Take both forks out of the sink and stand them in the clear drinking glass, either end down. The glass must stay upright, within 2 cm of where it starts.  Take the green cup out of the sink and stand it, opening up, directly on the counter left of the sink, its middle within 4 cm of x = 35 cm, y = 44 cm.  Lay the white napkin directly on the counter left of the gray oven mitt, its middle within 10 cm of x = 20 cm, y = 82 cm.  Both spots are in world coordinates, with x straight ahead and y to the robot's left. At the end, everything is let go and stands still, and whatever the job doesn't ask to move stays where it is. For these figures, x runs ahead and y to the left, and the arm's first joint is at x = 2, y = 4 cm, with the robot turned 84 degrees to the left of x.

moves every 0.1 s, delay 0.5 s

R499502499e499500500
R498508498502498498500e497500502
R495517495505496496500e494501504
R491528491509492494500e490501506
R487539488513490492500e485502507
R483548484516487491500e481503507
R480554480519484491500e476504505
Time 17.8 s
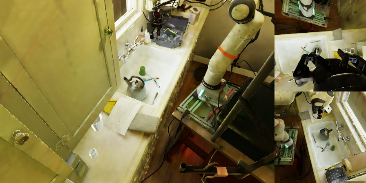C551 R527661494512593465444478420088e623589459

R476558476522481492500e473505503
R473560470525477494500e470506498
R470560463526473496500e468507493
R468560454527469499500e467508486
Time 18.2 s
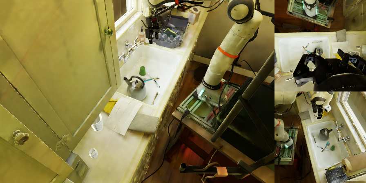C551 R525670490522595476452489413088e619589460

R467559445527466501500e467510479
R467557436527463504500e468511471
R468556427526459506500e471512462
R470555416525455508500e475513455
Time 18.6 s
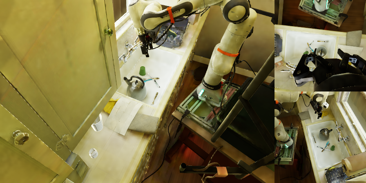C551 R517688480532595505474514404088e610591460

R477554406522453510500e480514450
R485551403519454510500e487515448
R494546406515456510500e494514450
R501541410512458509500e500513452
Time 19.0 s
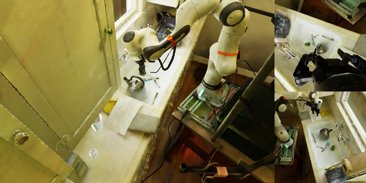C551 R508705461523589539509538408088e601594453

R508537416509460507500e506512456
R514534423507463506500e509511460
R518529433505468505500e512510465
R518524445504473504500e512508471
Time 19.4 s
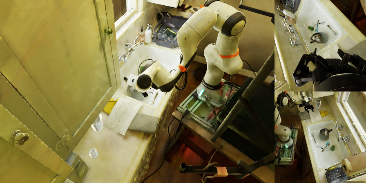C551 R504722429489579561546558433088e596598438

R515518459503479504500e511506479
R508511475501486503500e508504487
R502506489500492502500e505501494
R498501498499496502500
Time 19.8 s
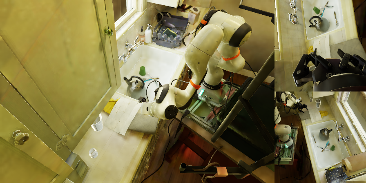C551 R509733402461572557564566461088e597602425

R496499501
R497499501
hold
hold
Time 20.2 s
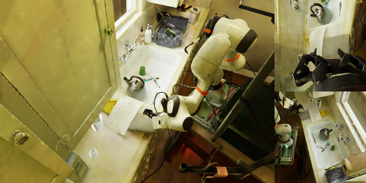C551 R514738391450570551569568475088e599604419

hold
hold
R501498501
R501498500
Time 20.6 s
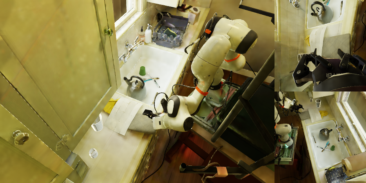C551 R513738391449570550569568476088e599605418

R500498500
R500497500
R500497501
R500498501
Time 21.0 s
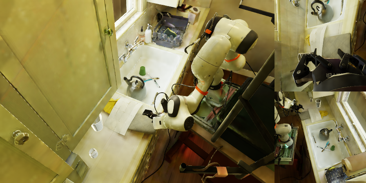C551 R513739391448569550568569476088e600604418

hold
hold
hold
hold
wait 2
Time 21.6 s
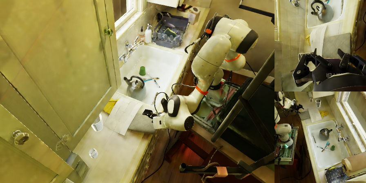C551 R513738391448569549568569475088e600604419

R488507494499500496460
R476513488497500493460
R467518484496500490460
R459524481496501488465
R455530479496501487474
R458533477496501487484
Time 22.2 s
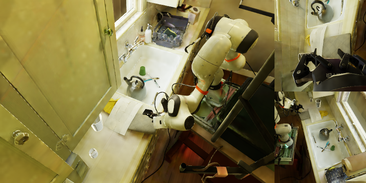C551 R513738391448570549568569475086e599604419

R458535474496500487493
R458537472495500487500
R460536472495500487500
R459537472495500487500
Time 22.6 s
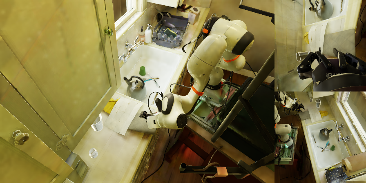C551 R504740388454576545574562472048e595607418

R458538472494500486500
R462536474495500487500
R467540481496501488500
R473543488498501490500
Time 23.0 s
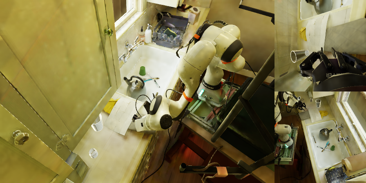C551 R493746383462583542580552469041e586615416

R482543493499501492500
R489542497499501493500
R495533497500501494500
R498524495499501495500
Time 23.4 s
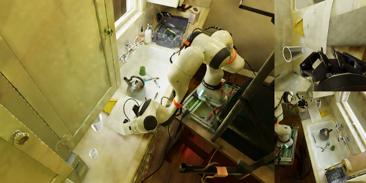C551 R482752378469588536584543467041e577624414

R500516493499501495460
R501513493499501495460
R502512494499501495462
R503513495499501495472
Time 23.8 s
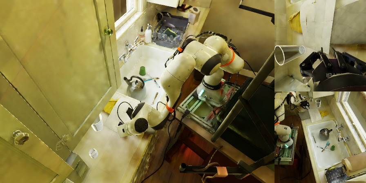C551 R477760379472589536585541467041e572632413

R502512497499501496481
R501509498500501497491
R500505499500501499493
R500501499500500500493
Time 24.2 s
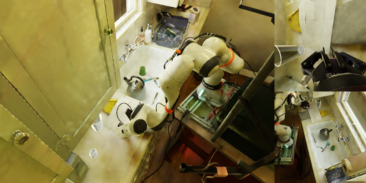C551 R476761378472589536586540468024e571634413

R501499500500500500493
R501498500
R501498501
R501498501
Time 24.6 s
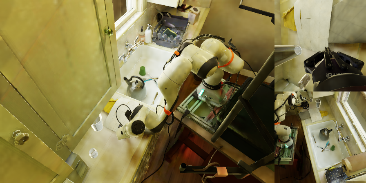C551 R477765377476590536587537466008e570636413

R501498501
R501498501
R501498501
R501489501
R501480501
R505468496494500503493
R509459492488500506493
R512466494489500505493
R514478500492501503493
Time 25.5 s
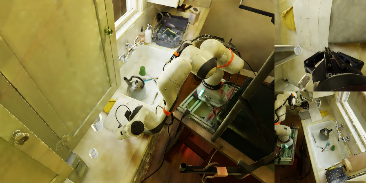C551 R477765377476590536587537466008e570636413

R513490503495501502493
R511498502496501501493
R509501501497501501493
R507501501497502502493
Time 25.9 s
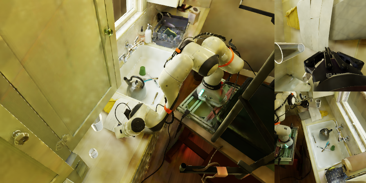C551 R475756374472591530586538465008e571632415

R505499501498501502493
R502497501
R499496502
R498496502
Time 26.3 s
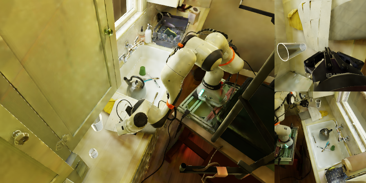C551 R477754374472592528586537464008e573627417

R497498501
R498500501
R498501500
R498502500
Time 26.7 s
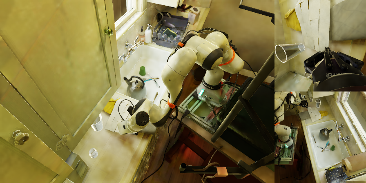C551 R479754374472592526585536462008e574626417

R498502500
R498502500
R498502500
R498502500
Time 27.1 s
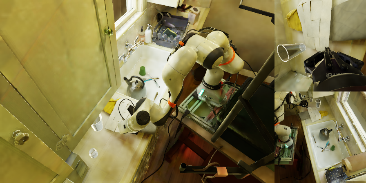C551 R479753375471592526585537463008e574625417

R498502500
R498502499
R499502499
R499502499
R499501499
R499501499
R498500498
R498500498
R498500499
R498500499
R498500499
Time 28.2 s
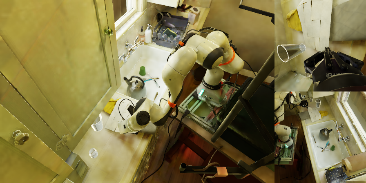C551 R479754375471592526585538463008e574625417

hold
hold
hold
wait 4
R507499486498500502493
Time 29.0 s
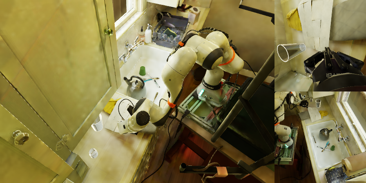C551 R478754375471592526585538463008e574626417

R514499473496500504493
R519499463494500505493
R521501458493500505493
R519502457493501505493
R515503460493501505493
R508504460493501505493
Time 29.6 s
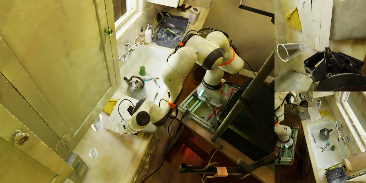C551 R479754373470592525584538462008e574626417

R502505458493501505493
R497506457493501505493
R492507455493501505493
R489509453492501505493
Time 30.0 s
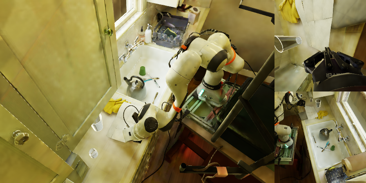C551 R485754357464592518582540460008e577627412

R487509454492501504493
R484511453492501504493
R481512453492501504493
R481512453491501504493
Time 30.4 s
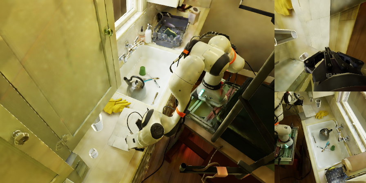C551 R486754344461591512580540456008e578630408

R480513452491502504493
R480513451490502503493
R480513453491502502493
R485511464492502501493
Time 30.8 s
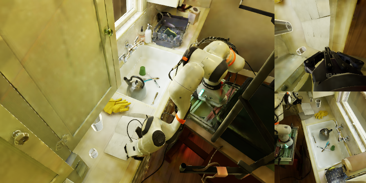C551 R483756331456590505579541454008e577638403

R486510469493502501493
R488509474494503500493
R489507476494503500493
R491506479495503499493
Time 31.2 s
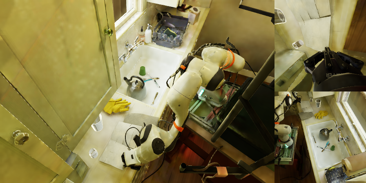C551 R478759318452588498577541451008e576648400

R492505483496503499493
R493505487497503498493
R494505489497503498493
R495504491498502498493
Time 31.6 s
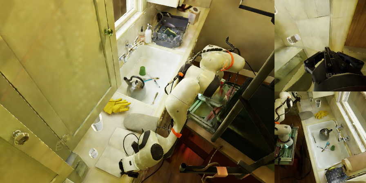C551 R475761310449586494576541449008e575658398

R496504492498502498493
R496504493498502497493
R498503496499502497493
R499503498499502497493
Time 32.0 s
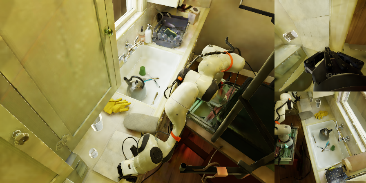C551 R473762305448585491575540447008e575665397

R499502501500502497493
R500502502500502496493
R500502503500502496493
R500502503500502496493
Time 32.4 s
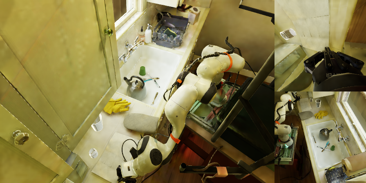C551 R472763302447584489574540446008e575669396

R500501502501500497493
R500501502
R499501502
R499501502
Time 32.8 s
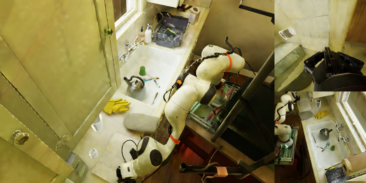C551 R472763302447584489574539445008e575671396

hold
hold
hold
hold
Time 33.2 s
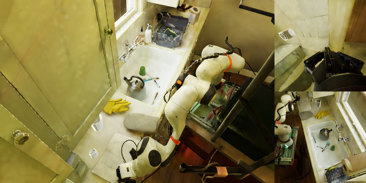C551 R472763302449585490574538445008e575671396

hold
hold
hold
R500499500500500500527
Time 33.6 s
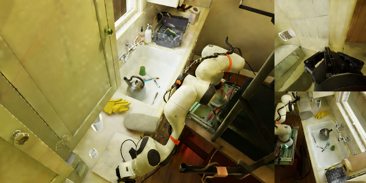C551 R472763303449586490575538445008e574672397

R500499500500500500527
R500499500500500500525
R500499500500500500516
R500499500500500500507
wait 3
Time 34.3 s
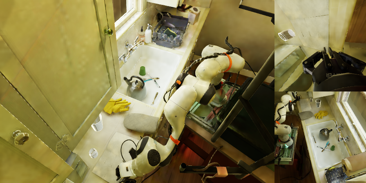C551 R472763303449586490575538445028e574672397

hold
hold
hold
hold
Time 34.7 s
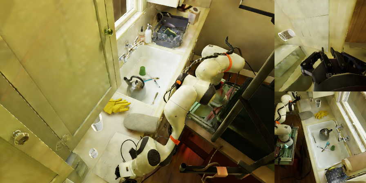C551 R472763303449586490575538445035e574670397

R508478506
R516456511
R521451524502500499515
R525454538504500498515
R528463550505499498512
R525478546505500499500
R524486551505499498516
R524490553505499498516
R523489557505499498514
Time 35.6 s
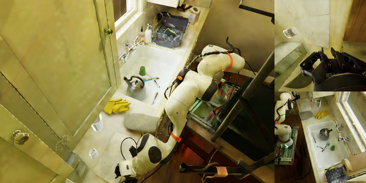C551 R473752304450586489576537446046e575659398

R519489548504499499500
R520486548504498499516
R521485549504497499516
R522484553505497498514
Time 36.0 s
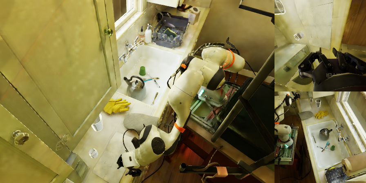C551 R478747314452588494577539450061e577642401

R519486545504497499500
R520475551505496498506
R523465558506495498506
R525452563507494497505
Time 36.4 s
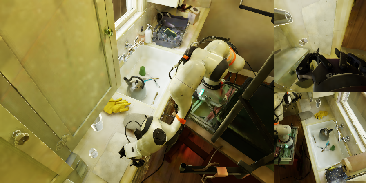C551 R482744326454589497579539452077e578632406

R527443567509495497500
R525455551507496497500
R522471533504498498500
R519488518
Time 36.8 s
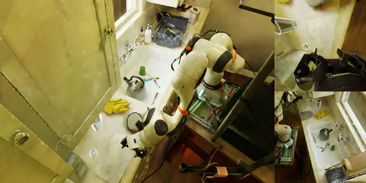C551 R485741337456590501580540456086e581623411

R514500511
R510503508
R506502507
R504499506
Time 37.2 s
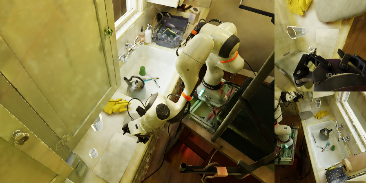C551 R488725352457590505583541463088e586611421

R502496504
R501496502
R500497501
hold
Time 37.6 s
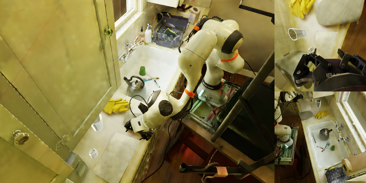C551 R491726354459591506584540464088e588608423

hold
hold
hold
R499501499
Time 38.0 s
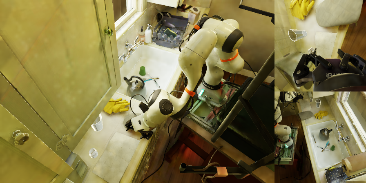C551 R492725355459591506584540463088e589607424

R499501499
R499501499
R499501499
R499501499
R499501499
R496502503e498501500
R490504516503499501500e495501503
R481508535506499501500e491502508
R471512559510499501500e487502515
R464516583513498501500e483502521
R461519604517497500500e480502527
R462522622520496499500e479502533
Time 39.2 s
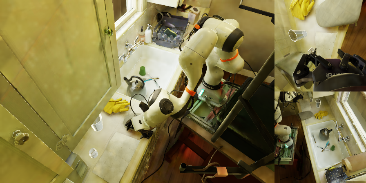C551 R491725356459591506584541464088e588607425

R467523637522495498500e479503539
R475524649524494496500e481503543
R487517604517495496500e487502531
R495517608517495494500e489502533
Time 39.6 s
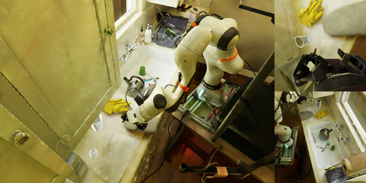C551 R481729378456588516583547470088e585607431

R502516618519494493500e491502538
R510518644523493491500e493502547
R511514609517495492500e495502537
R520515614516495490500e498502540
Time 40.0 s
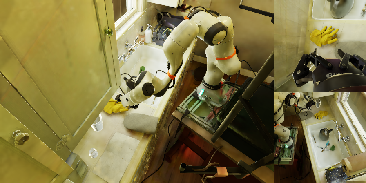C551 R471736423457583534585550484088e579608442

R529514617517493489500e501502542
R542516631520492487500e505502549
R534512597514495489500e505502537
R542513595513495488500e508502538
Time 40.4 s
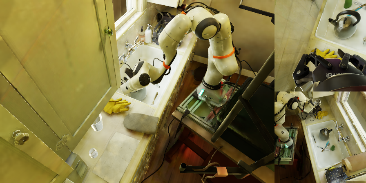C551 R473741462460578549589546498088e577608455

R547511592513493487500e511501538
R557512598514492486500e515501541
R567513600513493485500e519501543
R568512590512493485500e521501540
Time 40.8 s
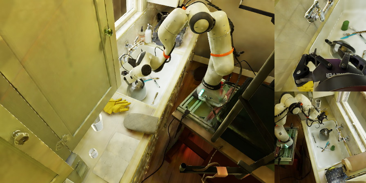C551 R483745500465572560593535511088e578608468

R564511575510493486500e521501535
R555509558509494488500e519501528
R545507544507495490500e516501522
R533505531506496492500e512501516
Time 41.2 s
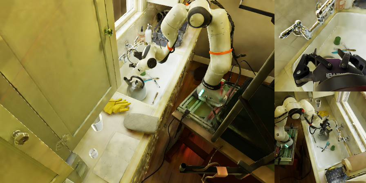C551 R497748525469569566595523521088e581609479

R520503520504497494500e507501510
R509501510503498497500e503501506
R501500504503499498500
R498500502
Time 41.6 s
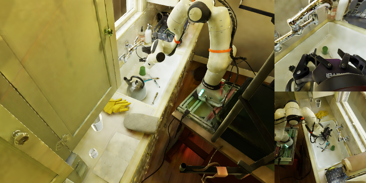C551 R520752551474566571596506529088e588609490

R498500502
R500500503
R500500504
R500501503
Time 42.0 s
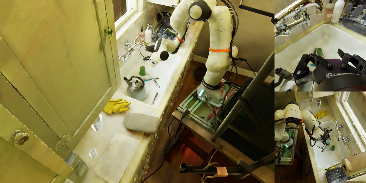C551 R525753556475565572595501531088e591609493

R500501502
hold
hold
hold
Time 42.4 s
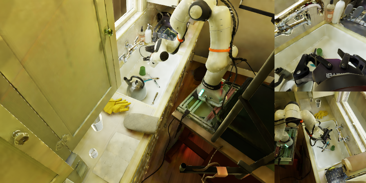C551 R525752556475564572595501532088e591609493

hold
hold
R496515503
R492529506
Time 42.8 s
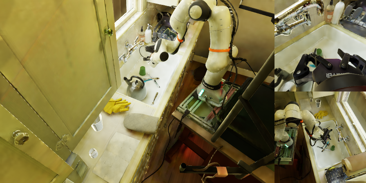C551 R525752556476564573595500532088e590610494

R488542507
R488538506
R486542507
R484543508
R481546509499498503500
R483537507499498503500
R483539507500499503500
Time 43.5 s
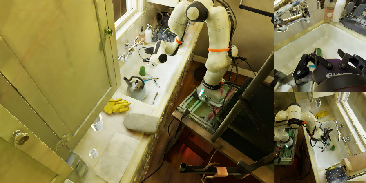C551 R524760557478564573595498531088e587614497

R483541508500499504500
R481545509500499504500
R483537507500499504500
R483539507500499503500
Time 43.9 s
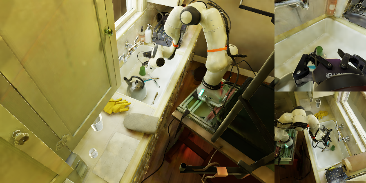C551 R522770559478565573595497531088e582622502

R482541508500499503500
R480545509500498503500
R479546515501498503500
R479547520501498503500
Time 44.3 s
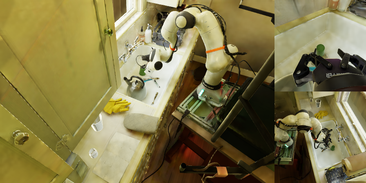C551 R519783561478565573595497531088e577633507

R481540524501498503500
R483534526501498502500
R488523520500497502500
R491514512500497501500
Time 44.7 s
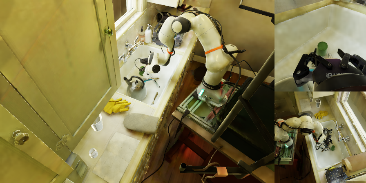C551 R516794563479566572595498530088e574644511

R493508506499496501460
R495504503498496501460
R496502501498496500460
R497502501498496500460
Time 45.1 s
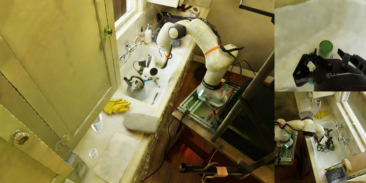C551 R512804569478564574596499529088e572655513

R499502501499497500460
R499502500499498500460
R500502499499500501460
R500502498499500501460
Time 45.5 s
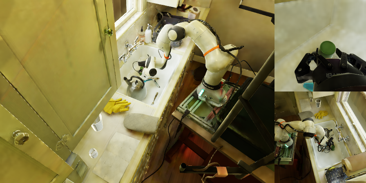C551 R511805571477564574596500530067e572658513

R500502498
R500502498
R500502498
R500502498
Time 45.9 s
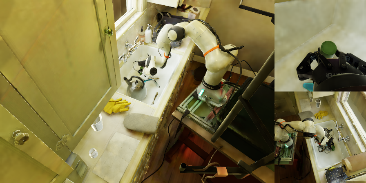C551 R511805571476564573595499532063e572658513

R500502498
R500502498
R502479492499501500490
R505456486498501500490
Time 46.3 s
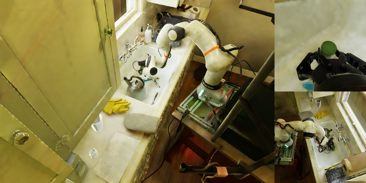C551 R511805572475564572595500532063e572658513

R511436476493503500490
R516419470490504500490
R516429476492504499490
R523428472490505499490
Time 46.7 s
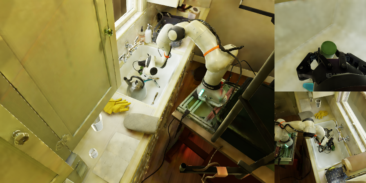C551 R511805572475564572595500532063e572657513

R531430466486506498490
R535428460483507497490
R530440471488505496490
R529437470488504497490
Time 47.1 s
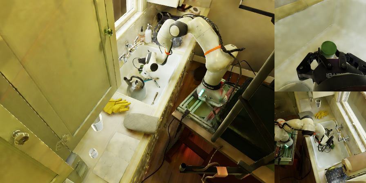C551 R510792565475571566595506531063e575645511

R531435465486504497490
R534431459483505497490
R530443471489503497490
R532442472490503497490
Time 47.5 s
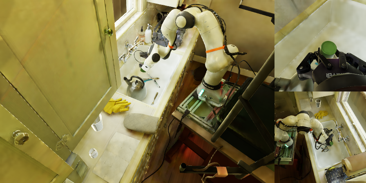C551 R515777556478581554597511523063e582628507

R529458479493502496490
R530458475491502496490
R528464478493501496490
R528461475491501496490
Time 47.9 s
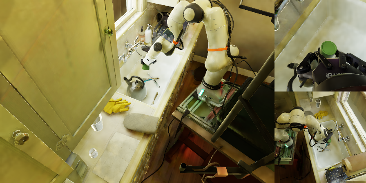C551 R519761546480589540598515516063e590615501

R529463476492500496490
R529461474491500496490
R534463474492500496490
R536464475492500495490
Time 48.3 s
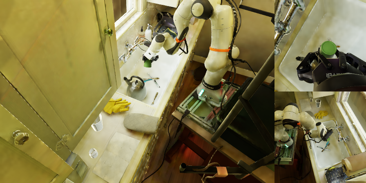C551 R522751540481593531598517510063e598605494

R539468473492499493490
R537478476495498492490
R538475473493498492490
R535477472492498493490
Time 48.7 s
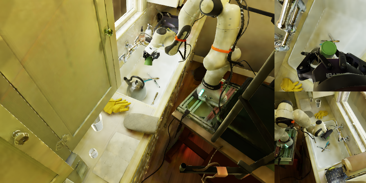C551 R522740535479595521598521504063e605599487

R537464464487499494490
R538451456483500495490
R538440448481500497490
R529451457486499498490
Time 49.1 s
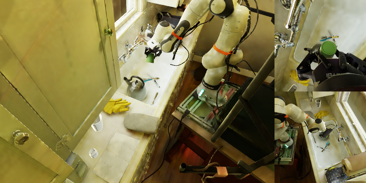C551 R526731531480597514598521499063e611593475

R526449454485499499490
R520468461488498500490
R515482469490497500490
R510493477493496500490
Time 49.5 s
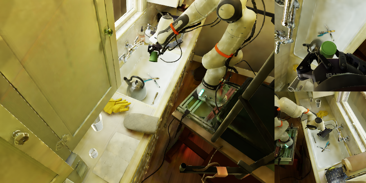C551 R533723525483598502598517493063e614590462

R508500479494495500490
R507502480494495500490
R507502480494495500490
R506501484496496500490
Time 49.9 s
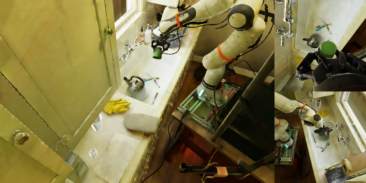C551 R538708517483598493598516487063e622589446

R505500489498497500490
R504500494
R503499497
R502500500
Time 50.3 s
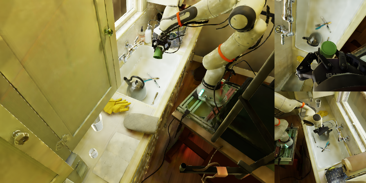C551 R539707515484598489598515488063e623590444

hold
hold
hold
hold
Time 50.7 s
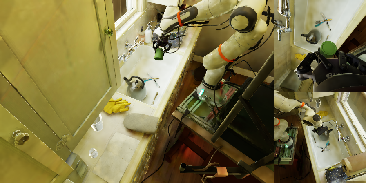C551 R540708512484598486598515490063e623590443

R495502497499500501490e499499504
R482506485495499504490e498498513
R465511468489499507490e494497526
R448519448482498509490e487497541
R436528432476499510490e476498556
R428537420472500509490e462502566
R427546413470502507490e446509570
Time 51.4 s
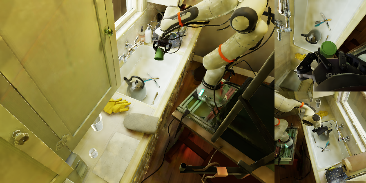C551 R540707510483597486598516490063e624590444

R432557408469505502490e430517567
R441567406471506498490e418526558
R454576408475507493490e411534544
R467583415480508490490e410540528
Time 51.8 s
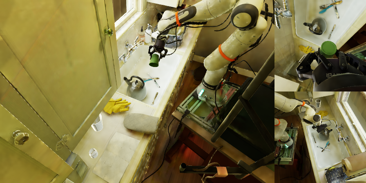C551 R525711489473590465596524487063e621589451

R479584425486508488490e415543513
R489579438491507488490e425543502
R495568454495506489490e439538496
R495550473498504492490e457529495
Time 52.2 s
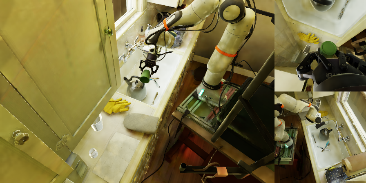C551 R510725457469573440595519475063e605593464

R494532490500502495490e473520497
R492518500
R492510504
R493507503
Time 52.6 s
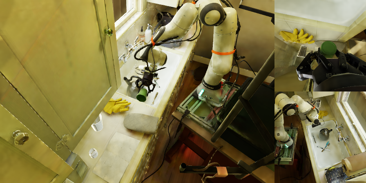C551 R508746434473567431594504467063e587602468

R495508501
R497508500
R499508500
R499506500
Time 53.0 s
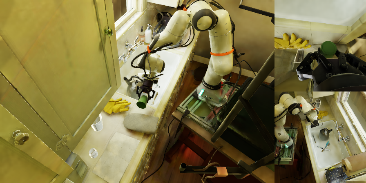C551 R508752430475567431594500466063e580606466

R500503500
hold
hold
R500498500
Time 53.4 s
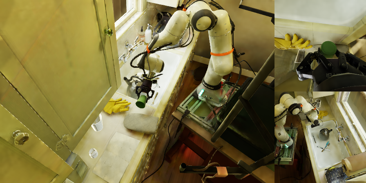C551 R506753431474568431594500465063e579607467

R500498500
R501498500
R501498500
R501498500
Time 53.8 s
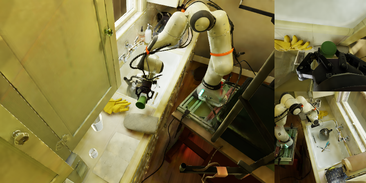C551 R506755431475568432594500465063e578608467

R501498500
R501498500
R501508500
R501517500
R501523500
R500527500
R498525500
R497523500
R496520500
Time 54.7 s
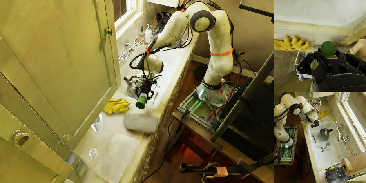C551 R506755431475569432594499465063e577609467

R496517500
R496515500
R496512501
R497509501
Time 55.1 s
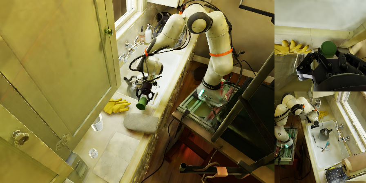C551 R507760431476569432593498464063e574611467

R497507501500500503525
R497506500500500503525
R498506500500499503525
R499506500500499502518
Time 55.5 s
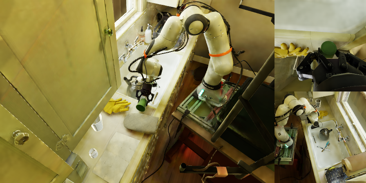C551 R507763431476569432593497464063e572614468

R499506500500499502509
R499504500
R499503501
hold
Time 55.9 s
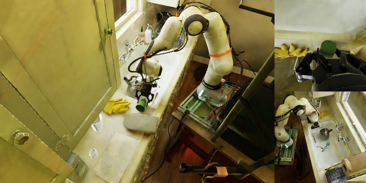C551 R506764431475569432593498464079e571614468

hold
hold
R500498500
hold
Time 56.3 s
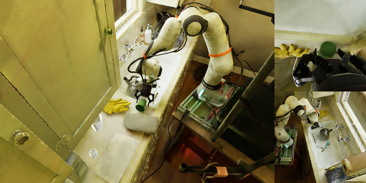C551 R506766431474568432594500465088e570615468

R501499500507500497500
R501499500515500494500
R501498498521500491500
R501494493524500490500
R501490491525499490500
R501489493525500490500
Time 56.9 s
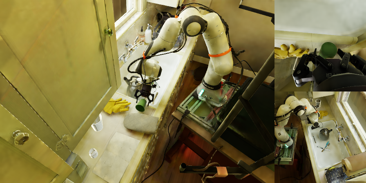C551 R506766432474569433594500465088e570615467

R502490497525500490500
R504492501525501490500
R507493503525502490500
R508493503525502490500
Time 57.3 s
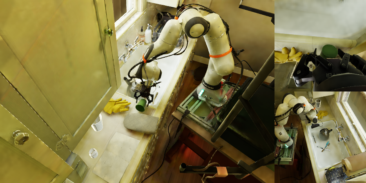C551 R506768432481584450594501465088e571614460

R509493503526502491500
R509493502526502491500
R510496501525502490500
R508499503526503490500
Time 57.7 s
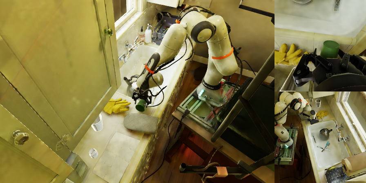C551 R504768431490596472594500467088e573612447

R504501505526503490500
R500503506527502490500
R498503507528502490500
R496503508529502491500
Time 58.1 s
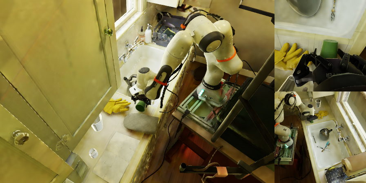C551 R506766431499600497594500467088e578613431

R495502509530502492500
R495501509531501492500
R495500510531501492500
R494499510531501492500
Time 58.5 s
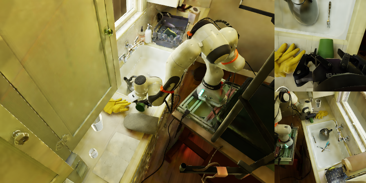C551 R508765430509598520594498467088e582617417

R493498510524501495500
R492498509517501499500
R494496510512501501500
R496493510509502501500
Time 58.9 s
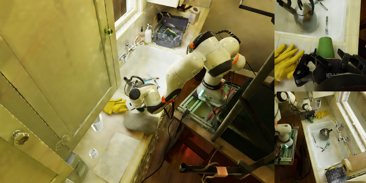C551 R508766430519588543594497466088e583626406

R499492509507502501500
R499491507506502501500
R500494505505501501500
R501497503503501500500
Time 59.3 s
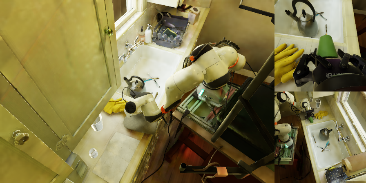C551 R507768430522580556594497467088e583635400

R502499501
hold
hold
hold
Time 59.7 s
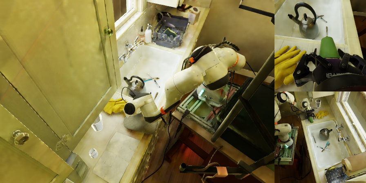C551 R506766432522577559594500465088e583637399

hold
hold
hold
R500500500500500500460
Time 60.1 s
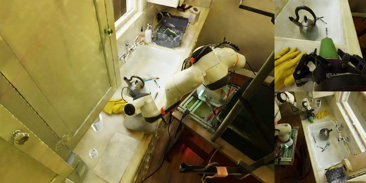C551 R507766433523576561594500465088e583637399

R500500500500500500460
R500500500500500500460
R500500500500500500460
R500500500500500500460
R500500500500500500460
R500500500500500500460
hold
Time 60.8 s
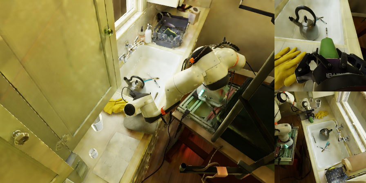C551 R507766433523576561594500465070e583637399

hold
hold
hold
hold
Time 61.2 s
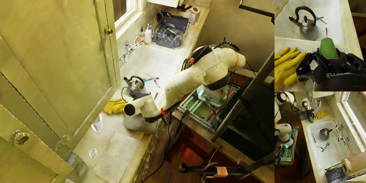C551 R507766433523576561594500465069e583636399

hold
R500495499492500503490
R499490498484500506490
R500487497476500509490
R506484495471500509490
R511483494468500509490
R512485493466500509490
R513487491466500509490
R512489490466499509490
R510489489467499510490
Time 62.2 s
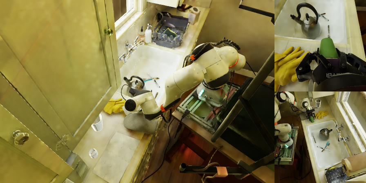C551 R503764433516584552594503466069e583631403

R508488489467499511490
R506486491468499512490
R505485492470499513490
R505485494471499513490
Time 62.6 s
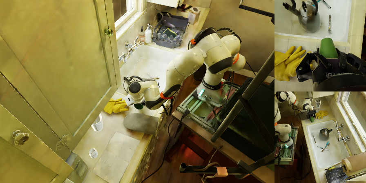C551 R504762433509596526593501464069e583619414

R504486496473499513490
R503487499474499514490
R501488501475499514490
R501490502476499514490
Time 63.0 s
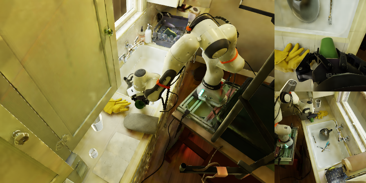C551 R504762430500600495593498464069e580611430

R501491501476499513490
R500492499475499513490
R499494499475500513490
R499499501483500510490
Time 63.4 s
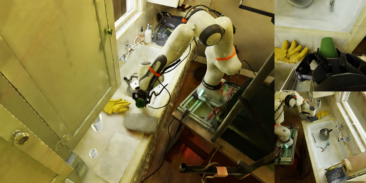C551 R504761428490594466593497464069e578609444

R500504502491500507490
R499506499497500505490
R498505496499500504490
R497503496500500503490
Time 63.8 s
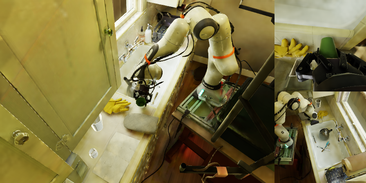C551 R504759428481580442594497465069e575609454

R497503498
R498503501
R498503502
R498503502
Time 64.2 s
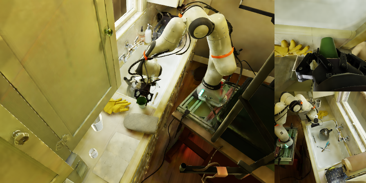C551 R505761429478574436594498465069e574611458

R498503502
R498503502
R499503503
R500503503
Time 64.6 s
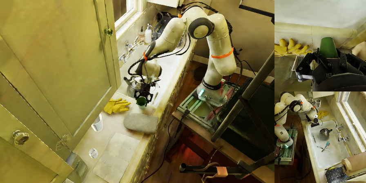C551 R505761428478574436594498465069e573611458

R500503503
R500503503
R501503503
R501503503
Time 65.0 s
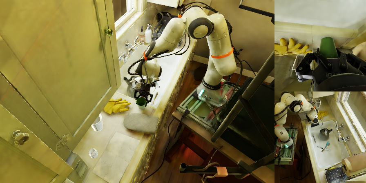C551 R504761428477573435594499465069e573611458

R501503503502500500519
R501503503502500500519
R501503502502500500519
R500500500500500500513
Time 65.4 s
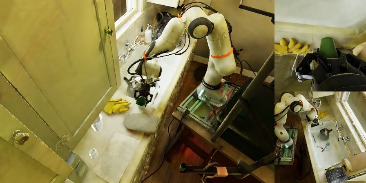C551 R504761428476573435594499465069e573611459

R498496498
R497494498
R498494498
R499495498
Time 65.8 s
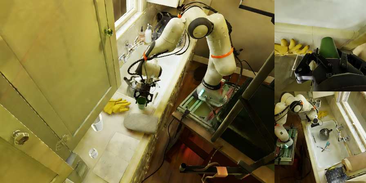C551 R505762429476574437594500465080e573611459

R501495498
R501495498
R501496498
R501496498
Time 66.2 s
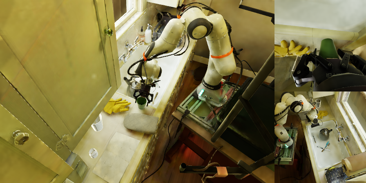C551 R504763429476574437594500465088e572612459

R507479513
R513462529
R519448539499505496500
R525439543499509492500
R527444532498514487493
R527452520498516483493
R526460511498518481490
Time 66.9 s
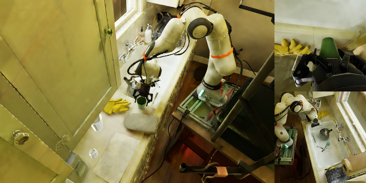C551 R504760430475574437594501465088e575609459

R524466508498518480500
R522470509499519480493
R521471510500520480500
R520471511500520480493
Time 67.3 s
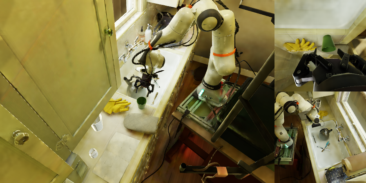C551 R506744442473575439588493453081e587601462

R519471511500520481500
R518470512501520481493
R518470511500521481500
R518470511500521481492
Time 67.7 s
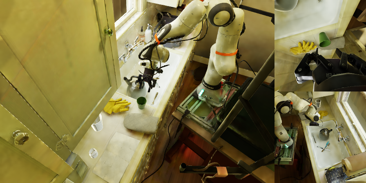C551 R510734444476577441574475438073e599595461

R519470510499521481500
R519470511499521480492
R519470512499521480500
R519470514499521480493
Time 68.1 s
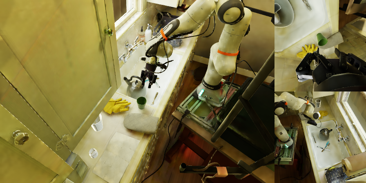C551 R513726447479581445554463425065e608591461

R518470514500521480500
R518471514500521480493
R516471513500521480495
R512479511501515486500
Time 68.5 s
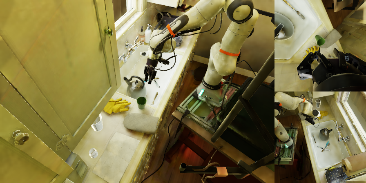C551 R516717449482583447530453417056e618589460

R507488508502509491500
R504496506502504494500
R504501505502502495500
R503503506502501496500
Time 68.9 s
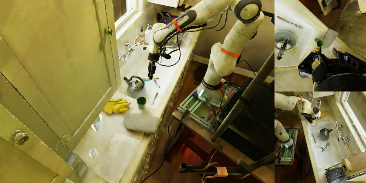C551 R520709451486584448506449414050e625589460

R503503506502500496500
R502502505502500497500
R500501503
R498500502
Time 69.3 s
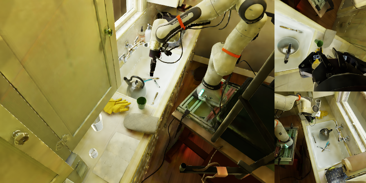C551 R521704452487585449494448415048e630588459

R497500501
R498500500
R498501500
R499502500
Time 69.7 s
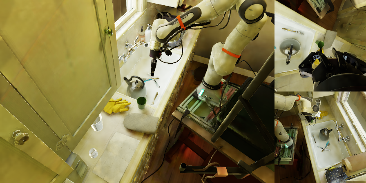C551 R522705453490586450492449414048e630588459

hold
hold
hold
R499502502500501500500e498500500
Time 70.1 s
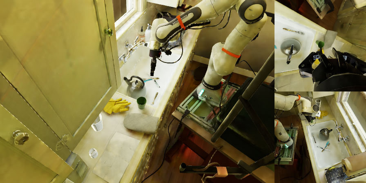C551 R522704453490586450492450414048e629588459

R497508509500504497500e489500502
R493519519500509493500e475501505
R489533531500515488500e459504509
R487548542500520484500e442508515
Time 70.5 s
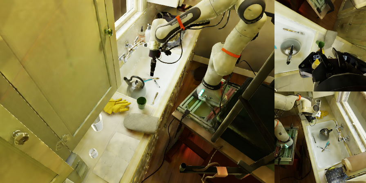C551 R522705454490586450492450414048e628588459

R486563551501524480500e429514523
R487577558501527477500e419522531
R491588562500529475500e415532540
R496597564500531474500e415542547
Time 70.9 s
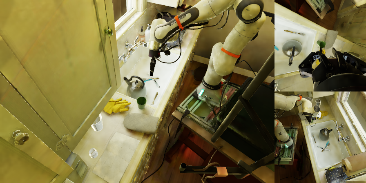C551 R521708458491587451483450415048e623589461

R503603563499533474500e420552554
R511607558499533474500e428560558
R518607551498532474500e438566560
R523604543498530476500e450570559
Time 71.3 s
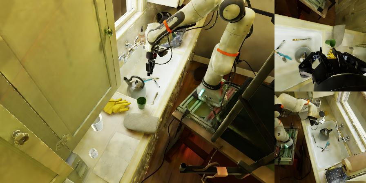C551 R520727474498588452451457424048e606594468

R525598535498528478500e461570555
R526588527498525480500e472566549
R524575520499522483500e481558540
R518558515500517487500e488546530
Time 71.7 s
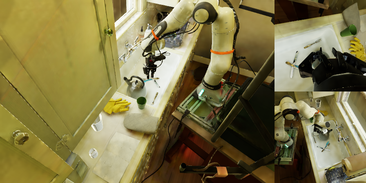C551 R526756492506586449419474447048e586608483

R510539510501512492500e493531519
R502521506502507496500e496517509
R497508504503503498500
R495502503503502499500
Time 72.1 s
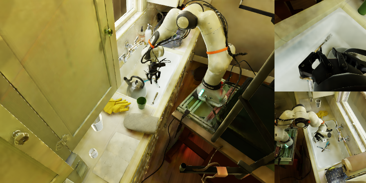C551 R537783501511581443404493472048e575626498

R497500503503501500500
R499500503
R501500502
R501500502
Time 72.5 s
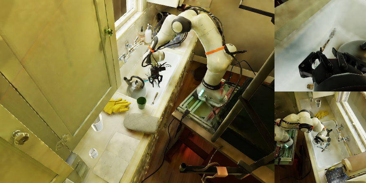C551 R540793502511579440402500481048e573635504

R502500501
R502499499
R503499498
R503499498
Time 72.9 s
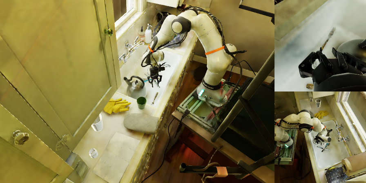C551 R539793503511580441402500482048e573635504

R502498498
R501497499
R500497500
R500497500
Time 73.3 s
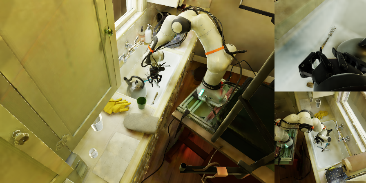C551 R539794504510581442402500482048e573635504

R500497500
hold
hold
hold
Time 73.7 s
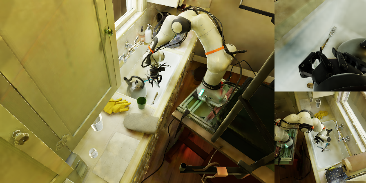C551 R539794503511581442402500482048e573635504

hold
hold
R504514494
R507527487
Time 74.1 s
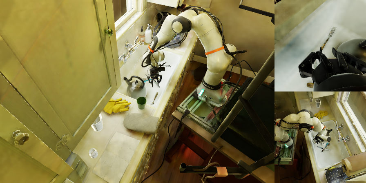C551 R539793503511581442402500482048e573635504

R509536481
R506535482
R503535484
R499533488
R497530491
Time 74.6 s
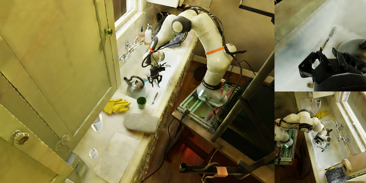C551 R540794502511581443402501482048e573636504

R495528492498501503500
R493525494498501503500
R492523496498501503500
R491522497498501504500
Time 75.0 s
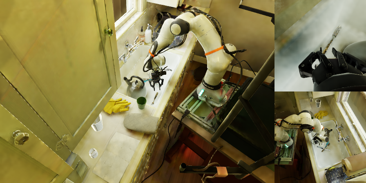C551 R544802497514581443402503481048e571640504

R491521498498501504500
R491521498498501504500
R491521498498501504500
R491519498498501504500
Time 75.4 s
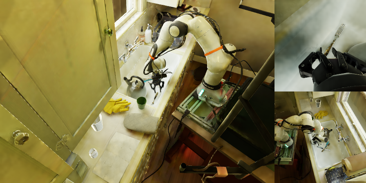C551 R546807495514581444402504481048e570643505

R490516498498501504500
R490513498498501504500
R490512498498501504500
R491511498498501503500
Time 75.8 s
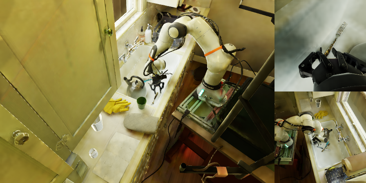C551 R546810495514581444402504481048e569646505

R491511498498501503500
R493510498498501503500
R496508499
R498504500
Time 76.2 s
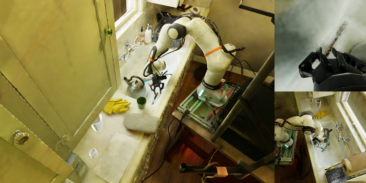C551 R546811495514582444402504481048e568648506

hold
hold
hold
hold
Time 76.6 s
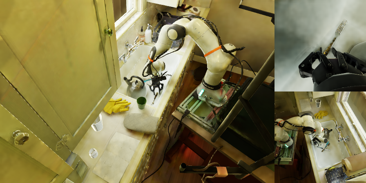C551 R544814495512581443402501482048e568649506

hold
hold
hold
R501499499
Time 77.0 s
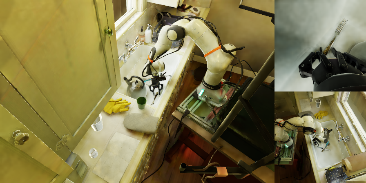C551 R543814495511581443402500482048e568651506

R501499499
R501499499
R499500500500502499500
R497501501500505499500
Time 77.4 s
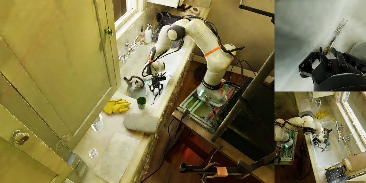C551 R543814495510581442402500482048e568651507

R492501505500511500500
R489501507500515500500
R487501510500517499500
R490502509501513499500
R490503508501512499500
R489503507501512498500
R488503507502513498500
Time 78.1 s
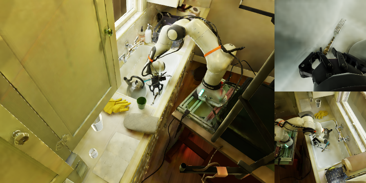C551 R542814495506580441401500489048e569651508

R487503508502514498500
R488503508502513498500
R492503506501509498500
R495503504501506498500
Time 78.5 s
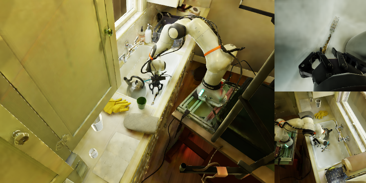C551 R540814497499580440400499500048e571651510

R496503503501504498460
R496503503502504498460
R495503502502503498460
R496503502501502499465
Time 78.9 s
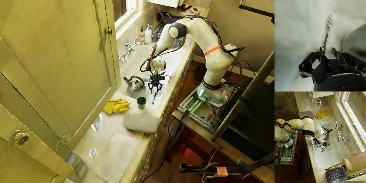C551 R538814499493580440401499511048e573651512

R498502501501501499474
R500502501501501500481
R500502501501500500481
R501502501501500500481
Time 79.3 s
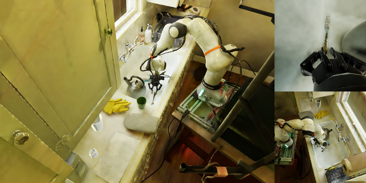C551 R537814499492580441401500513026e573651512

R501502501
R501502501
R501502501
R501502501
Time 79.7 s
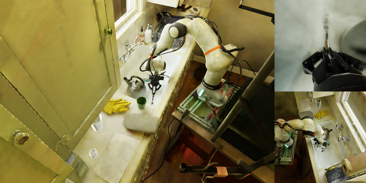C551 R536814499492581441401500514019e573650512

R501502501
R501502501
R501502501
R501502501
R501502501
R501502501
R501502501
R501502501
R501502501
R501502501
R501502501
R501502501
R501502501
R501502501
R501502501
R501485503
R501468506
R501446509
R502426510
R505410510
R509423503497498499490
R513420501497497499490
R515421495499494503490
R514416492500492508490
R513421487502489514490
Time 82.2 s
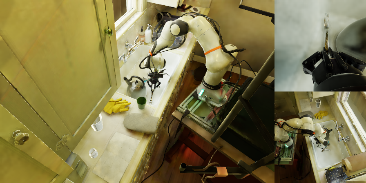C551 R533803504489582444401498516019e575642510

R511427482504486519490
R510436478504486522490
R510443477506486524490
R509447478507486524490
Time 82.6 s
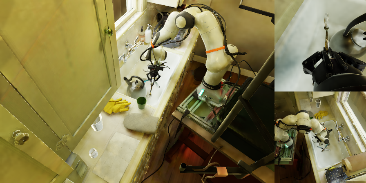C551 R531785507487583445401494515019e581627505

R509449480508486524490
R507449481508486524490
R506449482509486525490
R505449482509486525490
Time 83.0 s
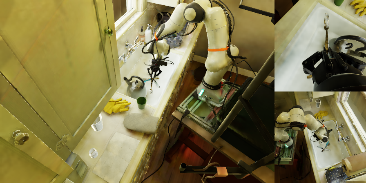C551 R530769504476582447403474504019e589614500

R505448481509486525490
R504447480508486526490
R503446479508486526490
R502446480508486526490
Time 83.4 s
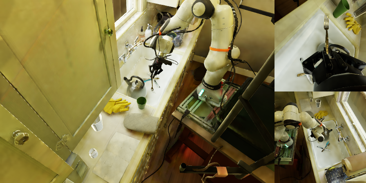C551 R529759501464579450411455492019e596606495

R501446480508486527490
R501446479508486527490
R500446479508486527490
R500447480508487527490
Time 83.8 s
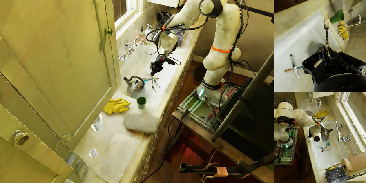C551 R527747497451572452428435476019e603599487

R500447480509487528490
R501447481509487528490
R501447481509487528490
R501447482509488528490
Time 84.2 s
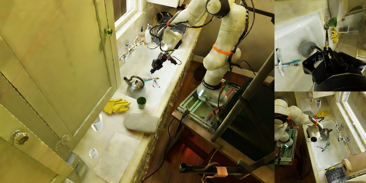C551 R526735494440563450449422463019e608595480

R500446482509488528490
R501446482509488528490
R501446482509488529490
R503458486506491522490
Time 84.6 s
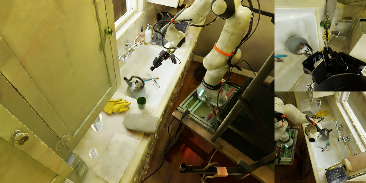C551 R524724489433551447473416452019e612592473

R504470490504495515490
R505479492502497509490
R505482492501498507490
R505483493501498507490
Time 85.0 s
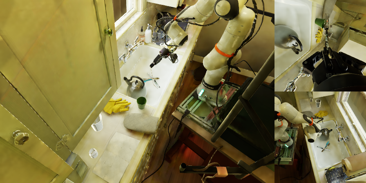C551 R522712486428539442500417444019e615591469

R506483493501498506490
R505486495501499505490
R504490496501500503490
R503494498
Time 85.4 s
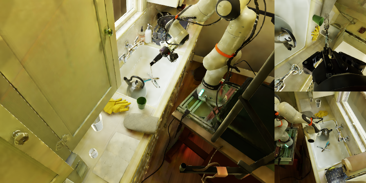C551 R522709485427535441508419442019e616590468

R501498499
hold
hold
R499502501
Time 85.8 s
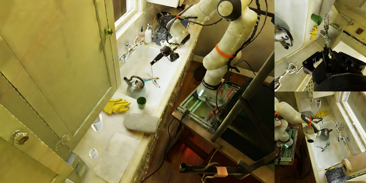C551 R523705483427532440513420442019e618590466

R499502501
R499502501
R499502501
R499502500
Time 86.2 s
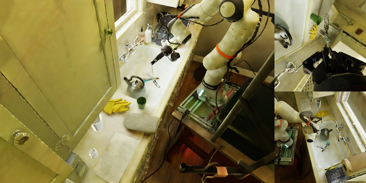C551 R523704483426532440513420441019e619589463

R499502500
R499502500
R498501501
R498501501
R498500501
R498499501
R498499501
R498499501
hold
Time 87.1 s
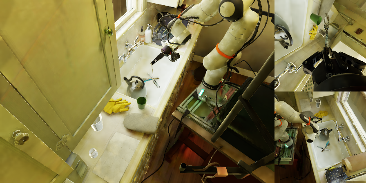C551 R523705483426532440513420442019e619589464

hold
hold
hold
hold
R495499499500498501490e498501504
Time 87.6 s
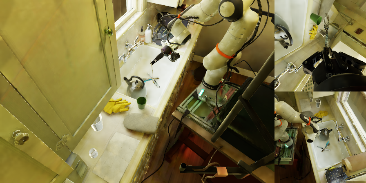C551 R523704483426532440513420441019e618589464

R482493497502495506490e493502511
R463486492505491513490e486505521
R440479485507486520490e475509532
R420476476509483526490e463515540
R405477467510480532490e449523545
R397481457510480536490e435532545
R394490449511480538490e424540540
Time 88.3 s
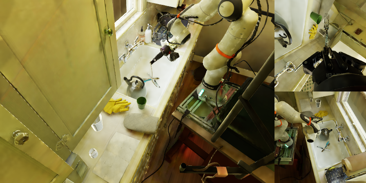C551 R520702483426529439518422440019e616590467

R396499440511481539490e416548530
R403507432510483538490e414555517
R412513427509484537490e417558504
R425517425508486534490e425557493
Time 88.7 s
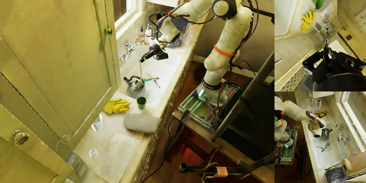C551 R495692473432515429551439439019e606595474

R440518430507488530490e436553486
R455516442506491525490e450545483
R470510461504494518490e467532486
R482504481502496511490e481519492
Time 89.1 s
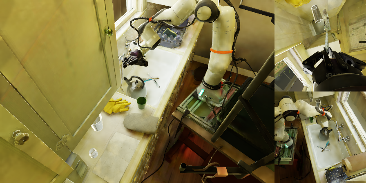C551 R467690452443499418579471446019e586606480

R491499496501498506490
R496496503501499503490
R499496502
R500496499
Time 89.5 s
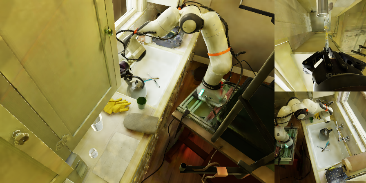C551 R452696431453490412588496453019e570618477

R501497497
R502498497
R502499497
R501500498
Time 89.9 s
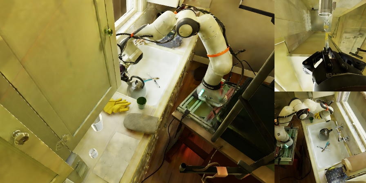C551 R449697431454489412589500454019e566622476

R501500499
hold
hold
hold
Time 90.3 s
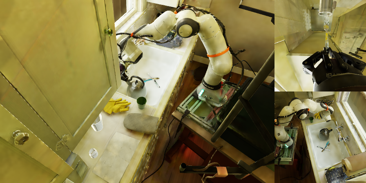C551 R450696430455489411589501455019e566622476

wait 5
R494499487
R488499473501500500490
R481499461502500499490
R481500468
R477505467503502497490
R473510468504503494490
R471513470504503493490
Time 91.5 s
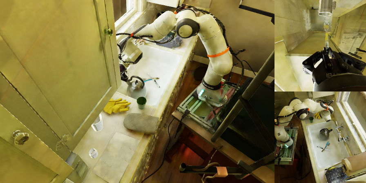C551 R450696428456489411590502456019e566622474

R468522471507502489490
R466531473510502485490
R471529481509502486490
R473533484510500485490
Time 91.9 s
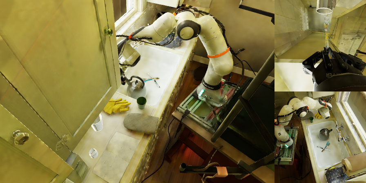C551 R446695417457493410590504457019e565622469

R473537487510500484490
R473540490510500484490
R473541490510500485490
R478532493507500489490
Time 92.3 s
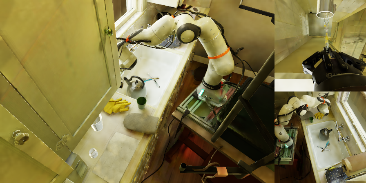C551 R439700407456504410590499456019e562624464

R479530494506500490490
R480528496506501490490
R480527497506501490490
R483522498505501492490
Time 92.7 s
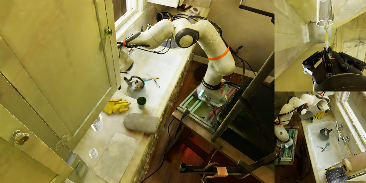C551 R434708403459519411590491457019e559629460

R485520498504502493490
R486519499504502493490
R486519500504502493490
R487519500504502494490
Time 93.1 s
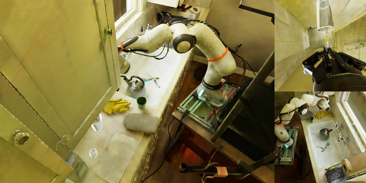C551 R431714401462526411590487458019e557634457

R487519500504502494490
R487519500504502494490
R488518500503502494490
R489515501503502495490
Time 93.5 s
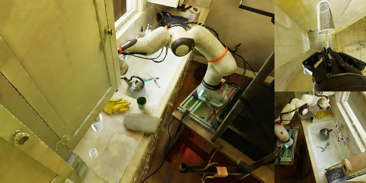C551 R429717399464530412590485458019e555637455

R490513502502502496490
R491511503502503497490
R492510504502503497490
R493510504502503497490
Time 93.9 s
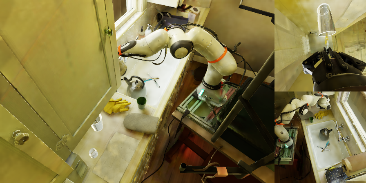C551 R428719398466533412589483459019e554639454

R493510504502503497490
R495508502501502498490
R496506501
R498503500
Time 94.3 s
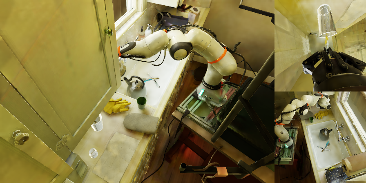C551 R427720398466534412589482459019e553641454

hold
hold
hold
hold
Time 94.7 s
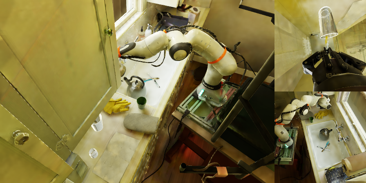C551 R425722399465536413588481457019e553642454

hold
hold
R501500500500500500525
R501500500500500500525
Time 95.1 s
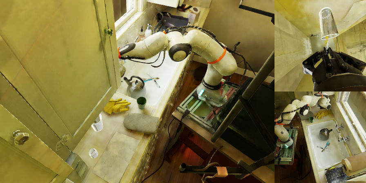C551 R425723399465536414588481456019e553643453

R501500500500500500525
R501500500500500500517
R501500500500500500508
hold
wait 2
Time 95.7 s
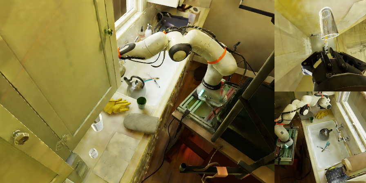C551 R425723399465536414588481456037e553643453

hold
hold
hold
hold
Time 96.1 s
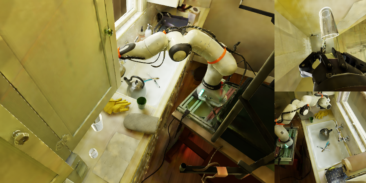C551 R425723399465536414588481456045e553643453

R507495513
R514489526
R521484537
R522483534
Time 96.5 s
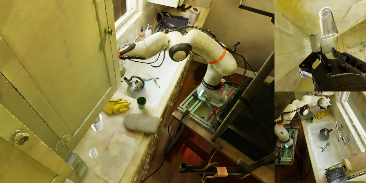C551 R425723399465536414588481456045e553643454

R531480532500499500500
R540480528502500499500
R547480527503500498500
R543482521
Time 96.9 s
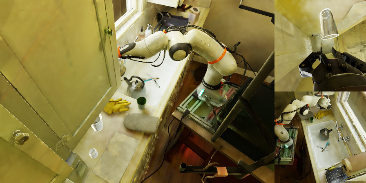C551 R425722403464537414587480455045e554641455

R546482520503501498500
R549483520504502497500
R554483522505503497500
R546485519505503498500
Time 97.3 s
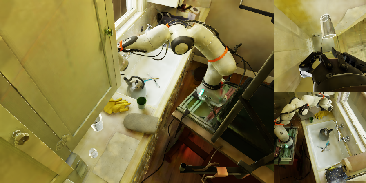C551 R431719413463539416586479453045e557633459

R547484519505503498500
R548484520506504497500
R551484522506504497500
R544485519505504497500
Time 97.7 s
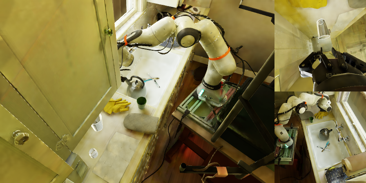C551 R441715418463543418584477450045e564622460

R545483519505504497500
R546483519505505496500
R549482520505505496500
R542483516504505496500
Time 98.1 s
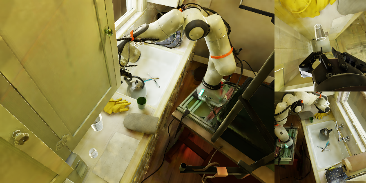C551 R453712423462548421581477446045e573612460

R543482516504505496500
R544482517504506496500
R547481519504506495500
R540483516503505496500
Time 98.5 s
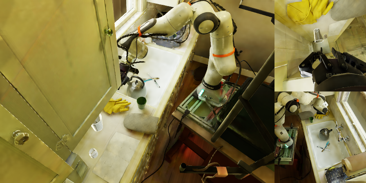C551 R464709429460554426578478442045e583603460

R547472519504506495500
R553462522506508494500
R558449524507509493500
R561437523507510494500
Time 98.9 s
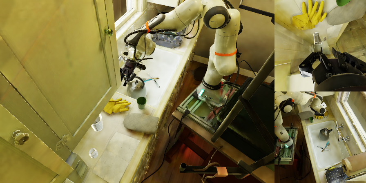C551 R475706434459559430575478437045e594597460

R547449515504508496500
R532466509501506499500
R519486504499503499500
R510499503
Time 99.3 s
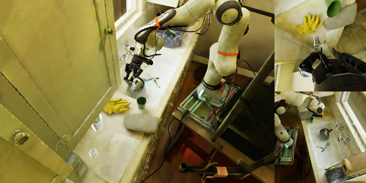C551 R487700441460567437570478432045e609592460

R504503503
R501502503
R500500503
R499499502
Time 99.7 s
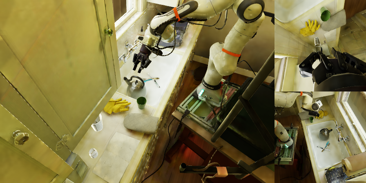C551 R497686444458570442566480427045e627588460

R499499501
hold
hold
hold
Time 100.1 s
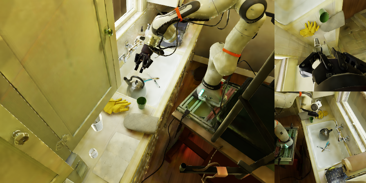C551 R498687445459571443565479427045e629588460

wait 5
R499498500
hold
hold
hold
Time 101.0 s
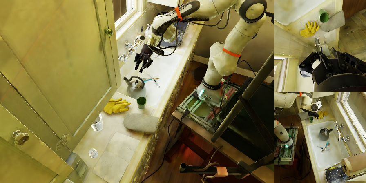C551 R498687445459571443564478427045e629588460

hold
hold
R498506505501502499500e496500500
R495520522505505495500e485501500
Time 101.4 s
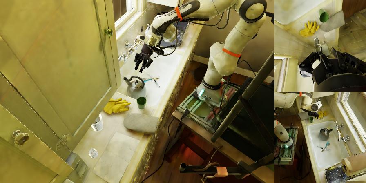C551 R498686445459570442565478427045e629588460

R490541546510509491500e469502502
R486564575516514486500e449505505
R484585600520519482500e430511511
R486567576515515486500e442510510
R488577586517516485500e432518516
R492588600520517484500e425527523
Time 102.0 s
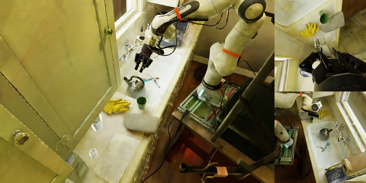C551 R498690450460574446562478424045e625589461

R494568579516514488500e442523519
R499581588516514488500e435533528
R505592596518515488500e432544537
R513606605520516488500e430557547
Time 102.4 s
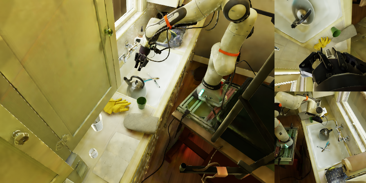C551 R497712476467588466545482412045e610592464

R509582574514511492500e447547538
R511586564511510494500e452554541
R512585556510509496500e459558543
R516587552509508498500e466562545
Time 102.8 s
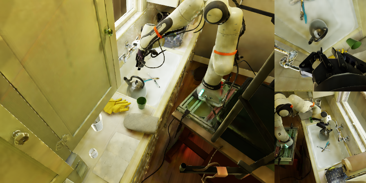C551 R499736505479597487529494404045e592600471

R519584544507507500500e473562545
R515572531505506501500e481555538
R506550517503504503500e488540527
R495525506501503504500e495522515
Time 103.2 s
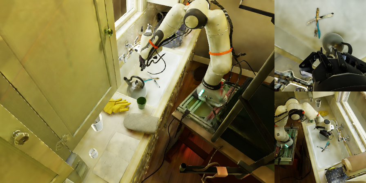C551 R507763529491599504518506402045e577615483

R488507500501501505500
R485496497501501504500
R487493497501500504500
R491494496500500504500
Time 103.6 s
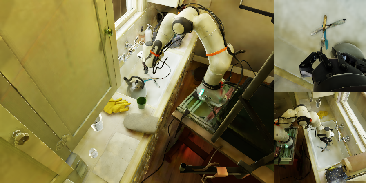C551 R517787542496599511512511401045e569629493

R493496495500500503500
R495496495
R498497497
R501497498
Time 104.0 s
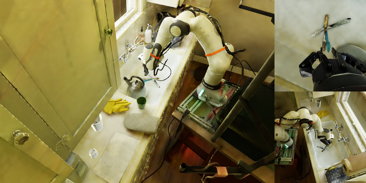C551 R516790543495599511511512401045e568634496

R503498499
R504498499
R503498499
R502497498
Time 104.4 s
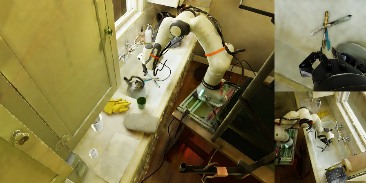C551 R513790542493599512511512401045e568634496

R501497498
R500497499
hold
hold
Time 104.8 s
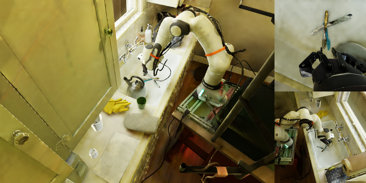C551 R514790542492599512510512401045e568634496

hold
hold
hold
R495514503500501496500
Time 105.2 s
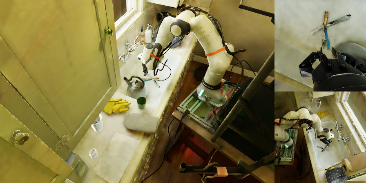C551 R514789542492599511510512401045e569633496

R489528505501502492500
R482541508501503488500
R477551511502503487500
R475558514503503487500
R479552514504503490500
R484549515504502493500
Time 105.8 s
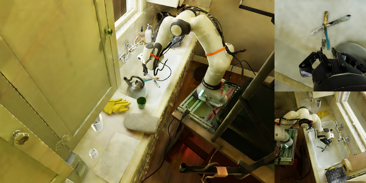C551 R514790541494599511510511401045e567635495

R489545514503502496500
R492533512502501497500
R494522510502501498500
R494514507
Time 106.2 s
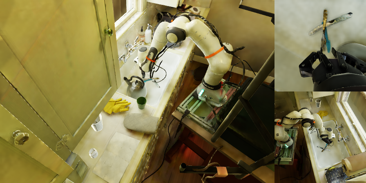C551 R510801542506599511509510401045e561645493

R495509506
R495508505
R496508504
R497508503
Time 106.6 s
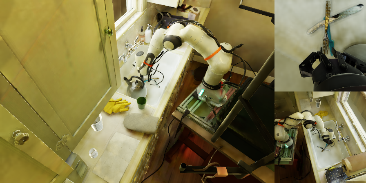C551 R509810544508599512510511401045e558654493

R498507501
R499504500
R499502499500501499460
R499499499500501500460
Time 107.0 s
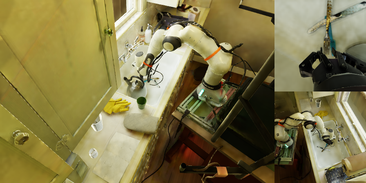C551 R508810545508599512509512401045e558656493

R500498500500501500460
R501498500500500500468
R502498499500500500477
R501498499499500500478
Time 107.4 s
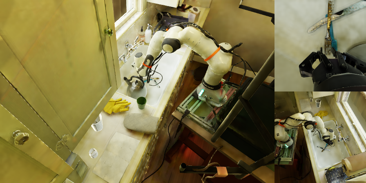C551 R508813545510599513509513401042e557658492

R501498499499500500478
R501498499
R501498499
R501498499
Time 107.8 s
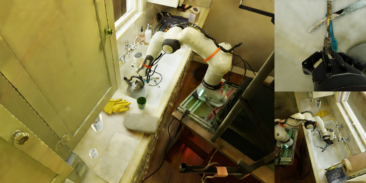C551 R507812546510599514508513401023e557658492

R501498499
R501498499
R501498499
R504477497
R508455495
R521441486499499501490
R534434478497498503490
R538430471494496507490
R535428468492495512490
R529425468489494516490
R524421470489493518490
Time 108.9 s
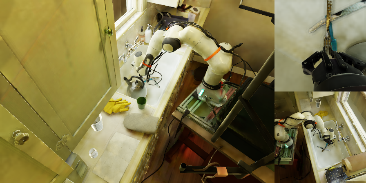C551 R507806546509599513507513401023e559652492

R520419473489492519490
R518418475490492519490
R518420476491492519490
R518422478491492519490
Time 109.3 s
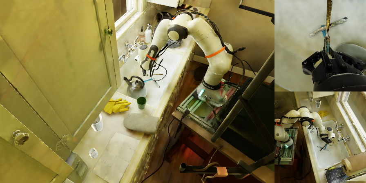C551 R515788538502600506510505401023e569632494

R519424478491492518490
R520426479491492517490
R519426481492493516490
R519427482492493516490
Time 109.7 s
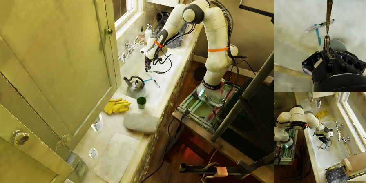C551 R519765530483598491516493402023e591614499

R518428483493493515490
R519428485494493515490
R516450493499495508490
R512472501504497502490
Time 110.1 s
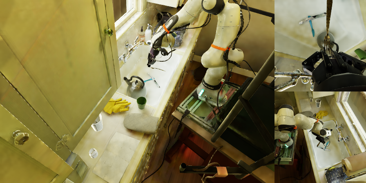C551 R522743523464590475525484405023e610601495

R508489503506499498490
R503496503505499498490
R502497506504500500490
R500496508
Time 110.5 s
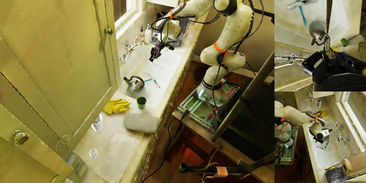C551 R526722516450577460535476409023e615593478

R499496508
R499497505
R498498502
R497498501
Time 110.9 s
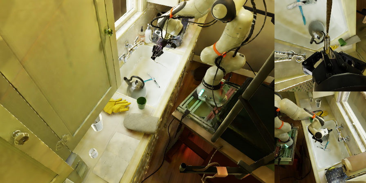C551 R528720515452580463536479409023e611591465

R497498500
R497498501
R498498501
R498499501
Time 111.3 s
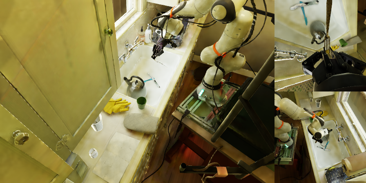C551 R528720517452580464535481408023e610591464

hold
hold
hold
R495498497498499501490e502500505
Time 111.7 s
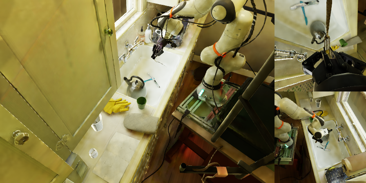C551 R528719516452580465536481408023e610591464

R483491490496497505490e505500510
R465480479493493511490e508500518
R445467467490489518490e512501529
R428455454486486524490e513504541
R418446443482483529490e511508554
R414440436478481533490e504514565
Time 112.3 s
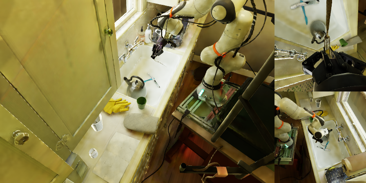C551 R527719516451579464537481409023e610591464

R414438432474481536490e495522575
R417441432471481537490e482532580
R422451433469482535490e467542581
R427464435468484533490e451552577
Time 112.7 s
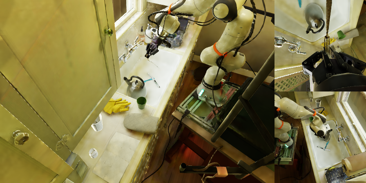C551 R508706503443564449552480417023e611592470

R432482438469486530490e438562567
R437500439470489527490e426569553
R442519440472491523490e419575537
R448535439475493519490e417578520
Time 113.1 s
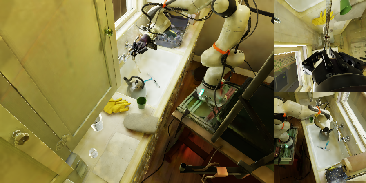C551 R484682480439526425575486435023e608597483

R455548438479495515490e419578505
R464557439483496512490e426575492
R473560443487496509490e435569484
R481558449490497507490e446561479
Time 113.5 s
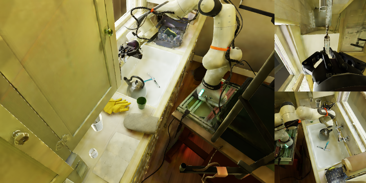C551 R466672460448483416586494449023e593610496

R487552458494497504490e458550479
R493543470497497502490e471537483
R497534481e481525489
R499527489
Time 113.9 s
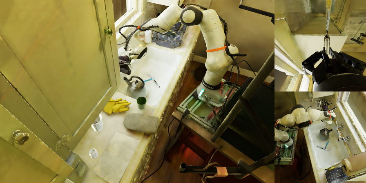C551 R455680442456458420588499453023e574627497

R501524492501498498490
R503524491502498497490
R504525489501498496490
R505526488501498496490
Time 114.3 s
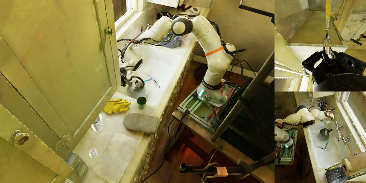C551 R451688433460450423589501454023e565638494

R505523489501498497490
R504516492501498498490
R502508496
hold
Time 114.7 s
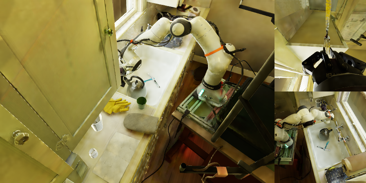C551 R451688433460450423588502453023e563640493

R500498502
R500497501
R501498500
hold
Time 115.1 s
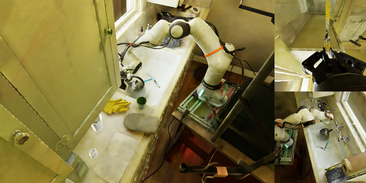C551 R452694430460452422589499455023e562641492

R502500499
R502500499
R502500499
hold
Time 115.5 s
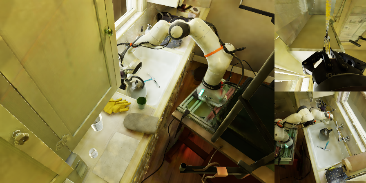C551 R451694431460452422589500455023e562642492

hold
hold
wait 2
R493499487500500498490
R486498474
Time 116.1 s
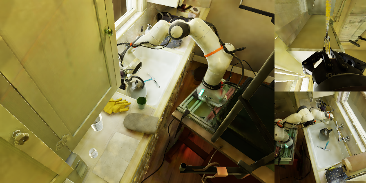C551 R452694431461452422589500455023e562642491

R479497461500499497490
R478498465500500497490
R473501464501501495490
R469504466501502493490
R466506467502502491490
R464514469507502487490
R463521471512502484490
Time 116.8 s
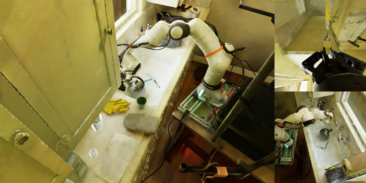C551 R450693422463453420591501458023e560641488

R463526475516503482490
R465527477518502481490
R472532481517502484490
R479534484515501487490
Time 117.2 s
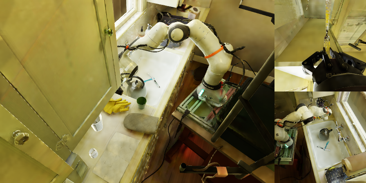C551 R445694411462460417591499459023e558641482

R486529490511501490490
R491530495507501492490
R493530498505501494490
R493531499504501495490
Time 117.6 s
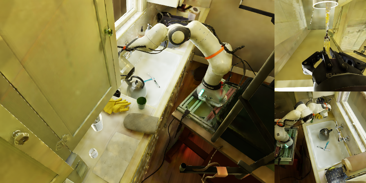C551 R435702403456480412590493457023e556640476

R493526499502501496490
R492524498502501496490
R492523498501501496490
R492522498502501496490
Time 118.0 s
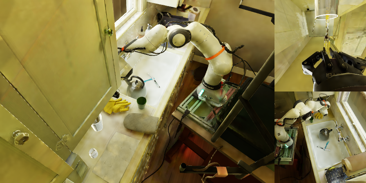C551 R434708400456491411590492456023e555640472

R492521498502501497490
R492521497502501497490
R493521497502502497490
R493520498501502497490
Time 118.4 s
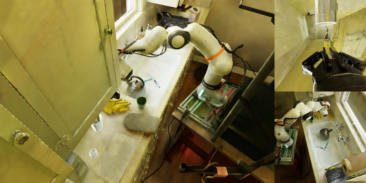C551 R434712400456493411590492456023e554642471

R493517498501502497490
R493515499501502497490
R493513500501502498490
R493512499
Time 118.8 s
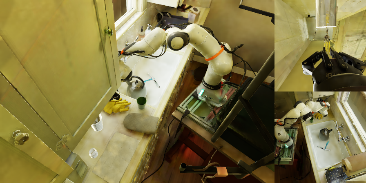C551 R433715399456494410590492457023e554644471

R494511499
R494512499
R495510499
R496507499
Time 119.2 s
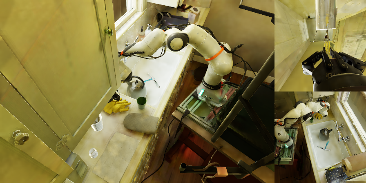C551 R433717399456495410590492456023e553645470

R497503500
R498500501
R499498501
R499497501
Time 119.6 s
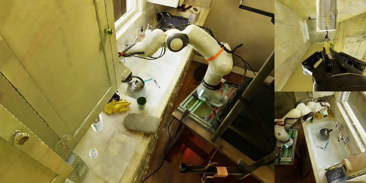C551 R432719399455496411589492456023e553646470

R500498501
hold
hold
hold
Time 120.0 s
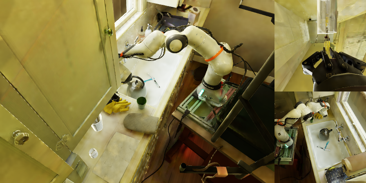C551 R432720399455496411589491455022e552647470

R501499500500500499522
R501499500500500499522
R501499500500500500522
R501499500500500500514
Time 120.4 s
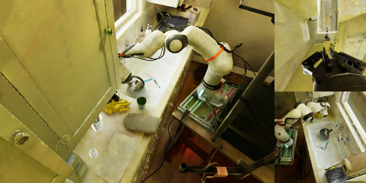C551 R431720399455496411589491455022e552647470

R501499500500500500505
hold
hold
hold
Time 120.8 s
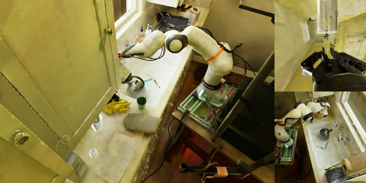C551 R431720399455496411589490455039e552647470

hold
hold
hold
hold
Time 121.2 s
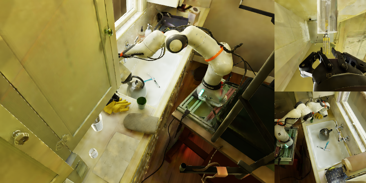C551 R431720399455496411589490455044e553647470

R507492512
R513486523
R517481531
R518483528
R520484525
R521487519
R521489516500497500500
R520490514500497500500
R518491512500497500500
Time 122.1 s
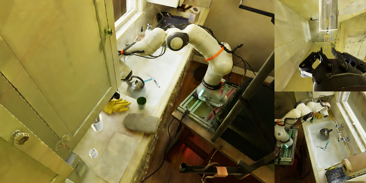C551 R432716405453497412588491453044e554643472

R517492510499497500500
R516493508499496501500
R515494508499496501500
R515495508500496501500
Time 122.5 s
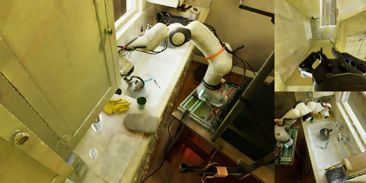C551 R434713410452497412588490453044e557639475

R514495508500496500500
R513496505500497500500
R512496503500497500500
R511497501500496500500
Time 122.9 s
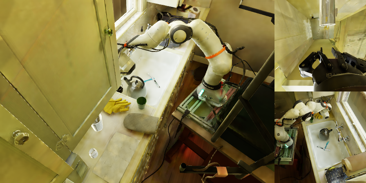C551 R436711413452496412587490453044e558636476

R510498501499496501500
R509499501499496501500
R509499501499497501500
R507499501
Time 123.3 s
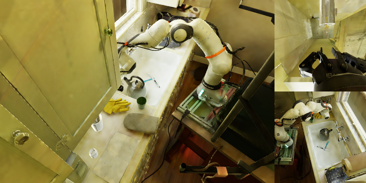C551 R437710415452497412587490452044e559635477

R505499501
R503499500
hold
hold
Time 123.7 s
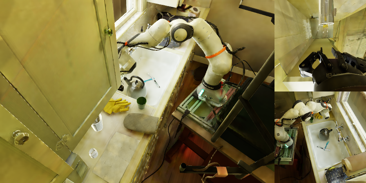C551 R439710415453496412588490454044e559634477

hold
hold
hold
hold
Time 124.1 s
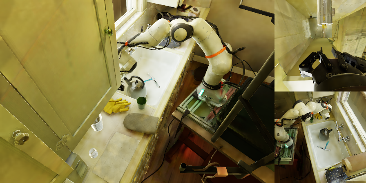C551 R440710416455496411589490455044e560634478

hold
hold
hold
hold
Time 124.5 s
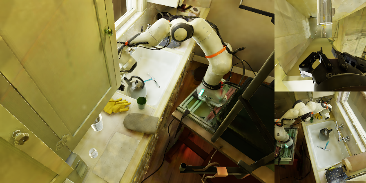C551 R440709416455496411589490455044e560634478

hold
hold
hold
hold
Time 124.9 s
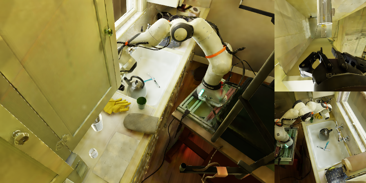C551 R440710416455496411589490455044e560634478

hold
hold
hold
hold
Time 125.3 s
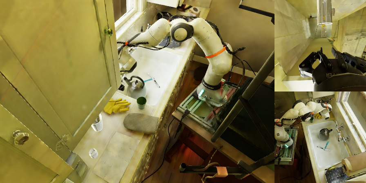C551 R440710416455496411589490455044e560634478

done
